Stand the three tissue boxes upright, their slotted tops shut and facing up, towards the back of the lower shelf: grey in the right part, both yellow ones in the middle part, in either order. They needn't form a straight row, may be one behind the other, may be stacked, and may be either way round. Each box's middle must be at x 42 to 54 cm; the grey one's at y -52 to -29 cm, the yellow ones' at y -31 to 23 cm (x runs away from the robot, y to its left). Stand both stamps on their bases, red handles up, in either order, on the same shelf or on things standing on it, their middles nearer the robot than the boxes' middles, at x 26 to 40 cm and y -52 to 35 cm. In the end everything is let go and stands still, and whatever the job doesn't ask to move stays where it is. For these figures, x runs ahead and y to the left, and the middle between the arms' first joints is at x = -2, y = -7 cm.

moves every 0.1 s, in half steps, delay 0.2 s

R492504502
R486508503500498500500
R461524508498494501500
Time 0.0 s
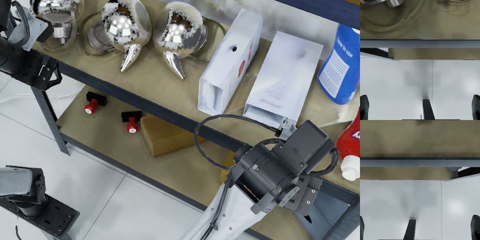C558 R542693343520589541589501454098 L421693407524589540589497454098

R440536512498490501500
R439536513501492502500
R445540512501498502500
R449544514501502502500
R443552517499502503500
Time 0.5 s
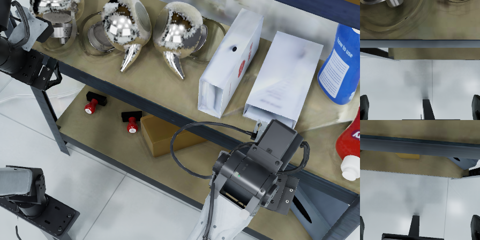C558 R531699344516590541593501462098 L421693407524589540589497454098

R462536514
R466536514501510502500
R464540517499512503500
R449554519497508504500
R464542517497510504500
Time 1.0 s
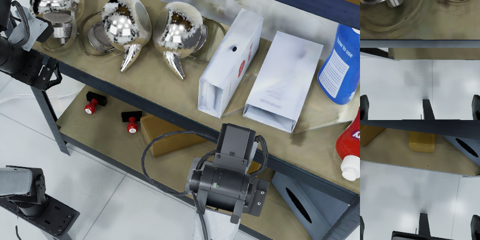C558 R520708346511591540594503467098 L421693407524589540589497454098

R466538521498518501500
R462540525495522498500
R445554528490520499500
R462544523492520498500
R466540525494526494500
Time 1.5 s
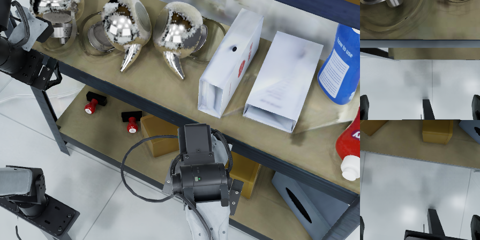C558 R508718348509593534595503468098 L421693407524589540589497454098

R461540528495530491500
R448548530492530489500
R465540524493528490500
R467540527494530485500
R463534529499532482500
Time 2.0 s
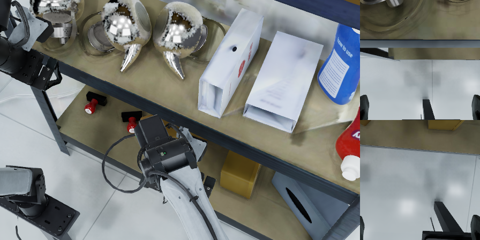C558 R496729354516596521590494458098 L421693407524589540589497454098

R451542536497532477500
R450542546503534476500
R452538549508534473500
R455536547510532472500
R459538550514532472500
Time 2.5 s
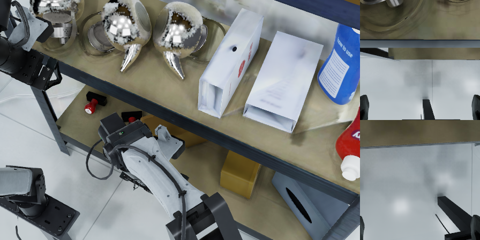C558 R485740361531594512581481445098 L421693407524589540589497454098

R463540550516530471500
R466540550518528470500
R479524537514520476500
R483524539516518475500
R484526543518518474500
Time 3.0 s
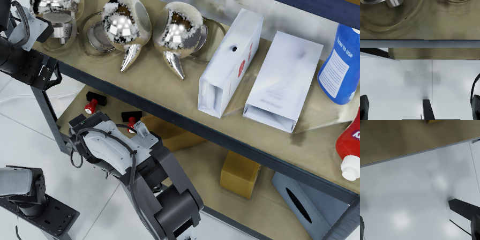C558 R476750370544589510569474432098 L421693407524589540589497454098

R477538554519518472500
R487530534512514473500
R493528538515514474500
R494524544519514472500
R492532557522514470500
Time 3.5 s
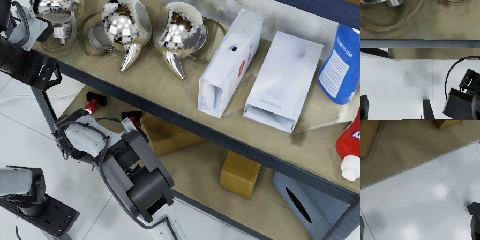C558 R468759380554583514557476422098 L421693407524589540589497454098

R500526538514510472500
R508520539515510474500
R512514548520510473500
R510520565524510473500
R517518548515508474500
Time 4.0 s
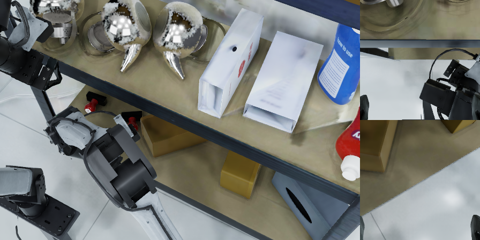C558 R464767391560578519549483415098 L421693407524589540589497454098

R529514550515510474500
R536508558518512474500
R537506569522512474500
R537506551516508475500
R542500536512506475500
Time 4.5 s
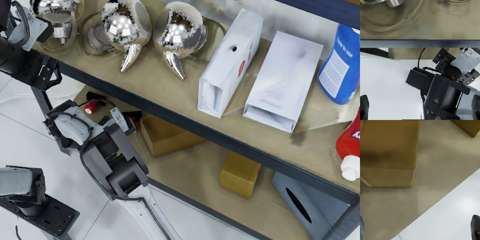C558 R463773407566571527540497409098 L421693407524589540589497454098

R541494530510506476500
R540492531508504477500
R534494525506504478500
R536496517502502478500
R533496510500502479500
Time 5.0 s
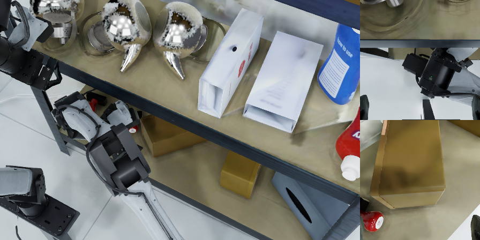C558 R466774416570565530535506406098 L421693407524589540589497454098

R531496506500500479500
R528496505498500480500
R528498505498502480500
R527500508499502482500
R528500501497500481500
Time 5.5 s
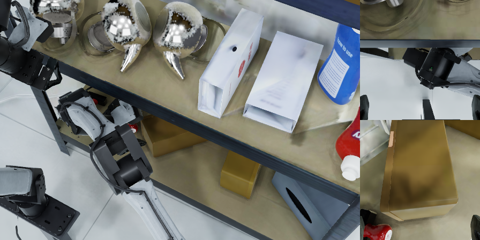C558 R468773420571562532533510406098 L421693407524589540589497454098

R525498491494500481500
R521498489493498483500
R518498488493498483500
R518500488493498483500
R518498490493498483500
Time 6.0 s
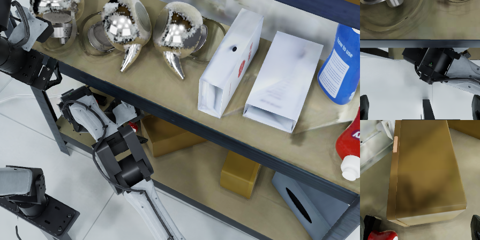C558 R469774421573561532532511406098 L421693407524589540589497454098

R517500489492498486500
R511502492494498489500
R506498494497500495500
R504500495
R503502496
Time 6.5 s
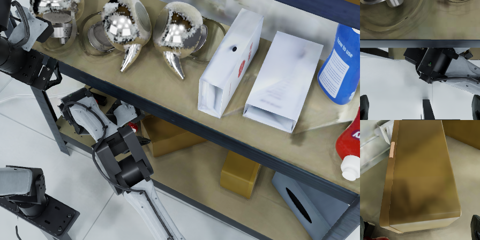C558 R471773421576557531533508406098 L421693407524589540589497454098

hold
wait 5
R502510508502498499500
R505518513504496495500
R510526515504496495500
R516532516
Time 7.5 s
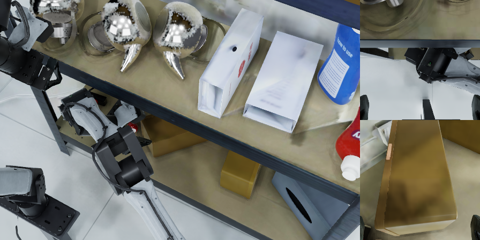C558 R472774420577556531533506406098 L421693407524589540589497454098

R516526512
R509518513
R504512500
R503510489
R505506488
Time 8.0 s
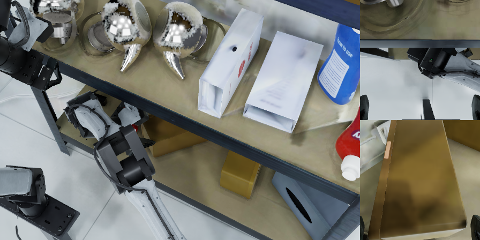C558 R474778422578554532533507406098 L421693407524589540589497454098

R501488502505498504500
R496474514507498508500
R497474515507498508500
R498480517507498508500
R499482519507500508500
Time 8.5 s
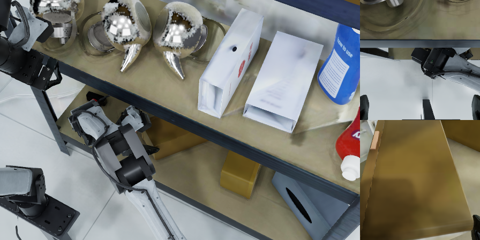C558 R477783419579552531534503406098 L421693407524589540589497454098

R501482522507500508500
R503486521507500508500
R501490522507498508500
R498492522507498508500
R497490515506498506500
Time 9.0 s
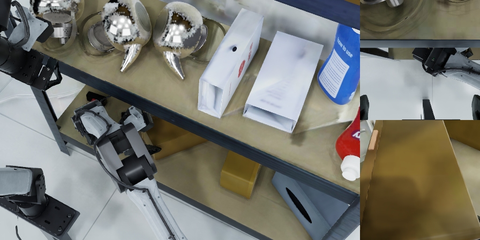C558 R478785420579553531534504406098 L421693407524589540589497454098

R496488514505498504500
R495488512505498504500
R495488512505498504500
R495488512505498504500
R495486512505500504500
R495486512506500506500
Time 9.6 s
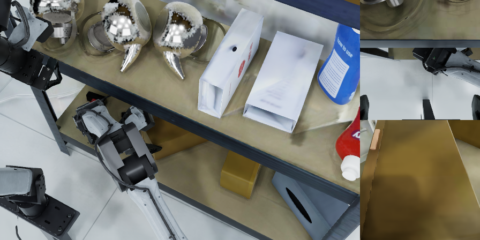C558 R478785421579553531535504406098 L421693407524589540589497454098

R497486511506500506500
R496486509506500506500
R495486507505500504500
R496488505
R496492502
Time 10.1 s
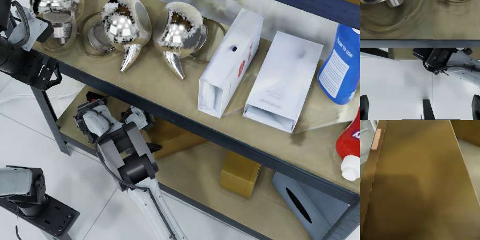C558 R478785422578554533535506407098 L421693407524589540589497454098

R497494499
R499496498
R499496498
hold
hold
hold
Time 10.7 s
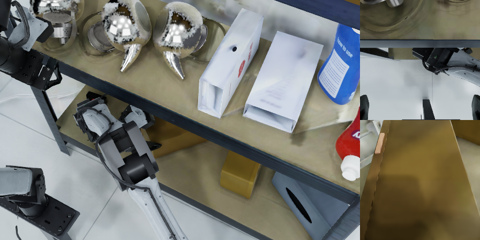C558 R478784423577554533535507407098 L421693407524589540589497454098

hold
R501500497499500498481
R502500499497500499481
R501500502500500500487
R500500500500500500487
R499486498500500500460
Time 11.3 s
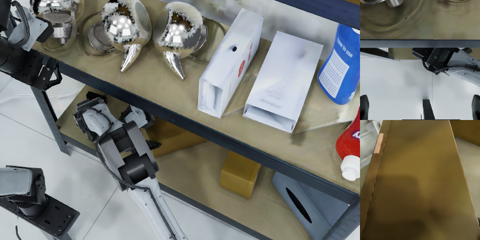C558 R478784423577554533535507407093 L421693407524589540589497454098

R501474497502498499460
R503464485511494499460
R506456474520488498490
R506456478534484504490
R495458496550480512490
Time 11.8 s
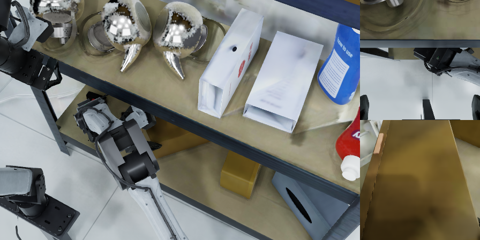C558 R480782418577556532535506407093 L421693407524589540589497454098

R487464518560480518490
R484466534565484519490
R481468545565488519490
R482464546563490520490
R484462545561492519490
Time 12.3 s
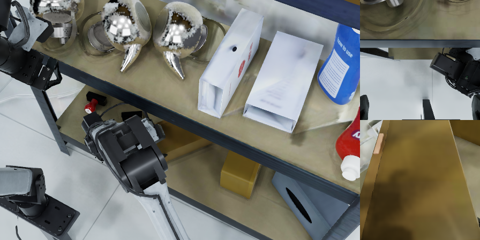C558 R482780413566556550542528414093 L421693407524589540589497454098

R485462547559492520490
R486462546557494521490
R489462542553496521490
R491462539550496521490
R493460538547496520490
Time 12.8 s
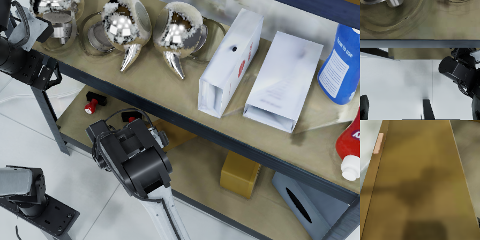C558 R480780415557551564544547424093 L421693407524589540589497454098

R497462536545496521490
R499462535543496520490
R500462534541496521490
R502466533540496519490
R503468530539496517490
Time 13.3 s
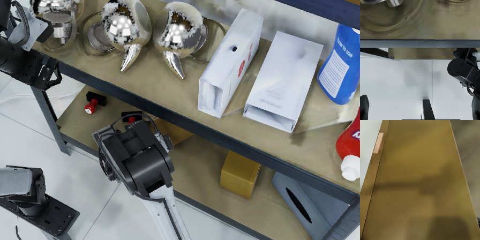C558 R481780417549546575542563434093 L421693407524589540589497454098

R504472528537496518490
R506480524535496518490
R509488520532496517490
R511494519531494515490
R512498518530494513490
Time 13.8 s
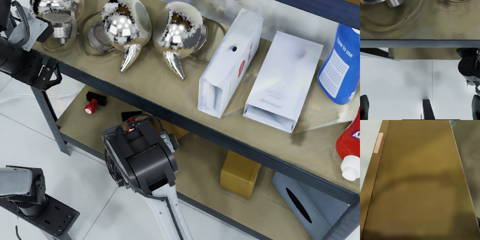C558 R482778420542540581539573444093 L421693407524589540589497454098

R514498517530492513490
R515494519531492515490
R515490519531490515490
R515488519533490514490
R512488518531490515490
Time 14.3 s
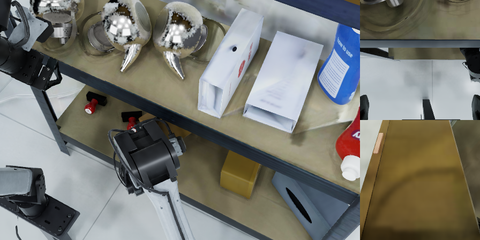C558 R486781421538537585537577449093 L421693407524589540589497454098

R510490515528490514490
R506490511525492512490
R501490506523494508490
R497492504520496507490
R496492502517496507490
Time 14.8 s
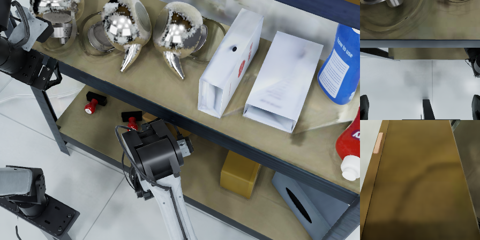C558 R489782424532533589536583456093 L421693407524589540589497454098

R497494504517496507490
R497496504517496507490
R497498504517496507490
R497500504515498508490
R497502504515498506490
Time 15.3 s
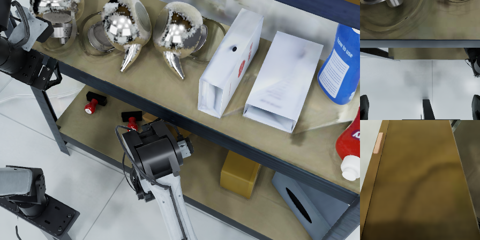C558 R489783424532532589536583458093 L421693407524589540589497454098

R496506505513498507490
R496504505513498507490
R496504502513498507490
R496502502510498506490
R496502502510498506490
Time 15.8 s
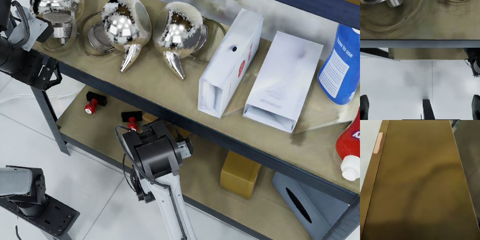C558 R489783424532530590536584459093 L421693407524589540589497454098

R496502502510498506490
R496502502510498506490
R496502502510498506490
R496500502507496505490
R496498502506496503490
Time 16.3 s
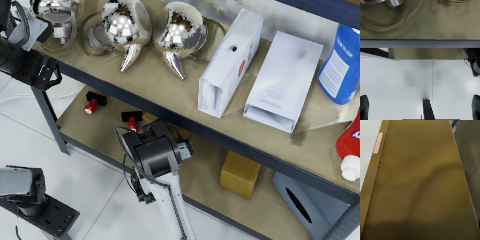C558 R489784424532529590535585461093 L421693407524589540589497454098

R496498502
R496498500
R496496500
R496496502
R498496501
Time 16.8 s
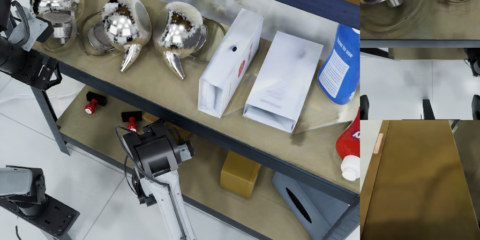C558 R489784424531527591533587463093 L421693407524589540589497454098

hold
hold
hold
hold
R499498498500500500514
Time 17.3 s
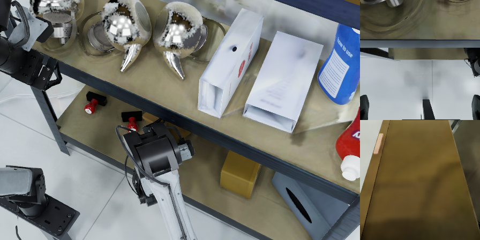C558 R489784424530527591534587463093 L421693407524589540589497454098

R501498497500500500507
R501498497500500500506
R501502497
R502504495
R502504495
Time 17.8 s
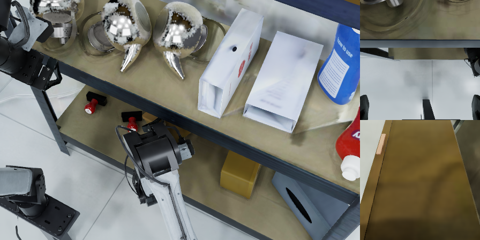C558 R489784425530526592534587464098 L421693407524589540589497454098

R502502478
R501496463
R499490453
R495478453
R494462460509504504500
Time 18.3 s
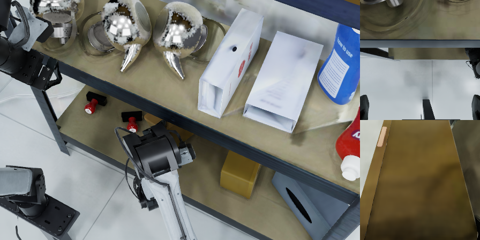C558 R490787419529530591536585461098 L421693407524589540589497454098

R494456464512506505500
R484460470509502500500
R472468474503498494500
R447472490499490482500
R429474504496484472500
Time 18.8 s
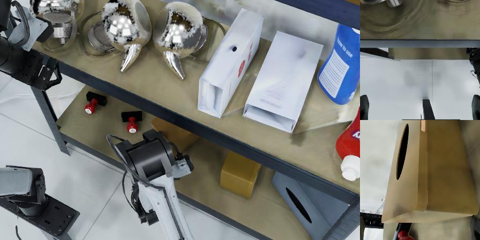C558 R486783410527528592538585463098 L421693407524589540589497454098

R448482510496490475500
R448490521494490472494
R446496530491490466494
R442498532491488466500
R437506534490486465490
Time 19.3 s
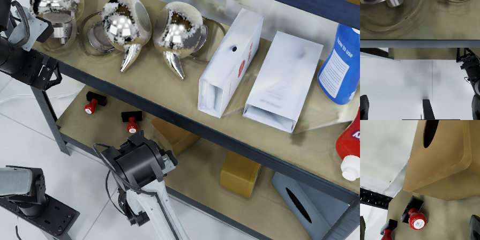C558 R474780412520525595550580468094 L421693407524589540589497454098

R440516537486486462490
R442522540486488462494
R441534541484486458490
R440546540480482454490
R448548535479484457494
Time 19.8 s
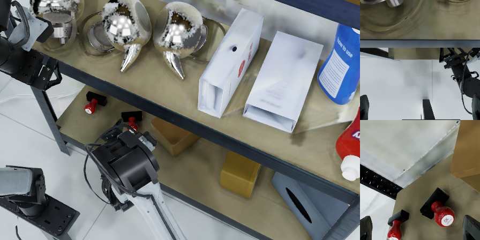C558 R459776422514521597566570475079 L421693407524589540589497454098

R444546540480482454489
R439546542480478454490
R449544532481480460495
R447546533479478457494
R443550538479476452494
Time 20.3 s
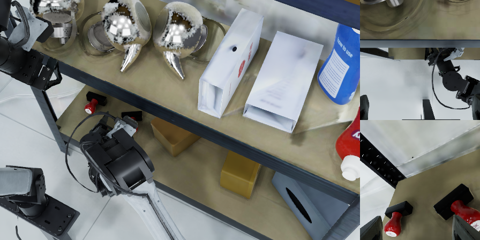C558 R449779432510523597581555479065 L421693407524589540589497454098

R454546529482480462500
R453548530481478460500
R451552531479476457500
R459546525483480464500
R461544524484478466500
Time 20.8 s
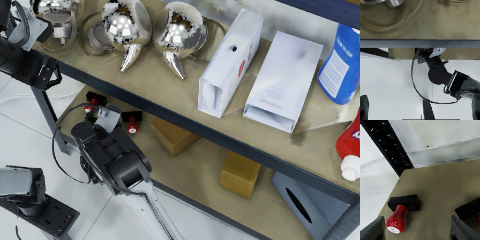C558 R438782441503528596593534488060 L421693407524589540589497454098

R464546522484478466500
R462546527485478467500
R476540518486484474500
R483538514488486477500
R486538512489488479500
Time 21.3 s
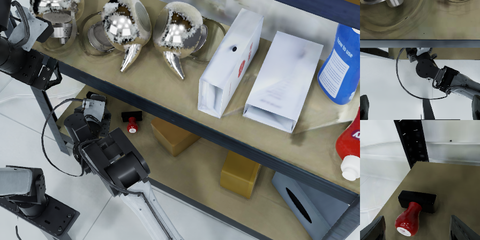C558 R430785447495532595598518499060 L421693407524589540589497454098

R485536515490488482500
R488534511490490485500
R490532510490490485500
R490528510491490487500
R491528512492492486500
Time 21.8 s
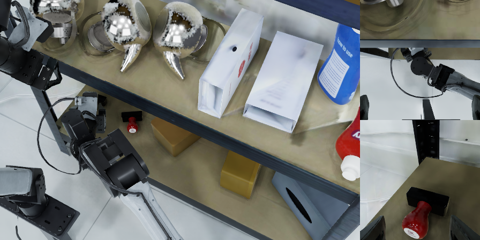C558 R427787449491534594599511505060 L421693407524589540589497454098

R493528513492492489500
R499528510493496490500
R503528505492498493500
R506526503493500495500
R507524501494500497500
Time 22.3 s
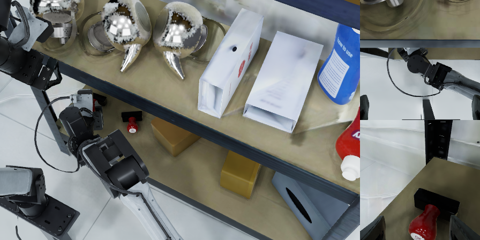C558 R424788450488535593599506510060 L421693407524589540589497454098

R508522502494500497500
R508520502494500497500
R506518503495500498500
R505512502
R500506500
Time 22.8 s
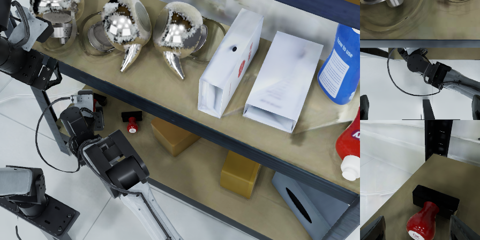C558 R424790451489537592599504511060 L421693407524589540589497454098

hold
R497498499
hold
R497516506500506500500
R496534514501510497500
R498546517498512496500
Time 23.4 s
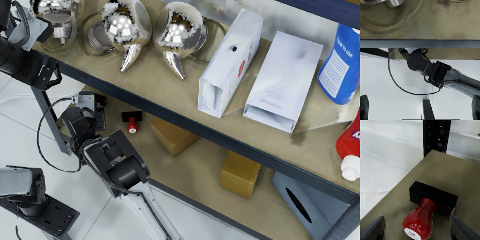C558 R425791451489538592599504511060 L421693407524589540589497454098

R507554512497512495500
R510546510495510496500
R508534511498508496500
R507518510499506498500
R507506505
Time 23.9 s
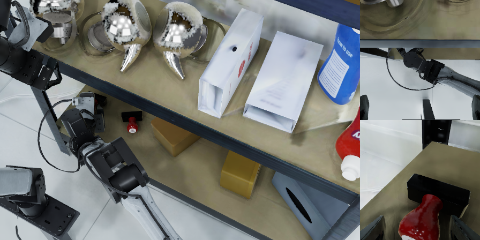C558 R424799455492539592600503507060 L421693407524589540589497454098

R507500501499506498495
R507496501502506499495
R507496501502506499490
R508494502502504499490
R505496502502504499490
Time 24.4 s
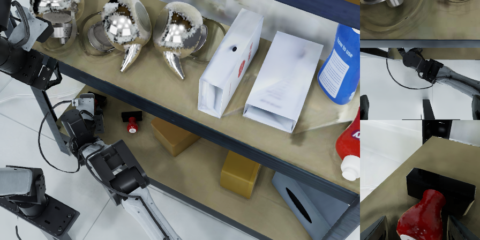C558 R424801455493539592600502506052 L421693407524589540589497454098

R503496501500502500490
R501496502500502500490
R501496502501502502490
R500496500500500500490
R500496500500500500495
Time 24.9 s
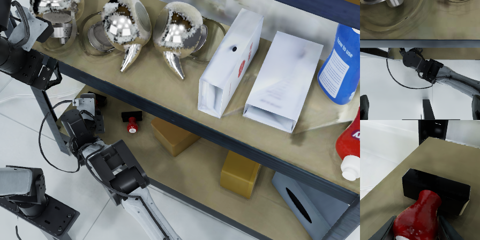C558 R424801455495539592600502505037 L421693407524589540589497454098

R498496501500500500495
R501476497500500500495
R501454493500500500505
R501456493
R497456499
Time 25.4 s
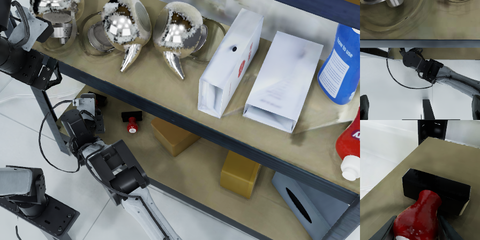C558 R425801455495540592600502505037 L421693407524589540589497454098

R492456507505500504500
R492458507506500503500
R492458507506500503500
R491458509506500503500
R490464507506498503500
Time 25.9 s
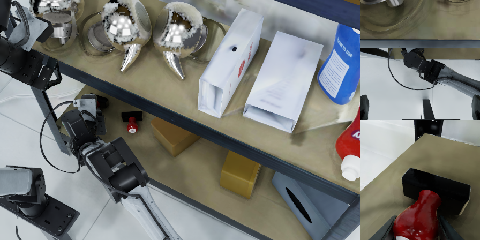C558 R426801453496541591600500504037 L421693407524589540589497454098

R494476506
R496492500
R497504499
R499508498
R499506498
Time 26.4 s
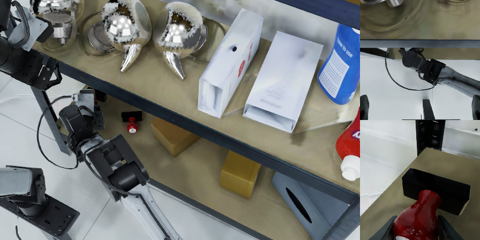C558 R425795455496539592600502504037 L421693407524589540589497454098

R499508498
R499508498
R499508498
R499510498
R499510498
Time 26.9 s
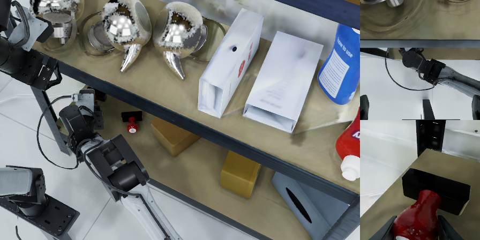C558 R425795455495538592600502504037 L421693407524589540589497454098

R499508498
R499508498
R499508498
R501508497
R501508497
R501508497
R501508497
R501508497
R504498503492508514500
R506488506487514526500
R508480507482520537500
R508464511479524545500
R506448515479526550500
R499430519481526553500
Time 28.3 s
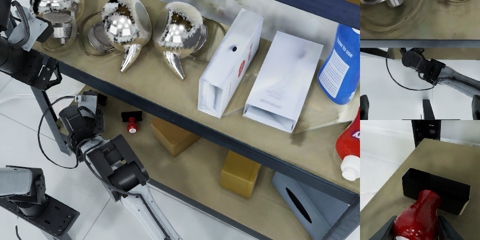C558 R425798453496544590599511499037 L421693407524589540589497454098

R498426517482526555500
R499430514481528553500
R499434510481528553500
R496434509480528552500
R494434506479526553500
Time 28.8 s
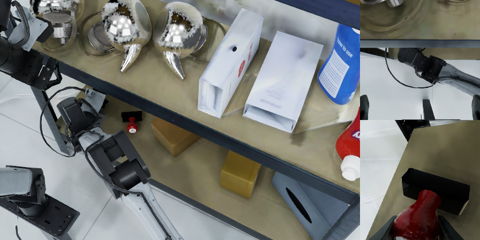C558 R425795453494555583589540480037 L421693407524589540589497454098

R491432505479526553500
R491434500479526553500
R488434500478526551500
R489436497475526550500
R488438495472526549500
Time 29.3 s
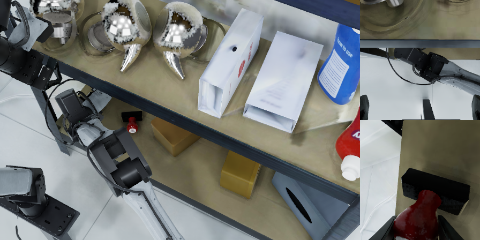C558 R423793452489563577573558463037 L421693407524589540589497454098

R491442491471526548500
R493444490469526547500
R495450487468524545500
R495454482465524544500
R497460479461524542500
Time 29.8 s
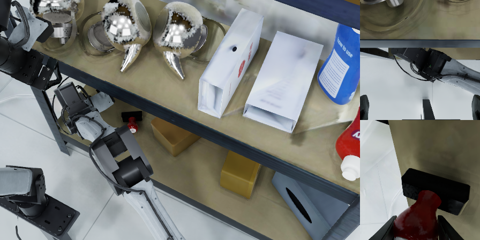C558 R420791449481571568549567444037 L421693407524589540589497454098

R497466474459524538500
R500472470458522536500
R504480470458520532500
R507480476467516523500
R509482479473514517500
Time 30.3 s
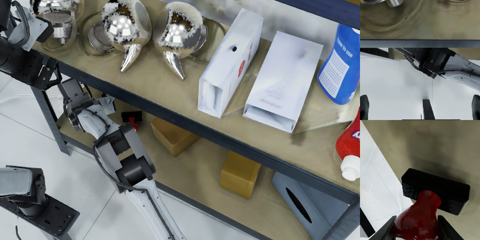C558 R419791445471579555525561425037 L421693407524589540589497454098

R508486482477512512500
R509488484479510511500
R510494485483506507500
R509500488486504503500
R508502489489504501500
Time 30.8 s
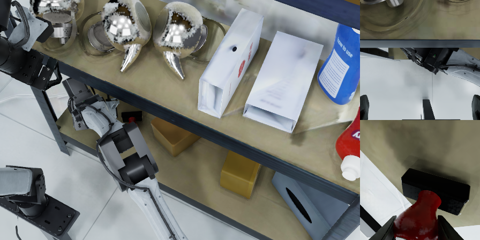C558 R419792443466581547513554417037 L421693407524589540589497454098

R510500493490504499500
R512500493492504498500
R513500495494504497500
R514504492494502497500
R514504492494502497500
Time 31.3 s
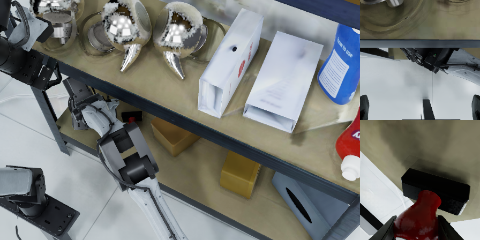C558 R419791443464582545511552415037 L421693407524589540589497454098

R512504493494502497500
R508502493495502498500
R505500497
R504498498
R504498498
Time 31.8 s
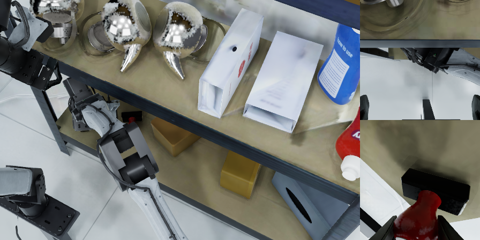C558 R419792442465583544511550414037 L421693407524589540589497454098

R504498498
R504498498
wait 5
R502498499499500498540
R502498499499500498540
R499496503502500499536
R495492507505500502514
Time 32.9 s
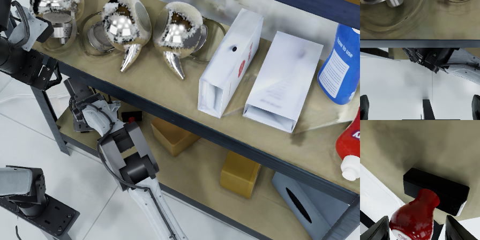C558 R420793441466584542511548413063 L421693407524589540589497454098

R494490510505500502507
R494490510
R494490510505500502500
R494490510505500502500
R483478502
R473466492
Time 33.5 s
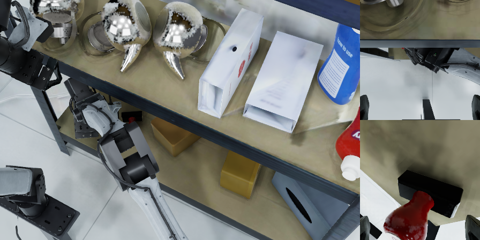C558 R421793440467585542511547413088 L421693407524589540589497454098

R472458486504498500500
R465450478
R480458472508492489500
R502478470509488479500
R529500473513482466500
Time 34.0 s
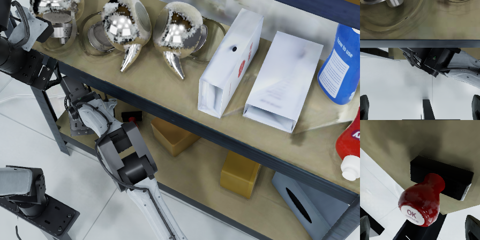C558 R417787440466583544512551415088 L421693407524589540589497454098

R543508479516478459500
R550508484519474455495
R550500487523472454495
R548494492523470454490
R549492494524470453492
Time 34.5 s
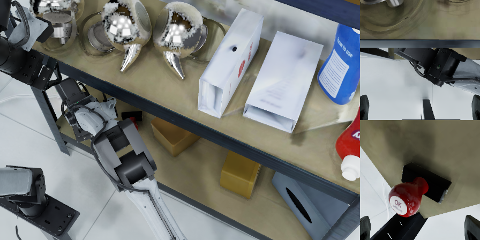C558 R425787435480586547535552422084 L421693407524589540589497454098

R549492494522470452488
R551496493521468450492
R553498496520468448488
R555498497518468449491
R561500499518470449493
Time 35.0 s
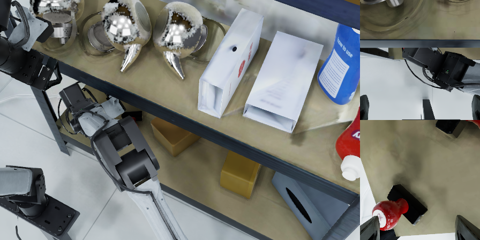C558 R434786433493584554560547435068 L421693407524589540589497454098

R564500501518472449500
R565502506520472448500
R568504511521472450500
R550498512517480464500
R546498514516482466500
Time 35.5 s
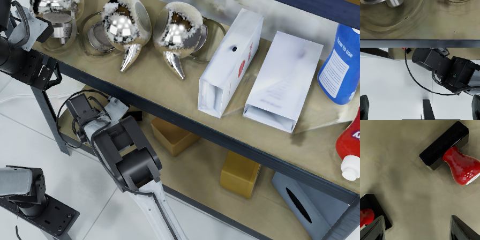C558 R445789431507579561585528454060 L421693407524589540589497454098

R537492514515484469500
R538496511513484470500
R531498506510488476500
R529498507509490479500
R526496506508492482500
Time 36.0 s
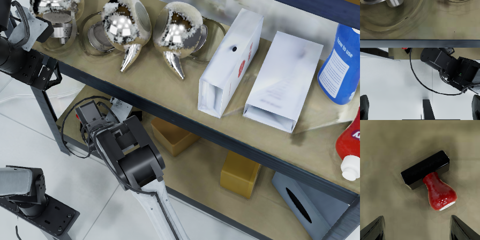C558 R452790432514573567592515465060 L421693407524589540589497454098

R523498505508492482500
R525500504507492483500
R525500504507492483500
R526502502507494483500
R522502502507496487500
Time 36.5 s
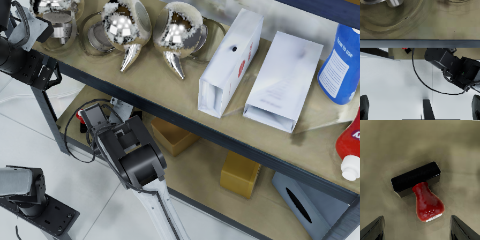C558 R456790433517569571596505472060 L421693407524589540589497454098

R513500500505498493500
R509502500
R508502498
R508504498
R509504495
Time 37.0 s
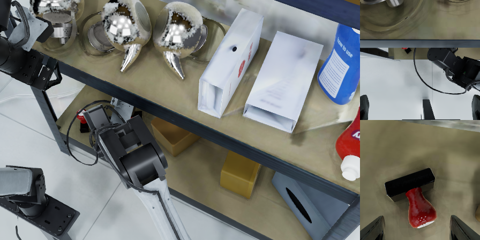C558 R457790434518566573597502475060 L421693407524589540589497454098

R507504496
R505502497
hold
hold
hold
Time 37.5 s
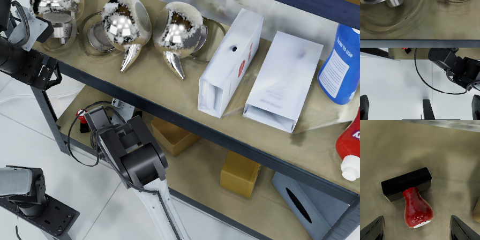C558 R459791433519566573597501474060 L421693407524589540589497454098

R502520508
R503542514
R503554519
R503568519
R503574510495498496500
R500570509496496497500
R498552508
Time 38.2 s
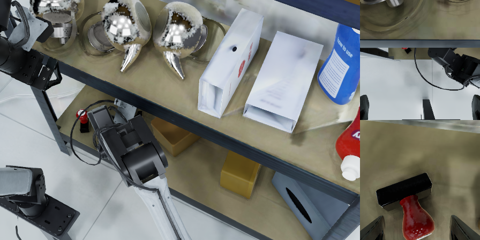C558 R460794436520565574596502473060 L421693407524589540589497454098

R496538505
R495530503
R494528501496498500495
R493530499496498500495
R494532497496498500490
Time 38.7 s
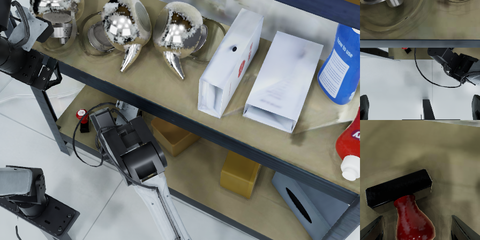C558 R460798437520564574596501473059 L421693407524589540589497454098

R498534492493498499490
R500526491495498498490
R498512496496498500490
R496500500498498501490
R496498500498498501490
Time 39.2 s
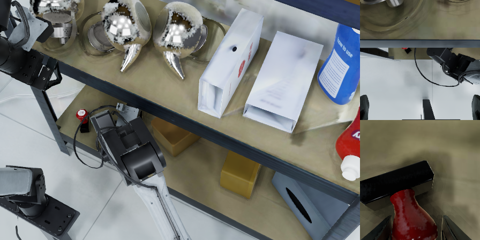C558 R460802437520565573596500473041 L421693407524589540589497454098

R499498498500498500490
R499500498500500500490
R501500497500500500495
R499500498500500500495
R500476496500500500495
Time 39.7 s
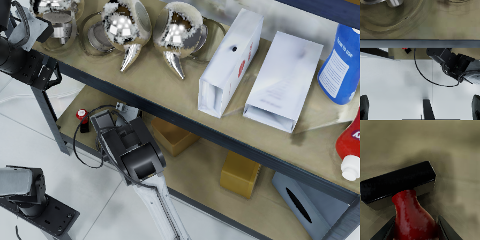C558 R460802437520565573596501474035 L421693407524589540589497454098

R500454491500500500505
R501456493
R501458497
R497460506
R497464506
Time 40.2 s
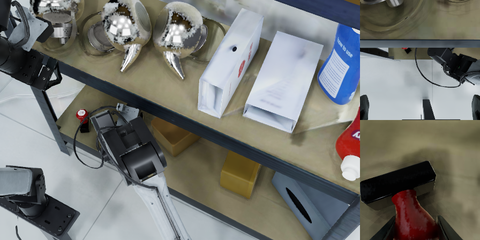C558 R461801436520567572597499474035 L421693407524589540589497454098

R495462507
R496464509505500502500
R496474509
R499490503
R503502496
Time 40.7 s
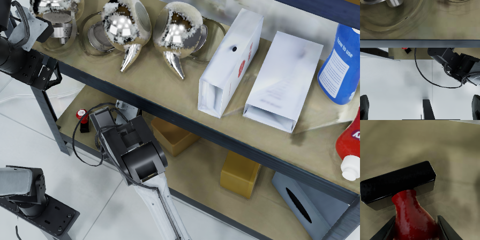C558 R460796437519566573597501474035 L421693407524589540589497454098

R503506496
R503506496
hold
hold
R501496497493492488500
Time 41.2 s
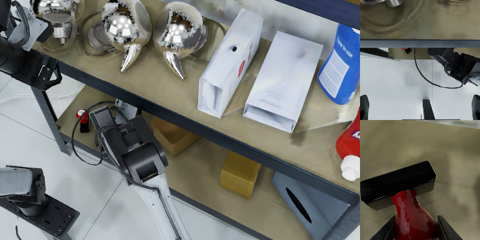C558 R460796437519566573597501474035 L421693407524589540589497454098

R501488493487486475500
R500482491479478466500
R496468493479474461500
R490458499481472460500
R490456499480470459500
R493462495477470458500
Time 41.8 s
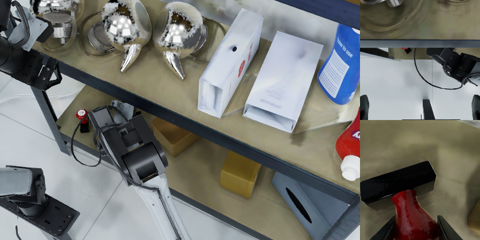C558 R461796434523571567597480487035 L421693407524589540589497454098

R497468490474470457500
R500470487474470457500
R499470485474470457500
R497468486474470460500
R497468486474470460500
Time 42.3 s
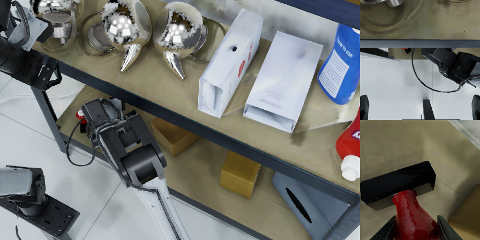C558 R460792432528574561591459508035 L421693407524589540589497454098

R499468485474470460500
R502472483472470461500
R505476479469468460500
R505478479469468460500
R508482477469468460500
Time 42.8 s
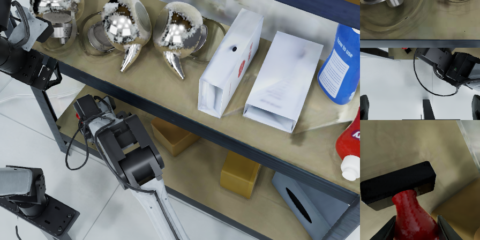C558 R459788429535577553574443535035 L421693407524589540589497454098

R508486477466468459500
R512492475465468460500
R513498477465470460500
R519512472461470457500
R520522466458470457500
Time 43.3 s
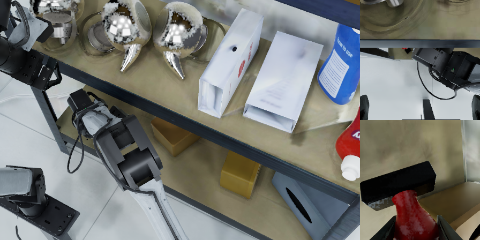C558 R459782427540578548553437558035 L421693407524589540589497454098

R526534463454468457500
R527540462453468455500
R529540466452468458500
R530540468452470458500
R533542468452470458500
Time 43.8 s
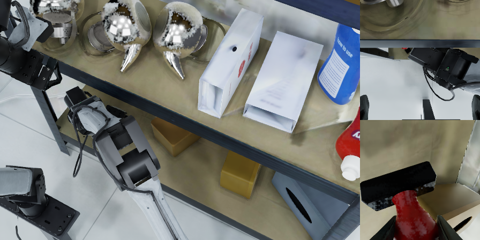C558 R461783425548578541528443577035 L421693407524589540589497454098

R536544469453472460500
R534540470461478466500
R530540472467484473500
R529538478471488477500
R526538481475490479500
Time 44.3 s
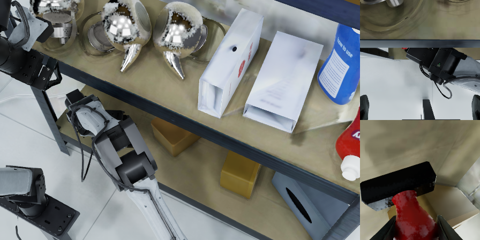C558 R463786423554577535508455589035 L421693407524589540589497454098

R526540481479494482500
R525542479482496484500
R522540481486498487500
R520536482487498489500
R519532485488500491500
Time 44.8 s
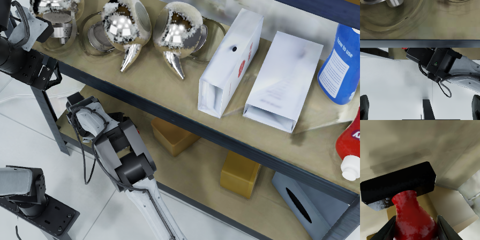C558 R464788422557576532500461592035 L421693407524589540589497454098

R519532485488500491500
R519532485490500490500
R518530483491500491500
R517528486491502491500
R516526487491502491500
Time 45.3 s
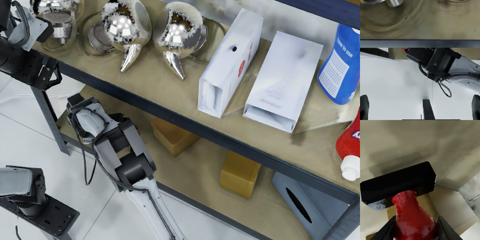C558 R464789422557576532499462592035 L421693407524589540589497454098

R511518487492500493500
R509504491495500496500
R505498493
R504498495
R504498495
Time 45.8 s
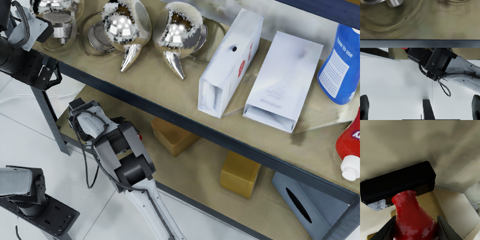C558 R465793421560575530498465594036 L421693407524589540589497454098

R503498496
R501498497
hold
hold
hold
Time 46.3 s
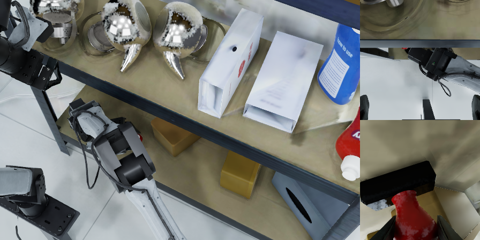C558 R466793420561574530497465594036 L421693407524589540589497454098

hold
hold
hold
R499498498499500503540
R497498499499500503540
R496494502501500502537
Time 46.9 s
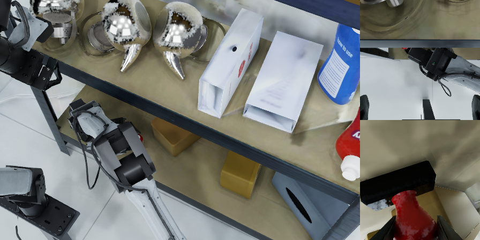C558 R466793420561574529497466594051 L421693407524589540589497454098

R492488511505500504515
R492486514506500503508
R492486514506500503500
R493486513506500503500
R492488511
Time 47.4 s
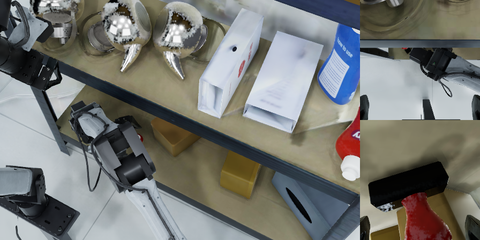C558 R467794418561575527497468595088 L421693407524589540589497454098

R486478503
R477472496
R473464488
R469462480
R474470478
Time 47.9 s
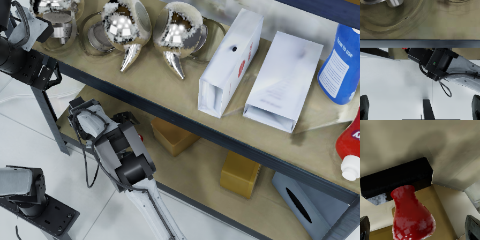C558 R465791420560575529498465594088 L421693407524589540589497454098

R484480475497502499500
R513488470502512504500
R534494466509520509500
R552498458519526515505
R558502464530532522505
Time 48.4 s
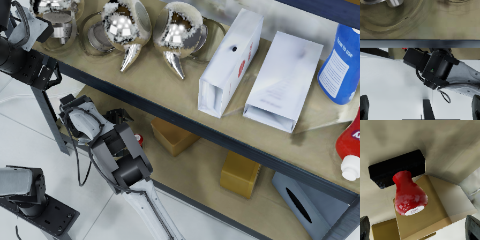C558 R462784417559575529500464593088 L421693407524589540589497454098

R561506474538534527505
R555508484544534531500
R548510488548534533505
R543510488549532532500
R540510490549530532500
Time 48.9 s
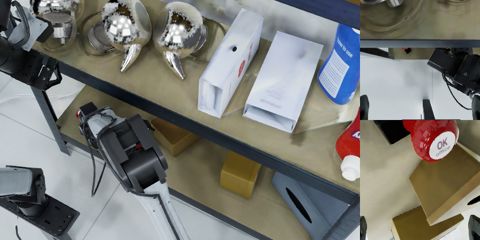C558 R478781407556577530523450584095 L421693407524589540589497454098

R541508491549530532500
R542504493550530534500
R544502492550530534500
R542500493551528536500
R541498496550528537500
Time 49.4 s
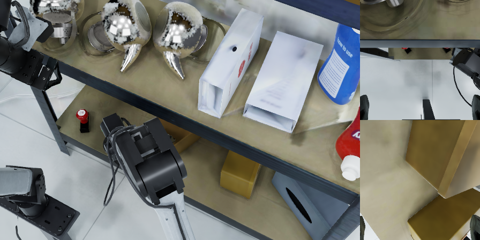C558 R488781401551577539543438566097 L421693407524589540589497454098

R541496496550528537500
R542494498548528538500
R544492497548528538500
R544490497546528539500
R544488497546528539500
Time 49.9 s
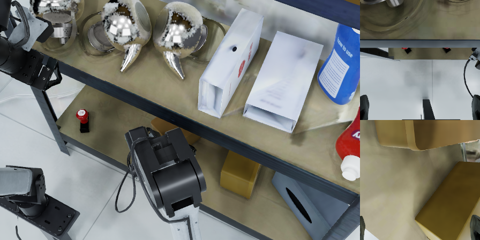C558 R500780395545575549564435540097 L421693407524589540589497454098

R545488498545528541500
R546486497545526541500
R549486498544526542500
R547484499544526542500
R547482502543526541500
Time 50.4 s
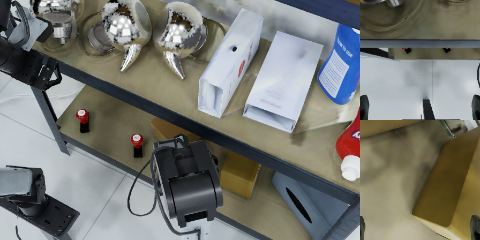C558 R513778391541572556582444512097 L421693407524589540589497454098

R543482504540524540500
R542482502539522538500
R536482503535518535500
R531484503533516532500
R524486507529512528500
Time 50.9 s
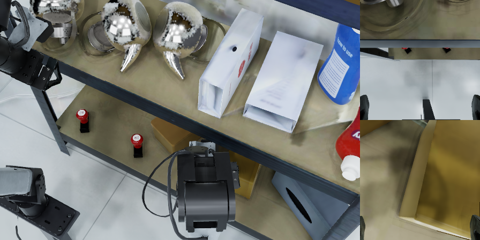C558 R526776387537569563592465484097 L421693407524589540589497454098

R522486506527512524500
R520488503523510522500
R521490500522510520500
R518490499519508519500
R516492500518506517500
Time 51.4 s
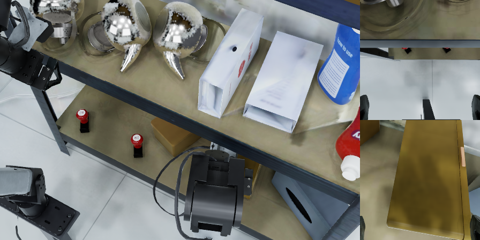C558 R533774387535566566594480471097 L421693407524589540589497454098

R512492500518504516500
R509494500516504512500
R507494501516504512500
R507496501515504510500
R509496500513504511500
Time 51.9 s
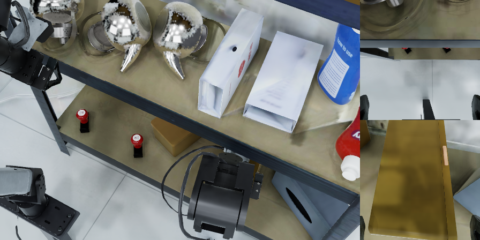C558 R537773386534565568593488465097 L421693407524589540589497454098

R502498499511502508500
R497500499507500505500
R493500499506500503500
R493500499506500503500
R493500499506500503500
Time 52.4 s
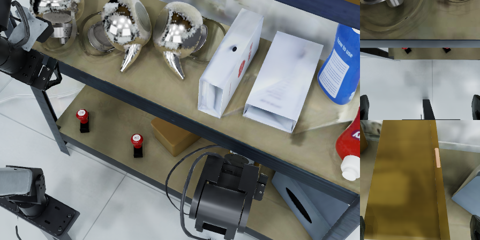C558 R539773386533564569592493462097 L421693407524589540589497454098

R496500500506500503500
R496500500505500502500
hold
hold
R500506500
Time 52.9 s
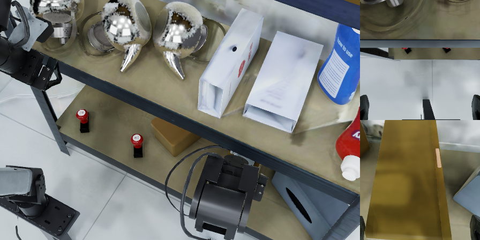C558 R539772386533562571592495462097 L421693407524589540589497454098

R499506498
R499504498
hold
hold
R503506505502498508500
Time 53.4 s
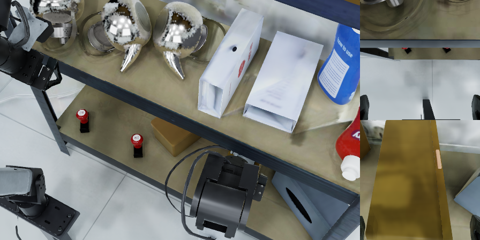C558 R539772386533562571592495462097 L421693407524589540589497454098

R504510511504498516500
R506512519505496522500
R510504527508496523500
R512508539513496525500
R510522540512496526500
R506522531509496520500
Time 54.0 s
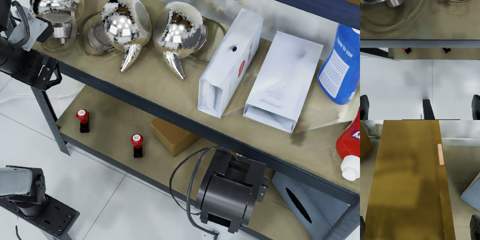C558 R540775388526564573593505462097 L421693407524589540589497454098

R503504526508496511500
R486488528509496504500
R476488531508498502500
R478492526
R488496520
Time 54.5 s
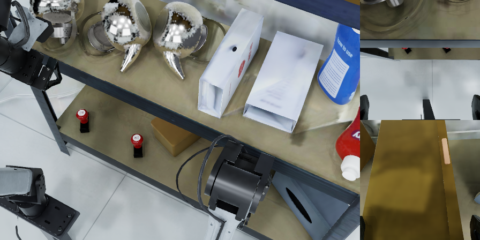C558 R540779391518564574592516464097 L421693407524589540589497454098

R498496517
R498500517501500493500
R499504519499500485500
R499510519495498478500
R501512518493498474500
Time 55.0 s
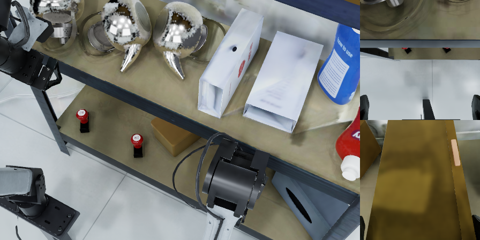C558 R538780392520564574592515463097 L421693407524589540589497454098

R503510519494498476500
R505510518496498480500
R508510519497498481500
R510510518498498483500
R509504516499498485500
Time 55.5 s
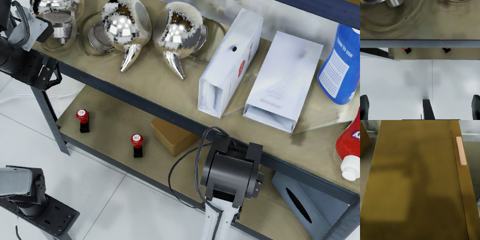C558 R538784394528565571593502462097 L421693407524589540589497454098

R506498515500498488500
R505492513502498492500
R505492513502500492500
R505492513502500495500
R505494513502500495500
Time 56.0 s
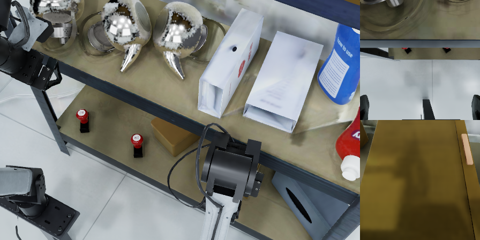C558 R539785394529565571593498463097 L421693407524589540589497454098

R505494509
R502498504
hold
hold
R504500500500500500482
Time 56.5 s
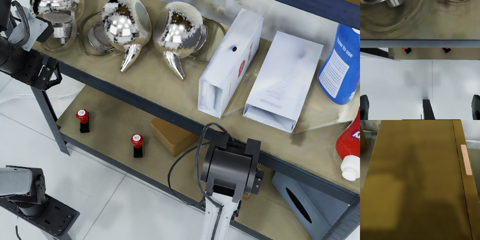C558 R539784396531563571593496464097 L421693407524589540589497454098

R507498501500500500482
R505498502500500500486
R504498500500500500486
R503486501500500500460
R503472501499500498460
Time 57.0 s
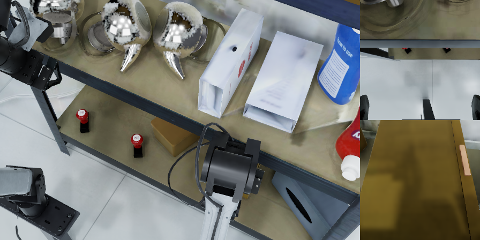C558 R539784396531563571593496463095 L421693407524589540589497454098

R499462503499498489460
R494454506500498479490
R487450514505498468490
R487444518509498459490
R490436524513500457490
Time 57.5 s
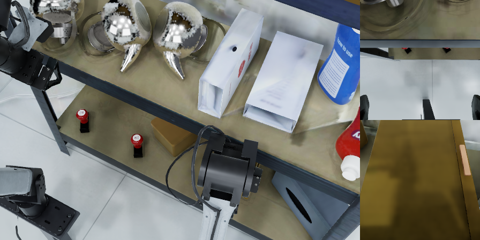C558 R537783395533565569593488466095 L421693407524589540589497454098

R495430528518500458490
R498424533522504461490
R500420534526506463490
R499422535527506465490
R498422538527506470490
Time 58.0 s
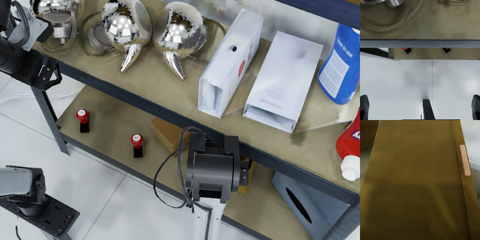C558 R532779397541559570591468473095 L421693407524589540589497454098

R496424539528506471490
R492426541527508474490
R488426541528508476490
R484424541528508476490
R481424540529508478490
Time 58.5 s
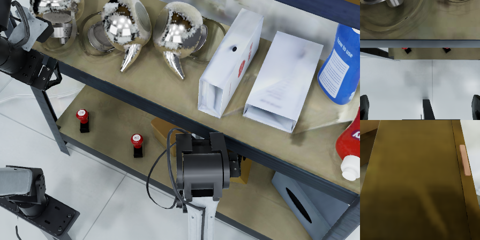C558 R526773401549548573584452475095 L421693407524589540589497454098

R480424538529508478490
R473422542530506479490
R464418547532504480490
R453416551533502482490
R444414551534502484490
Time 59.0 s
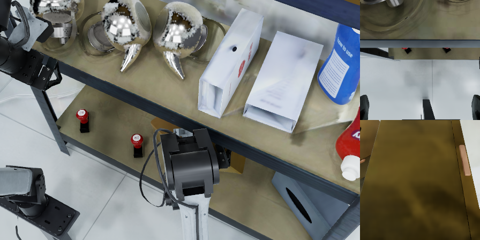C558 R521769405554538575577441474095 L421693407524589540589497454098

R435414551533502485490
R434418545531504486490
R456430533527508487490
R459436529524508489490
R454438529521508489490
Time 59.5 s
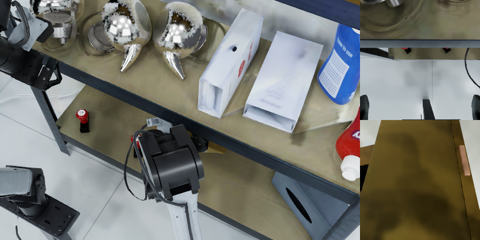C558 R506761414553524581571434474095 L421693407524589540589497454098

R445436532521506489490
R432440535519502489490
R432446535518502490490
R432450535516502491490
R455456527515504494490
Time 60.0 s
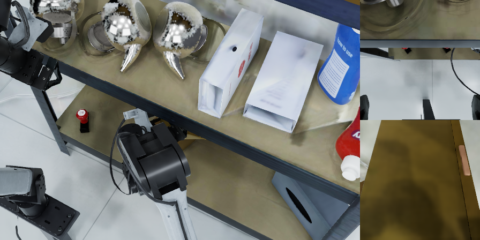C558 R493756420552515584564428473095 L421693407524589540589497454098

R454462528511500494490
R451470531507500492490
R435474540506496490490
R446476531507496492490
R447486533501492490490
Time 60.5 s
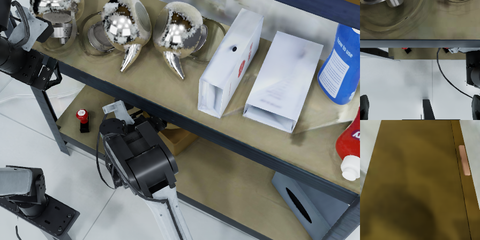C558 R480753426550510586559423475095 L421693407524589540589497454098

R450496538498492488490
R439502551497488486490
R451496540500490491490
R451506540497484490490
R454516545494482489490
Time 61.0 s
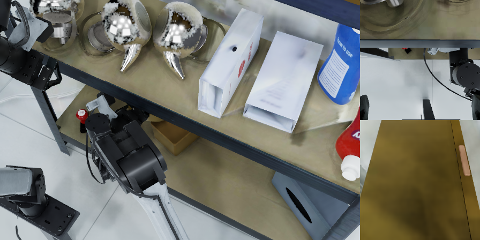C558 R467757434545509589551416483095 L421693407524589540589497454098

R449526557492480486490
R454538557490478485490
R462552555486476487490
R471562552483476486490
R479532541491482491490
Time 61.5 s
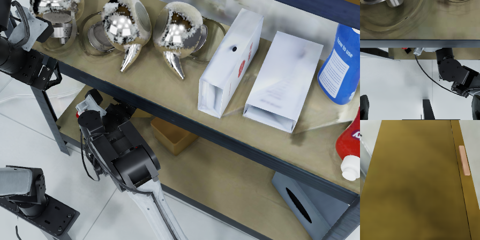C558 R458767441535513593542409497095 L421693407524589540589497454098

R489522542495484496490
R492512541499488498490
R492510543501488502490
R493508538501490502490
R496498530502492504490
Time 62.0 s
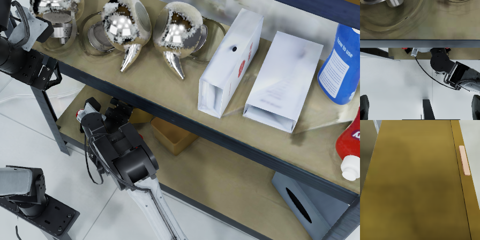C558 R455781446527522594533406513095 L421693407524589540589497454098

R496490527506494506490
R496484527508496507490
R496482527509496509490
R500488525508498507490
R503488521508498507490
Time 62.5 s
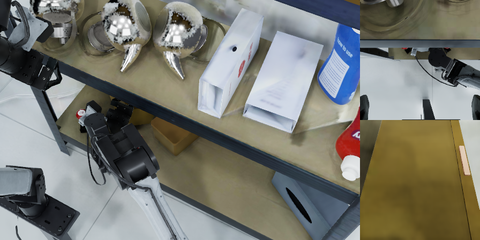C558 R455786448523525594530406518095 L421693407524589540589497454098

R503494519507498508490
R504498516506498506490
R504500516506500506490
R506500515506500506490
R507498512505500504490
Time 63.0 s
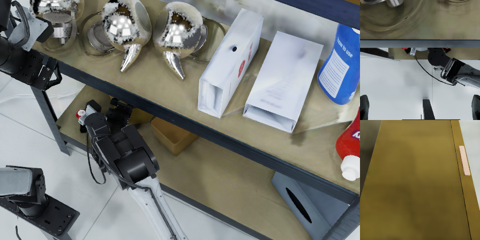C558 R454786449523524594531406517095 L421693407524589540589497454098

R506496511
R506496511
R506496511
R506496511
R507496508
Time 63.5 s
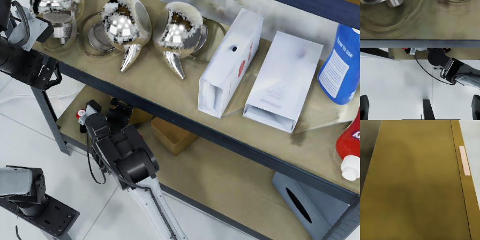C558 R454787449522523595531406516095 L421693407524589540589497454098

R506496506
R505496504
R504496503
R503496501
R503496501
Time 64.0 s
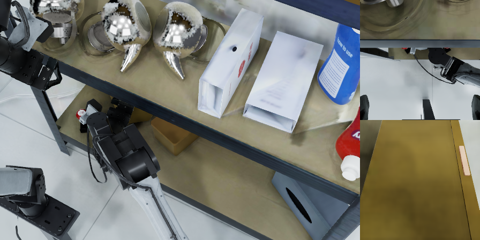C558 R454787450521523595532406516095 L421693407524589540589497454098

R503496501
R503496501
R503496501
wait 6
R500498500500500500514
R500500500500500500505
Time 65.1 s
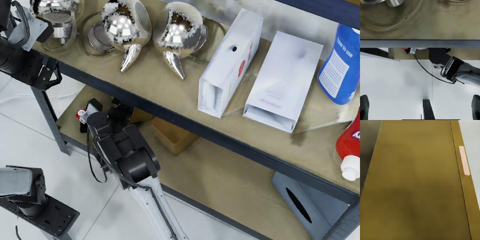C558 R455787450521523595533407515095 L421693407524589540589497454098

R499500498500500500505
R496502497
R493504495
R492504493
R486502478
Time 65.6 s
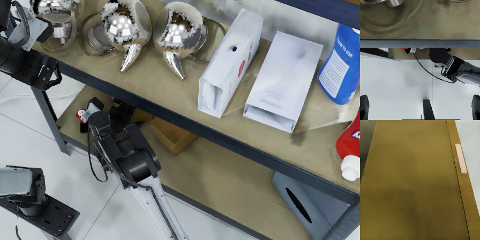C558 R455786451522522595535407514098 L421693407524589540589497454098

R479498461
R479496448
R469488439
R462464443500498500500
R461454446498496501500
R457426442490490503500
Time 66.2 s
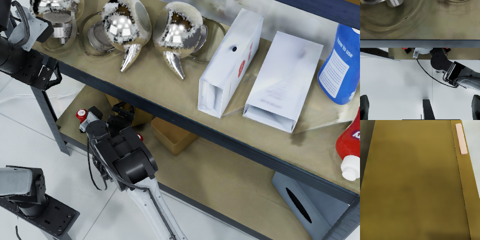C558 R455789444523524594532407516099 L421693407524589540589497454098

R455400438482484505500
R461376428471478509500
R461378416463472511500
R474404398455468513500
R483434384449466512500
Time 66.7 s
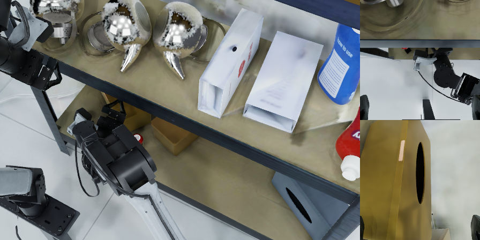C558 R448768432514532594537410525099 L421693407524589540589497454098

R493462379447466511500
R498472376448466510500
R504476377452468512500
R508476377454468516500
R512476380455470518500
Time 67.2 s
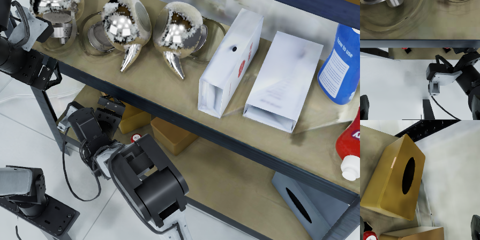C558 R448748415493549587543423547099 L421693407524589540589497454098

R516476382458472518500
R522474386460474522500
R526476385460474522500
R530476388461476524500
R528474389463474525500
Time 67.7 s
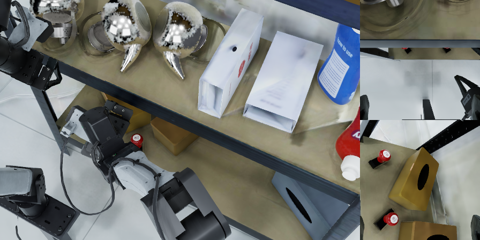C558 R451733399473556578549438562099 L421693407524589540589497454098

R530472392464476526500
R531472394465476528500
R533468398468476529500
R534468399470476528500
R536462403473478526500
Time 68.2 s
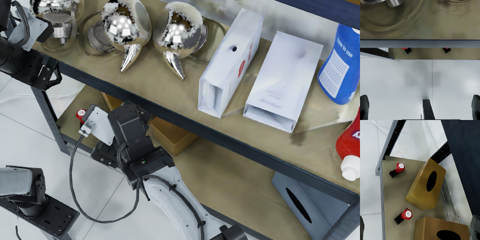C558 R459718388456554572555453569099 L421693407524589540589497454098

R538456407476480527500
R543438411480482529500
R547420415485484531500
R549410414490486533500
R547412411492486532500
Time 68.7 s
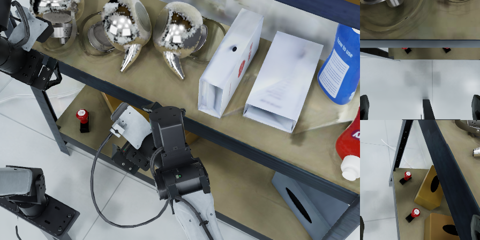C558 R472702378445547569562467571099 L421693407524589540589497454098

R541414405494486531500
R536414403496486530500
R524412398500484530500
R514410397505484529500
R486446416502478524500
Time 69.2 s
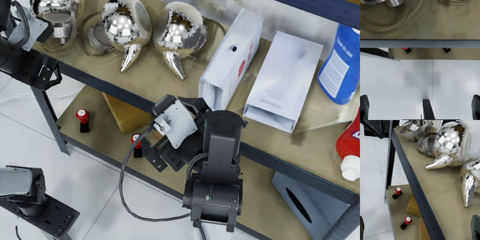C558 R491676366445529579574473561099 L421693407524589540589497454098

R467484439494474519500
R454514457490472515500
R465518469490480510500
R472516474490484507500
R476516477490486507500
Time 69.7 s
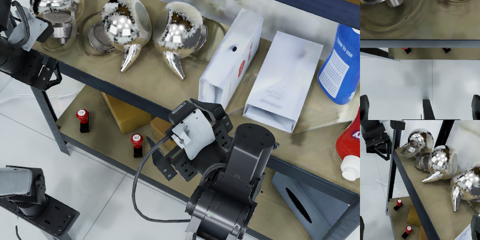C558 R492667359441521578574475562099 L421693407524589540589497454098

R480514479492490507500
R485510485494494506500
R491508491496496502500
R499508498
R504508503
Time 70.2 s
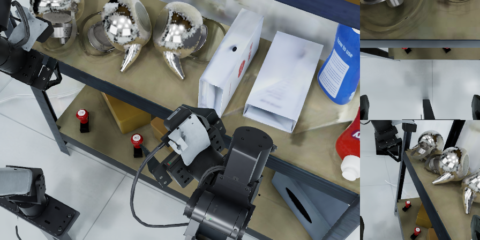C558 R489668356436521574571478567099 L421693407524589540589497454098

R505506504
R506504506
R506504506
R506502506
R502500504
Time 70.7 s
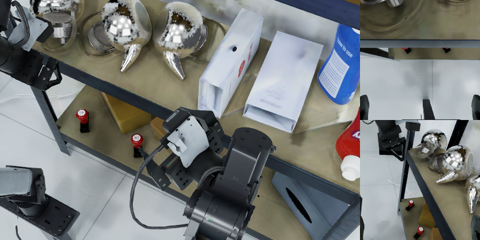C558 R489669355435522573570480568099 L421693407524589540589497454098

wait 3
L504504495500502500500
L510508493500506500500
L528524476498518501492
L543538463499528503492
L555548454500536504488
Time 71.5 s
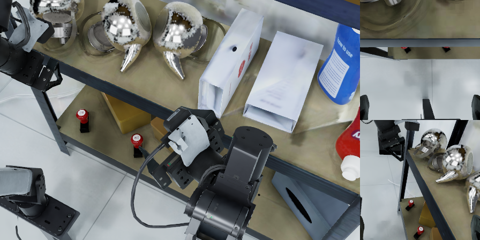C558 R489669356435522573570480568099 L422695406525589539587497451095

L553548455503538505492
L538536473503526505500
L539540479505526504492
L543544479506530506492
L534536484505524504500
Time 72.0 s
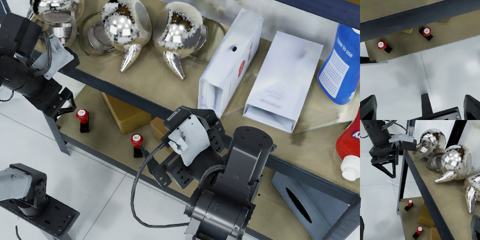C558 R489669356436522573571479568099 L432703396531590530572498431081

L537534484506526503492
L542538486511530503492
L557550476510542506494
L562550475512544505500
L566546483515542503500
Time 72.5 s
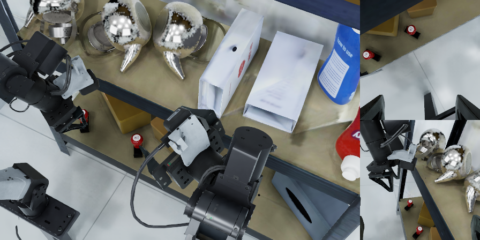C558 R489669356436522574571479568099 L442714389534592521550501414067

L568544483517542502500
L574544485519544501500
L576540486520544498500
L557528496515530499500
L559526495517528498500
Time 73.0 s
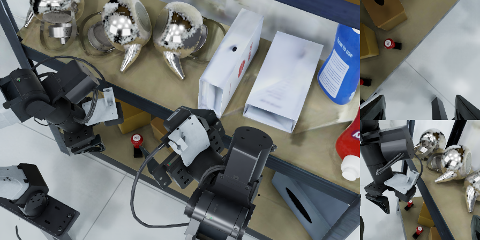C558 R489669356436522574571479568099 L455724381537592515520508402066

L565526490519532497500
L555522488516528496500
L560528485516530496500
L568528486518532495500
L563526486518530495500
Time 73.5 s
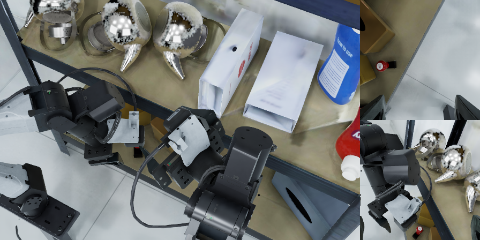C558 R489669356436522574571479568099 L464729378539591513501513401066

L567526482517530493500
L574526480519532492500
L569524481519528492500
L575526479518530490500
L578526480518530488500
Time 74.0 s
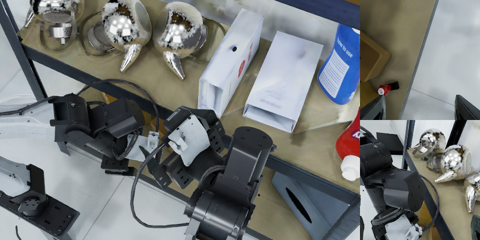C558 R489669356436522574571479568099 L476735373543590511481521404066

L575524479518530488500
L581526477520530487500
L582526476521530484500
L585524476521528484500
L588524477520528482500
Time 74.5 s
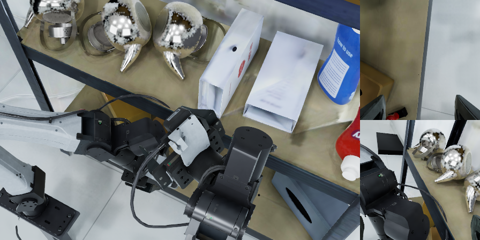C558 R489669356436522574571479568099 L490742366549587509462531413066

L593522479522528481500
L598520479520528478500
L605514479521528475500
L610506481520526471500
L617500480521526468500
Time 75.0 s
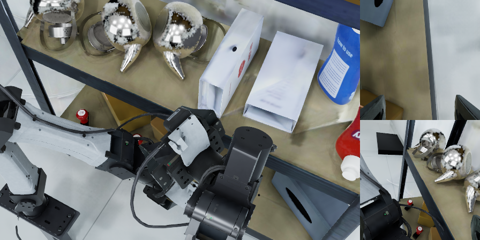C558 R489669356436522574571479568099 L502751361553584508449540423066

L591492487515518474500
L590494490515518474500
L594496492517518473500
L606506490520520471500
L583504489517516477500
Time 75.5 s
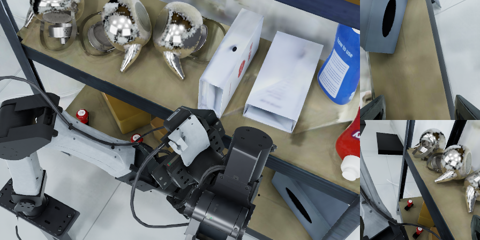C558 R489669356436522574571479568099 L519755358564577507444553436066

L585500493516514475500
L593496495516514471500
L608504498519516467500
L581504499516512475500
L579504503516512475500
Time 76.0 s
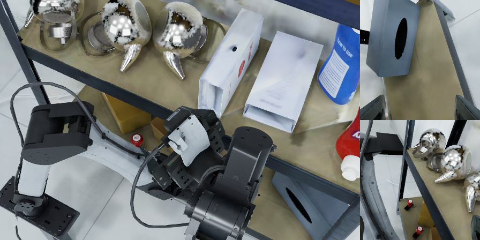C558 R489669356436522574571479568099 L534761357572569507444564447066

L587500505518512470500
L604506507520514466500
L578506505515510474500
L575508512517510473500
L580504518518508470500
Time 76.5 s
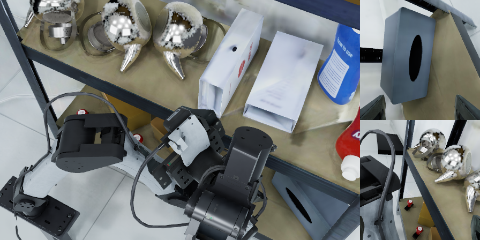C558 R489669356436522574571479568099 L546766356580560507448574458066

L597510523521510463500
L570510519515508474500
L562514518517508473500
L567510518518508470500
L576512518518508465500
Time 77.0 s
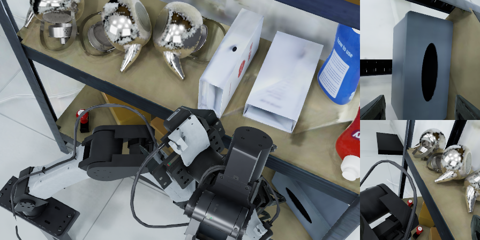C558 R489669356436522574571479568099 L559772359586550508455584468066

L557514517515508474500
L541514516514506476500
L537504514513506477500
L536502512512504475500
L531506511510504481500
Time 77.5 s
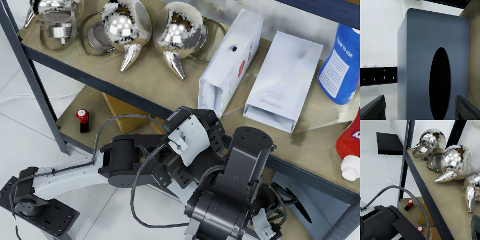C558 R489669356436522574571479568099 L569777362592538509465591478066

L524508510509504484500
L520506512508504485500
L520504512506502485500
L517508511506502485500
L516510509506502485500
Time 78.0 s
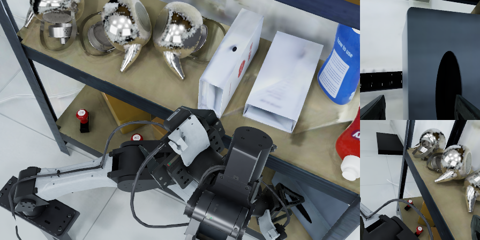C558 R489669356436522574571479568099 L574779363595530509472595484066

L511508508505502488500
L507506508502502492500
L504500507501502493500
L506496506501500493500
L506496506501500493500
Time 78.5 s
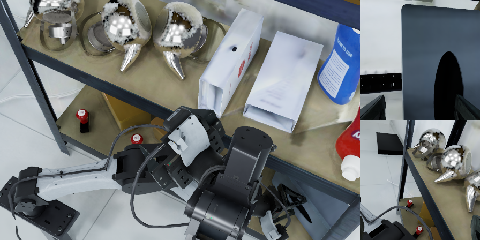C558 R489669356436522574571479568099 L575781364596526508475596487066

L506498506501500493500
L503500505
L500504504
L498504501
hold
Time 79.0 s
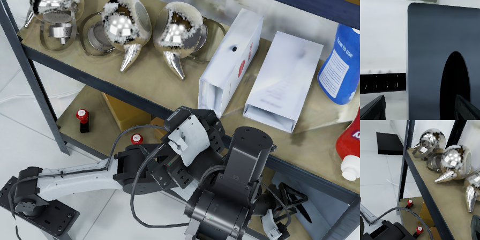C558 R489669356436522574571479568099 L576781364597523509478597487066

hold
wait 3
L502504504
L507506508
L509506513
L511508517
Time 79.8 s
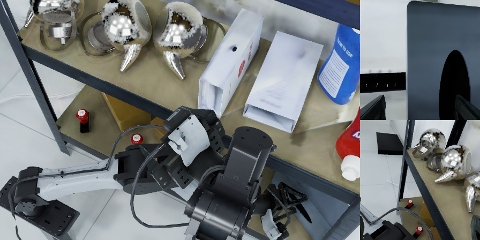C558 R489669356436522574571479568099 L577780364597522508479597487066

L508510519
L510514515499498507500
L510518510499498507500
L512520509499500507500
L512522509499500507500
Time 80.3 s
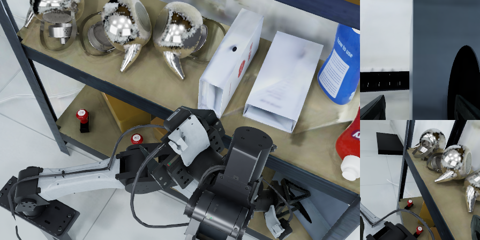C558 R489669356436522574571479568099 L579779367598520509481597487066

L511524512499500507500
L512522514500500509500
L508520511500500509500
L504518507499500507500
L500516504499500507500
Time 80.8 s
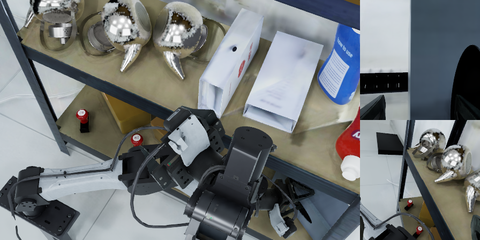C558 R489669356436522574571479568099 L582781369598520509481597488066

L498518501499500507500
L499516503499500507500
L499514503499498507460
L500512504500498504460
L502508504499498503475
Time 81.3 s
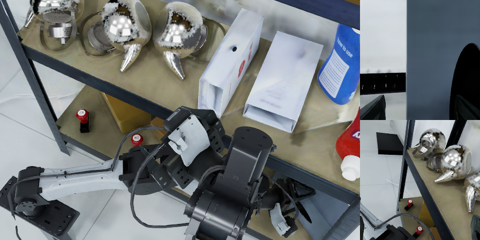C558 R489669356436522574571479568099 L582782369597522508479597487047

L502504504500498500486
L500504504500498500486
L500504504499498503486
L500504504
L499504503
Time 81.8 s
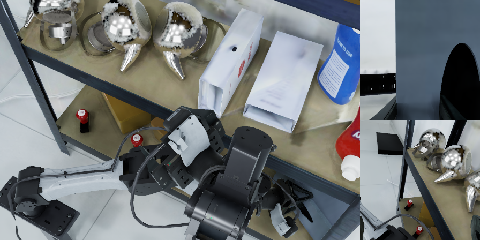C558 R489669356436522574571480568099 L583782369597523508478597488037

L499504503
L499504503
L499504503
L499504503
L498504501
L498504501
L498504501
L498504501
L498504501
L498504501
L498504501
L498504501
L498504501
L498504501
L498504501
L498504501
L498504501
hold
hold
L498504501
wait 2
L498504501
L498490501
L498476501
L496466502
L496456502498496501490
L494452506499484503490
L493450508499474503490
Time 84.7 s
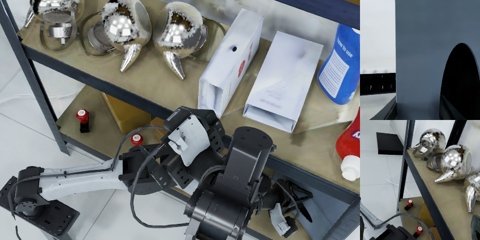C558 R489669356436522574571480568099 L582782369596525508476596486037

L488450511499460503490
L482452517499450503490
L474452523499444503490
L466452530499440503490
L459452538499436503490
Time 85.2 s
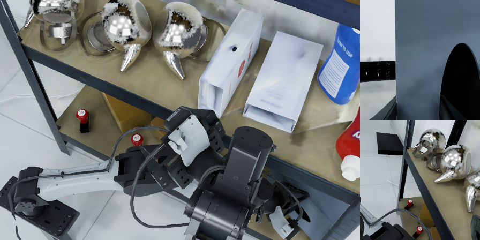C558 R489669356436522574571480568099 L579781368592531523473594480037

L454454541499434503490
L449454544501434502490
L442454545501432502490
L437456543504432498490
L434458545505432497490
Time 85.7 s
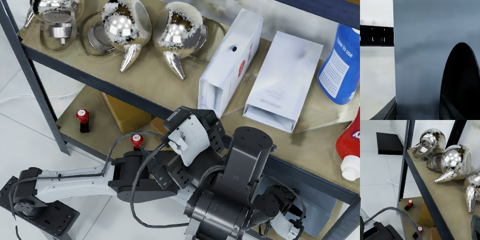C558 R489669356436522574571480568099 L572780370579537549477592468037

L433460544510432497490
L431462544511432496490
L427466546518434495490
L425468543521436493490
L447468529520454491490
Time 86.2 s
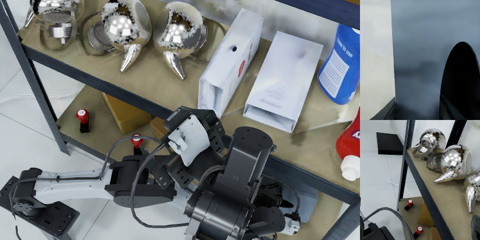C558 R489669356436522574571480568099 L561780376555538574487592462037

L456474519521460489490
L460476515521466489490
L469474510521470489490
L478480505518478490490
L486484503515484490490
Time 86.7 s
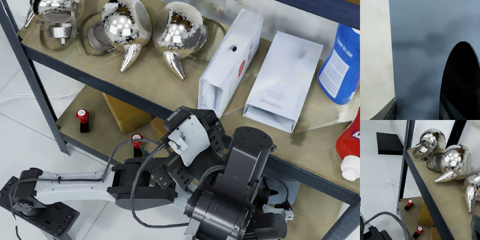C558 R489669356436522574571480568099 L550780382532531590498595468037

L494484501512490489490
L500488500510492490490
L505492497509494491490
L507494496506496490490
L507500496506498490490
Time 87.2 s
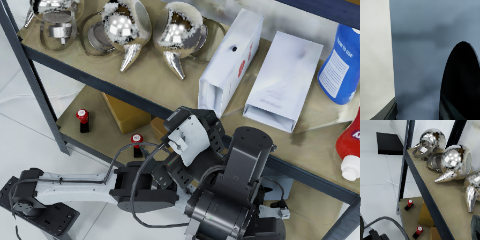C558 R489669356436522574571480568099 L548781383527527592500596472037

L507504496504498491490
L507508496504498491490
L507508496502498492490
L507506496501500490490
L507506496500500491490
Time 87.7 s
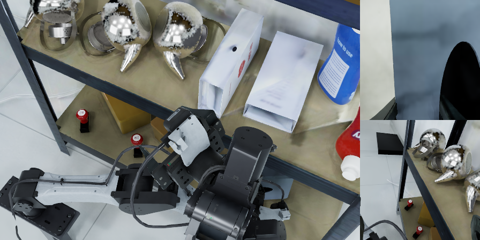C558 R489669356436522574571480568099 L548781382526525593500597474037

L507506496500500491490
L507506496500500491490
L508506498500500491490
L508506498500500491490
L508504498498502492490
L506504499496502493490
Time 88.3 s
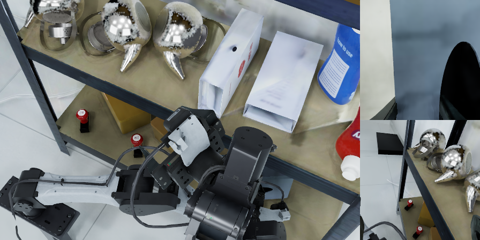C558 R489669356436522574571480568099 L548781382525522594502597476037

L506504499494502494490
L506504499494502494490
L506504499495502496490
L506504499495502496530
L504504500495502496530
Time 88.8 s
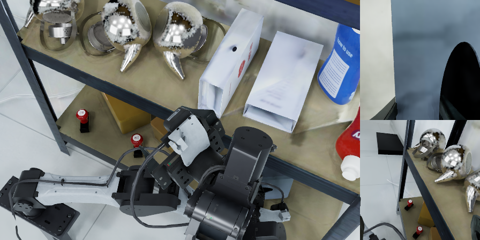C558 R489669356436522574571480568099 L548782382526522594502597477036

L500498500500500500521
L497490499504500507500
L496486497505500509500
L496486497505500509500
L498484480505500509500
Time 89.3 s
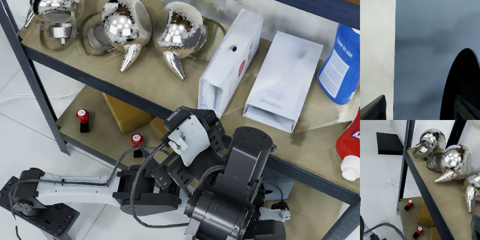C558 R489669356436522574571480568099 L549784383528525593507596472065

L502480462506500506500
L507476455
L505480447
L498492462501498502500
L490498482498498501500
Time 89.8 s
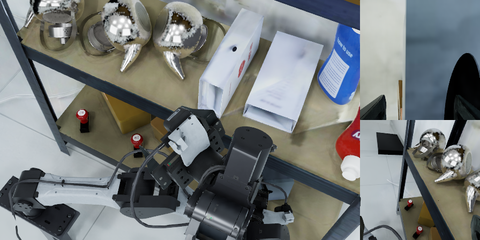C558 R489669356436522574571480568099 L552780377528525593506596472065

L493496499488500495509
L501490506478502485509
L513480507466506475513
L533450507457508462509
L548430504451512452512
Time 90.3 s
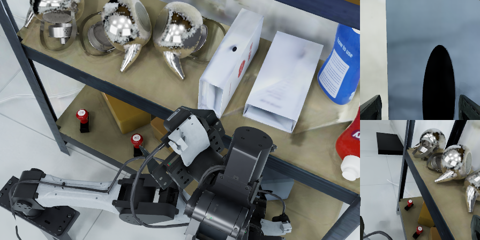C558 R489669356436522574571480568099 L548786375529530591503595468076

L549430503449514448508
L543442499450516450512
L540452494449518453508
L535456490449522453500
L531450490451524452500
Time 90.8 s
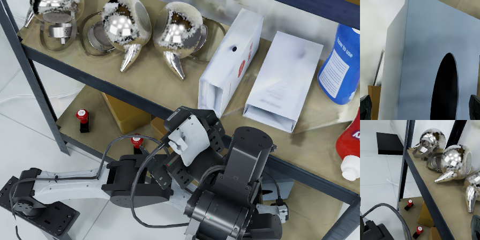C558 R489669356436522574571480568099 L549783377541549577516579441097

L525442491452524449500
L525436491452524449500
L521430493454524450500
L517428493457526450500
L511428496461524453500
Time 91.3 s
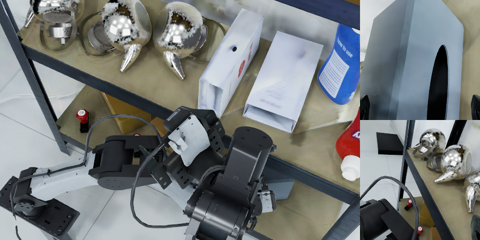C558 R489669356436522574571480568099 L545784379557560556520556420097

L507426496466522455500
L507426496470520457500
L504426498472518461500
L503426501475516463500
L500426504476516465500
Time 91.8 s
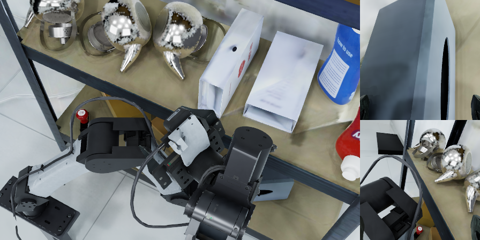C558 R489669356436522574571480568099 L539782381570561538519536409097

L499426507479514466500
L502426508483512468500
L506428506486510469500
L510430501489510472500
L510434501491510475500
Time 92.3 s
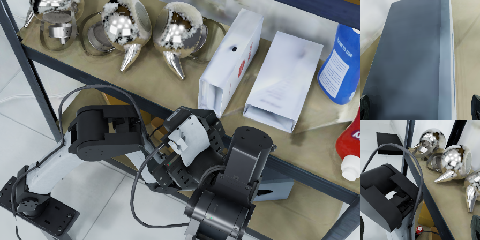C558 R489669356436522574571480568099 L533780384576559528518522404097

L510436501492508477500
L509436504494506476500
L507438505495506478500
L508440507495506478500
L514442504496506480500
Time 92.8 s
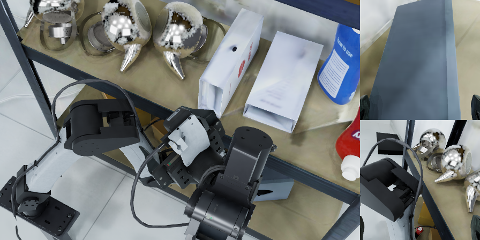C558 R489669356436522574571480568099 L530778385579557524517517403097

L517444502498506480500
L519444497499506482500
L519446497499504482500
L519448497500504484500
L518448499502504483500
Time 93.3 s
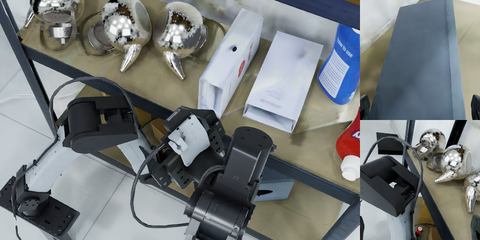C558 R489669356436522574571480568099 L529777386580556521516514402097

L516454500501502486500
L512470500501502490500
L504490500
hold
L498506501
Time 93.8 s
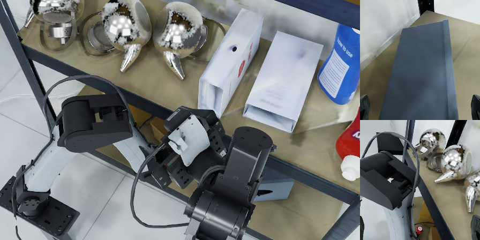C558 R489669356436522574571480568099 L532770386584550520516513402097

L498506501
L498506501
L497506499
L497506499
L498506501
L498504501
L497506499
L497506499
L498504501
L498504501
L498504501
L498504501
L498504501
L497504499
L501520497502510504500
L502534495505520504500
L502548492505518504500
L505556488506514503500
L511534487506510499500
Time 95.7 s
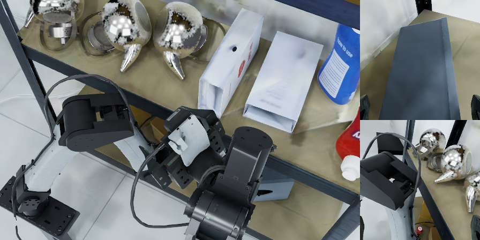C558 R489669356436522574571480568099 L531772387584551518512514402097

L517510489504508495500
L520490507504504491500
L518490520502504492500
L514496522501504493500
L511500517
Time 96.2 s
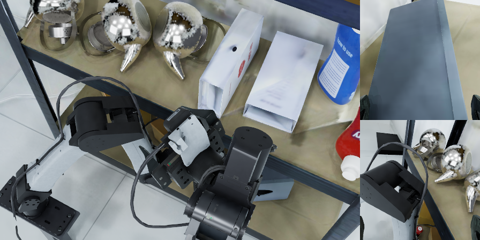C558 R489669356436522574571480568099 L530779387584553515508516402097

L510502506
L511510503491500496500
L510516506482500496500
L510520506475500496500
L508516507479498495500
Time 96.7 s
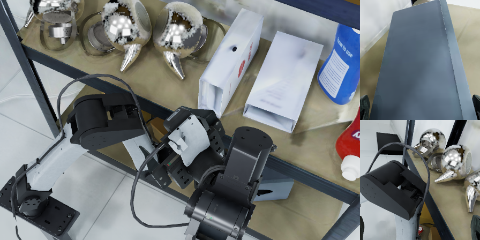C558 R489669356436522574571480568099 L531779388584552513507513401097

L508516502482498496500
L507518501482498496500
L507522501482498496500
L507518501485498497500
L508510502489498497500
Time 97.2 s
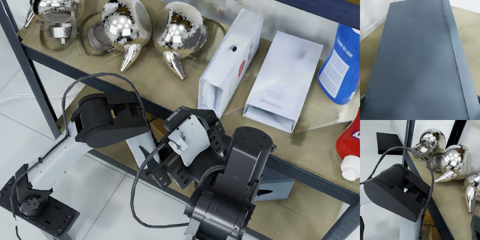C558 R489669356436522574571480568099 L531782388585552506507501400097

L510502501494500497500
L510500501
L510500501
L510500501
L507500501
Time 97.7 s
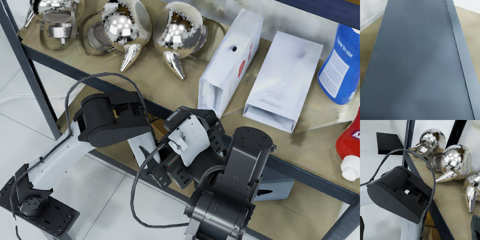C558 R489669356436522574571480568099 L531784388585553504507496400097

L505500502
hold
hold
hold
hold
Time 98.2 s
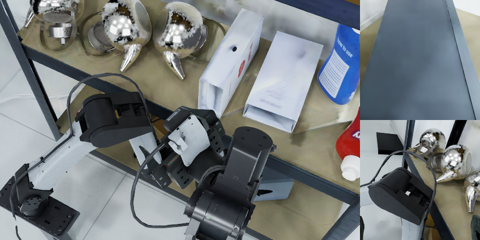C558 R489669356436522574571480568099 L532784388585552504507495400097

L499496498502500499481
L501496497502500499481
L499496498502498499484
L499494498502498499484
L501482497500498500460
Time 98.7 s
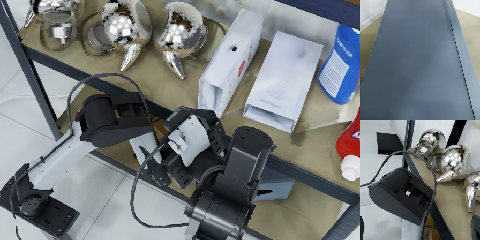C558 R489669356436522574571480568099 L532784388586552503507495400095

L504468498499496498460
L514456492493488495460
L526446488486480492490
L540440490478470485490
L553436489471464480490
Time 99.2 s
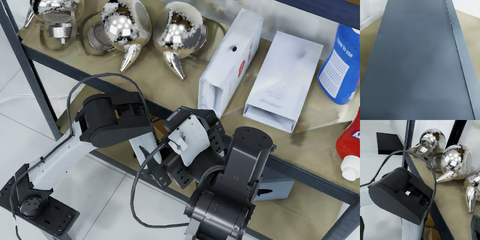C558 R489669356436522574571480568099 L532784388586552504509492401095

L561436494466460475490
L564436500465460469490
L562444505464460467490
L559452509463460465490
L559454511462460464490
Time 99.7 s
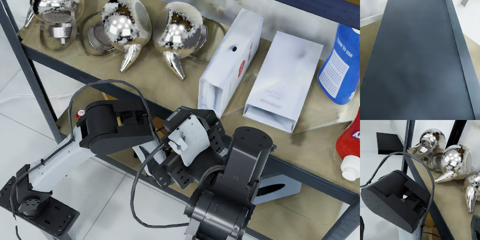C558 R489669356436522574571480568099 L539781385586549511528473408095

L563446511462460459490
L563448511463462457490
L562452509463462457490
L561454508463464457490
L560456506463464457490
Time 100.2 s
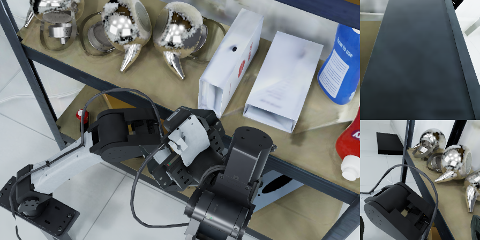C558 R489669356436522574571480568099 L547782387588543521543448426095

L558460507463464457490
L557462508463464457490
L556468511462464455490
L552474513463464457490
L545480516464468458490
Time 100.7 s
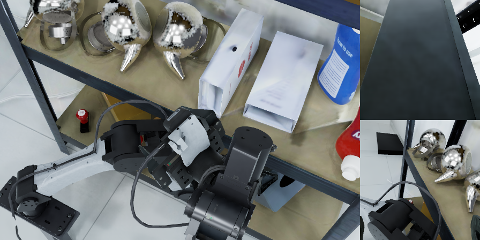C558 R489669356436522574571480568099 L556783388589533531544425450095

L536484517469472464490
L527486517475476470490
L518490513482480476490
L512494509488484482490
L508496507492488486490
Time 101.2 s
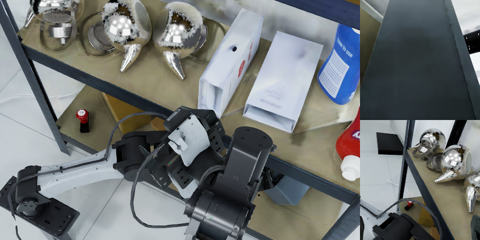C558 R489669356436522574571480568099 L564785391589523540534409475095

L507496505495490491490
L504500503499492494490
L503504501500494496490
L502506499
L501506497
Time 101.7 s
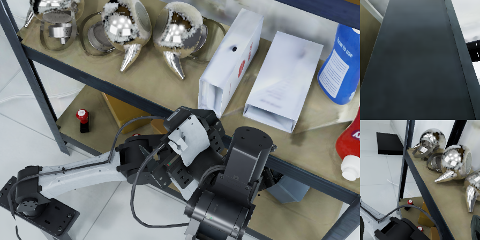C558 R489669356436522574571480568099 L565786392589519542530407480095

L501504497
hold
hold
hold
hold
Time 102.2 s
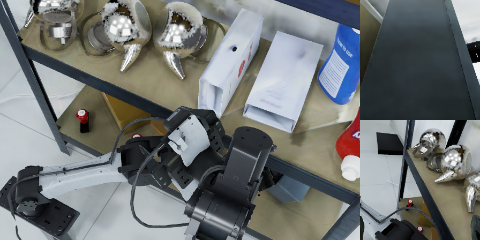C558 R489669356436522574571480568099 L566787392589518543529406480095

hold
hold
hold
hold
hold
hold
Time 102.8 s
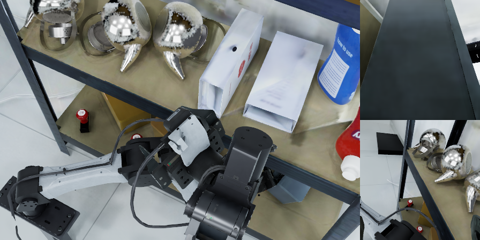C558 R489669356436522574571480568099 L566787392588518544529406480095

L496502502501500502514
hold
L496500500
L498498496
L498498496
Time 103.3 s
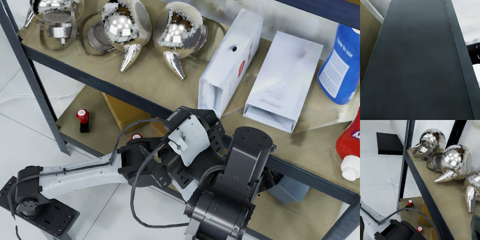C558 R489669356436522574571480568099 L566787392588518545530407480097

L498496496
L483494493
L471492488
L464482488
L464474488
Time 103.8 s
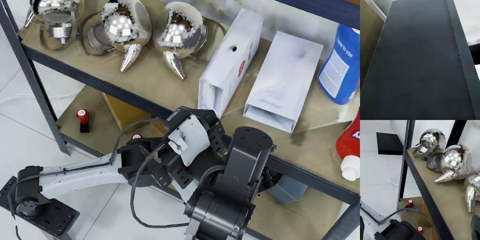C558 R489669356436522574571480568099 L563789392587519545530407481098

L466472489
L473470488
L481468490
L493468490
L497468490
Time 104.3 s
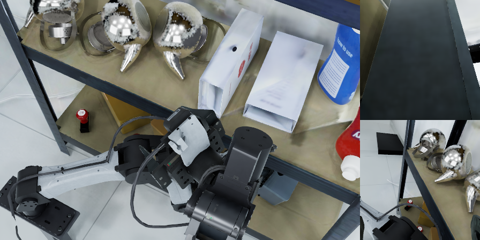C558 R489669356436522574571480568099 L555789391587520545531407482099

L497466490
L493466490
L492464489
L493464490
L500464491503504496500
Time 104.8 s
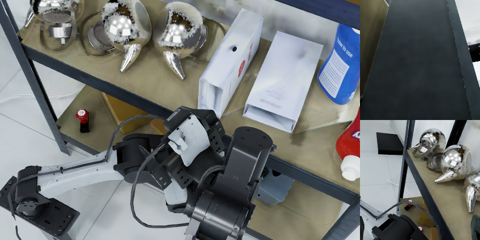C558 R489669356436522574571480568099 L551789390587521545532407482099

L505464493503504496500
L510464493503502494500
L510464493503502494500
L512464493503502494500
L512464493503504494500
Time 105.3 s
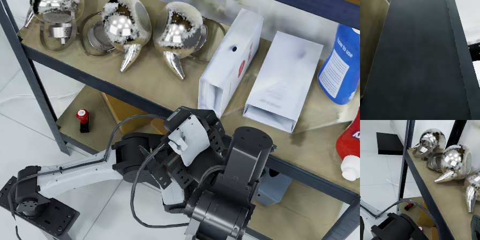C558 R489669356436522574571480568099 L549789390587521545532407482099

L511466494502504495500
L511466494502502495500
L513468495501502493500
L512472498500502491500
L511474499500502491500
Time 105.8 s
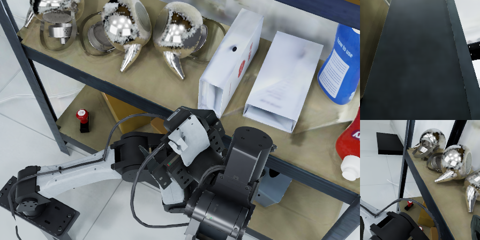C558 R489669356436522574571480568099 L549788389587523545534408481099

L510478501500502491500
L508480502500502491500
L503496501
L498512501
L496522500499500507500
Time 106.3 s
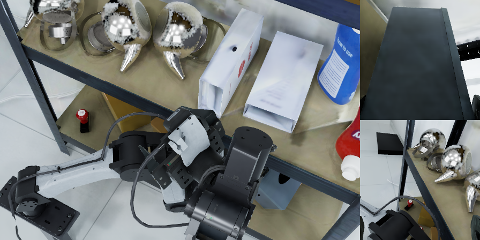C558 R489669356436522574571480568099 L551783389588517544528406480098

L494524501499500507500
L496524500499500507500
L496524500499500507500
L495524498499500507500
L493524499499500507500
L493524499499500507500
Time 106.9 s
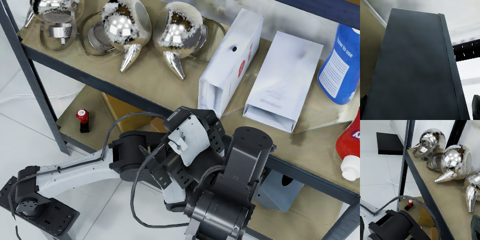C558 R489669356436522574571480568098 L552782389588516544527406480098

L493522499499500507500
L493520499
L493518499
L496514500
L496512500
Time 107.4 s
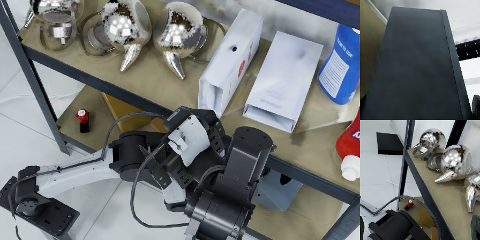C558 R489669356436522574571480568098 L552783389588518544529406480098

L496508500
hold
hold
hold
hold
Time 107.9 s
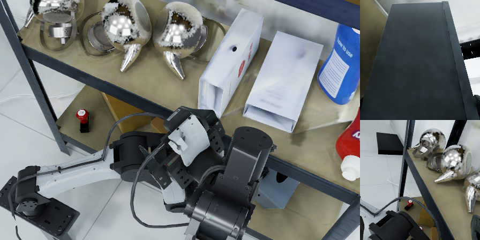C558 R489669356436522574571480568098 L551785389588519544530407480098

L487496493
L477496487
L472494486
L485480490501498493500
L494466489500498488500
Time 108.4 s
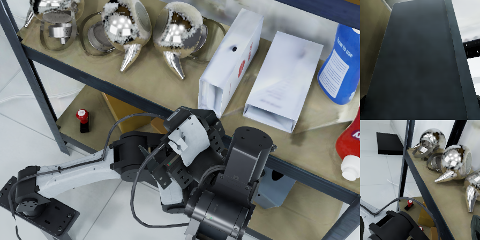C558 R489669356436522574571480568098 L547789388587523544534408480098

L496466489500498488500
L494466489500498488500
L493464492501498490500
L493460492500498488500
L494458494500496488500
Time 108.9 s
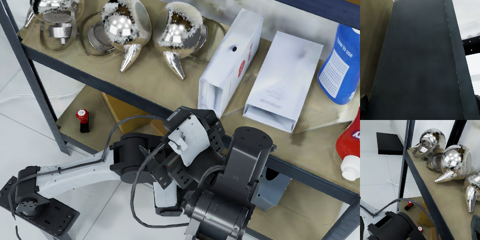C558 R489669356436522574571480568098 L544790386587523543534408480098

L502458499500496488500
L507458501500496488500
L509458504501496490500
L509458504501496490500
L509460504501496490500
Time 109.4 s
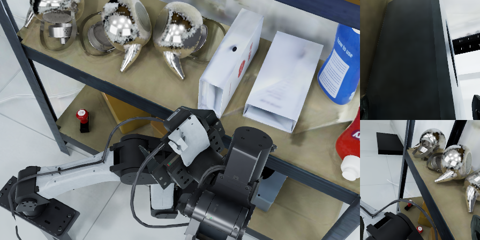C558 R489669356436522574571480568098 L542790385588523542533408480098

L511460503501496490500
L511462503500496491500
L508472502501496493500
L504486503
hold
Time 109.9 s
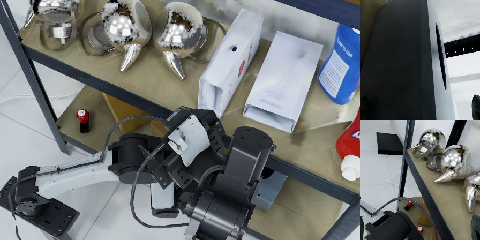C558 R489669356436522574571480568098 L543785385588519544530407480098

hold
hold
L479502491
L457502484499502503500
L441502471505502509500
L442494465511504512500
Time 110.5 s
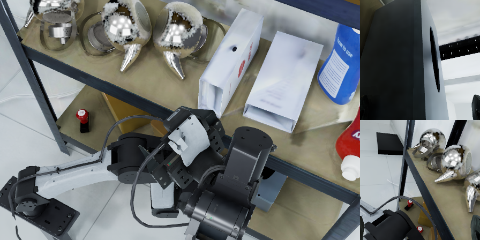C558 R489669356436522574571480568098 L541785385588519544530407480098

L462490455522504515484
L477490449532506521484
L498506451538504525464
L508524457541502530472
L520544473543500533460
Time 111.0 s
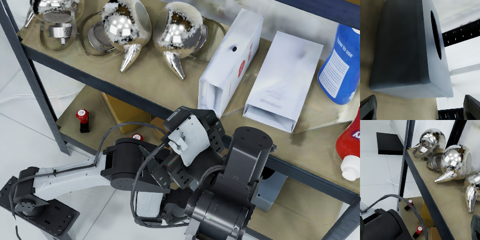C558 R489669356436522574571480568098 L533784375588523542537412470076

L524556489541498534472
L513568500537498535484
L503584505532498537471
L495586507528500535472
L498578505523500531490
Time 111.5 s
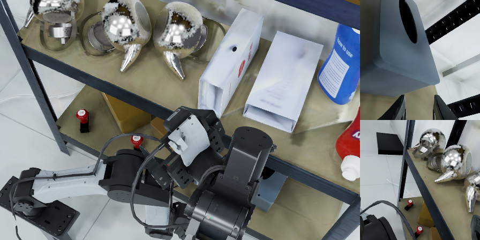C558 R489669356436522574571480568098 L540782368587519545542423453019

L498568505522502527500
L497566504518502524500
L497564504517502523500
L496566505515502524500
L495566503515502524500
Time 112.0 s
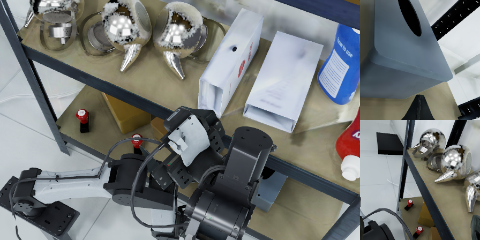C558 R489669356436522574571480568098 L544786368586521547547431445000

L489562504511500521500
L486558503509500520500
L481556503508500519500
L481554503507500517500
L484554504505500518500
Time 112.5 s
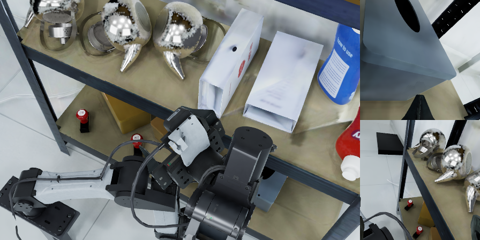C558 R489669356436522574571480568098 L545788368585521547549435441000

L484554504504500516500
L484548504504500516500
L490530503503500510500
L496510502
hold
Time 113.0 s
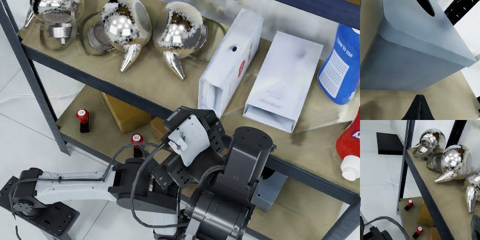C558 R489669356436522574571480568098 L543795368584526548553440440000

L501496502
L501496502
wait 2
L503496501
hold
L510498515
L518498529
L525500537
L524506544
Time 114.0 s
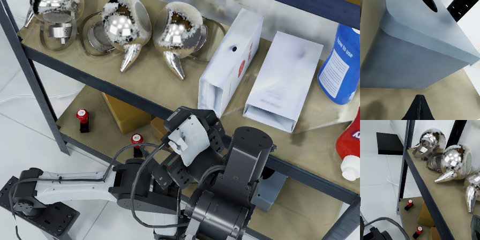C558 R489669356436522574571480568098 L544794368584526548553440440000

L520514541500504504500
L518518533499504507500
L513516525499504507500
L511514528501502506500
L511514528
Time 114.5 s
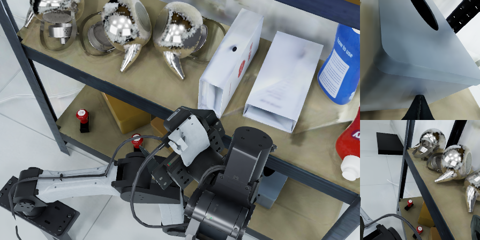C558 R489669356436522574571480568098 L549793376584524548552439440000

L510514531
L507514526
L504512525
L504514525
L505514527
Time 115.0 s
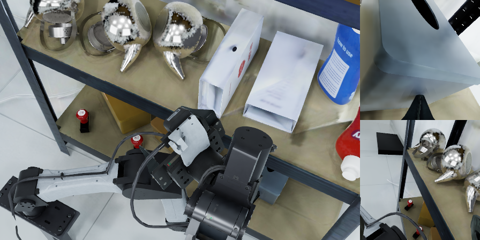C558 R489669356436522574571480568098 L551793378584524548552440439000

L506514528
L505514527
L502512520
L500510516
L498512513
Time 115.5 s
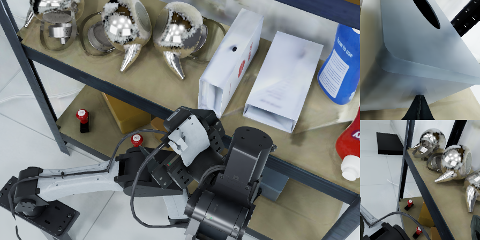C558 R489669356436522574571480568098 L553793381584525548552440439000

L498512513
L498510513
L498512513
L497510511
L496510509
L497508506
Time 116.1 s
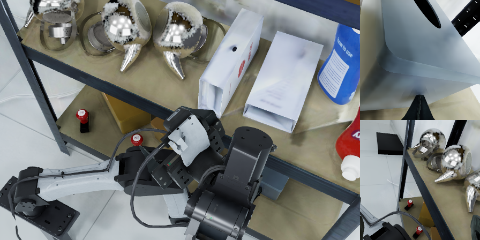C558 R489669356436522574571480568098 L553794382584525548552440439000

L496504502
hold
hold
hold
L501498497
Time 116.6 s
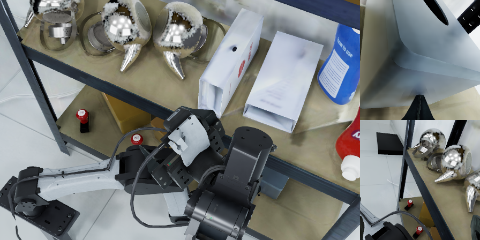C558 R489669356436522574571480568098 L553795383584526548553441439000

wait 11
L484488479498502501500
L468480458499504503500
L448476460499510514500
L453458460498516517500
L448454476497522524500
L447452486496528530500
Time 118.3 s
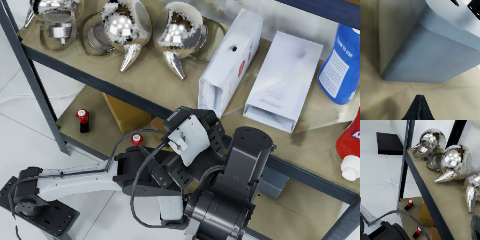C558 R489669356436522574571480568098 L544798379582533547557446438000

L439454492492532532500
L433460493490532533500
L450468491491528525500
L446472484488528525500
L438472482484530525500
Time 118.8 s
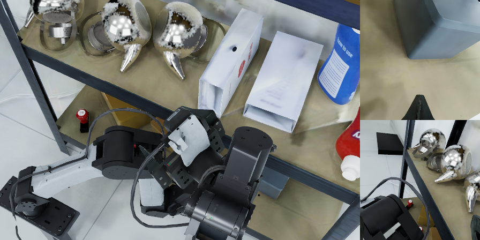C558 R489669356436522574571480568098 L529792379578550537560457433000

L430470484484528525500
L429464486482528521523
L427462483481528519523
L418466479479530520517
L413466479478530519524
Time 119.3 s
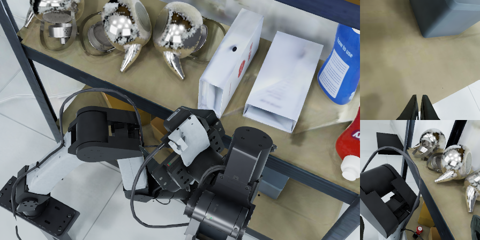C558 R489669356436522574571480568098 L516788379573564523558461428014

L412466477477528517524
L410468474476528518512
L410468472475528516524
L406470469475528513523
L412474468474526512512
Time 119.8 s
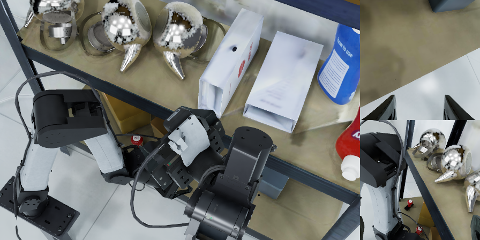C558 R489669356436522574571480568098 L498781380566575507554460426057

L410476465473526510524
L410472465474528507524
L421476463476524506512
L419472460477524503506
L417472456473524501505
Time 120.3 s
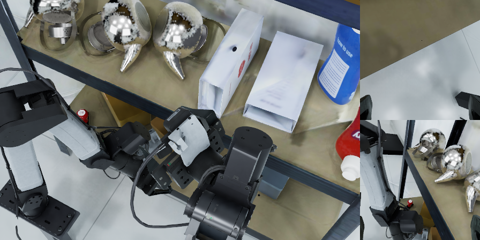C558 R489669356436522574571480568098 L483776380562578495550456426092

L425474459475522500500
L424468457475522496500
L421462452474522494500
L430466454476518493500
L429454452476518486500
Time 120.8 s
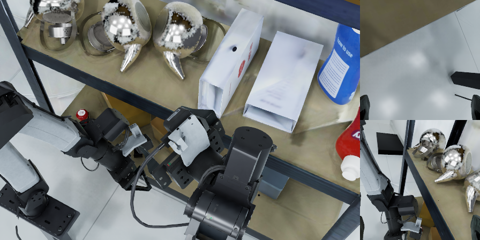C558 R489669356436522574571480568098 L469771379561577484545449426097

L425444450474518482500
L422426456478512476500
L430410456481510469500
L446396463485504465500
L460386472489500463500
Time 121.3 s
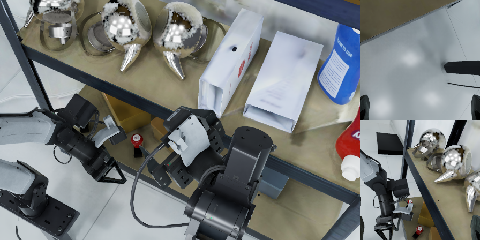C558 R489669356436522574571480568098 L456763380566573481541444428097

L470378478494496464500
L475372484497490465500
L477362492501484465500
L479354495503478469500
L493390483499486473500
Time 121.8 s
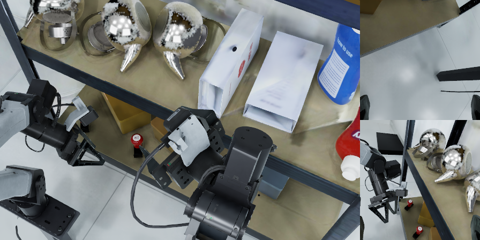C558 R489669356436522574571480568098 L444743386577563493541442429097

L507428471494496476500
L516464462487502480500
L515472469488500482500
L515472478490498482500
L515472481493498483500
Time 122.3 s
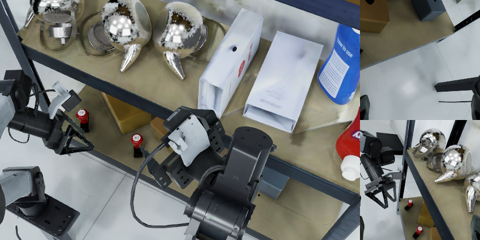C558 R489669356436522574571480568098 L442732386580559499542443429097

L512476484494498485500
L509482491496498489500
L506488494498498492500
L504494498
hold
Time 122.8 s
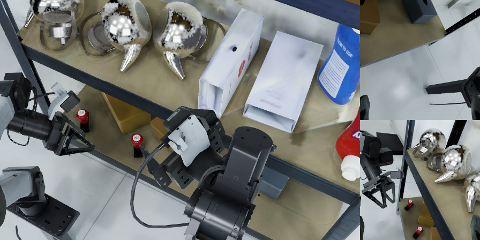C558 R489669356436522574571480568098 L443729384584554498538437432097

hold
hold
hold
hold
hold
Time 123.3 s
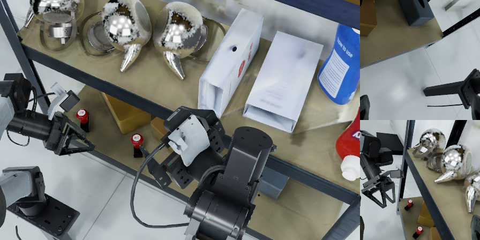C558 R489669356436522574571480568098 L444729384585553498537437432097

hold
hold
hold
hold
hold
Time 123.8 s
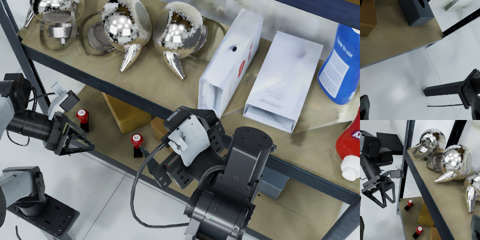C558 R489669356436522574571480568098 L444729384585553498537437432097

hold
hold
hold
hold
hold
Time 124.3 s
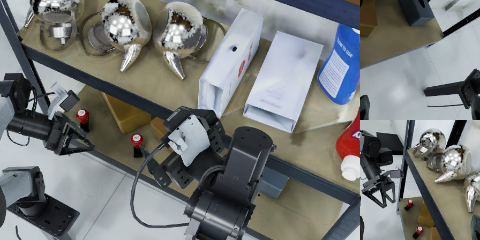C558 R489669356436522574571480568098 L444729384585553498537437432097

done
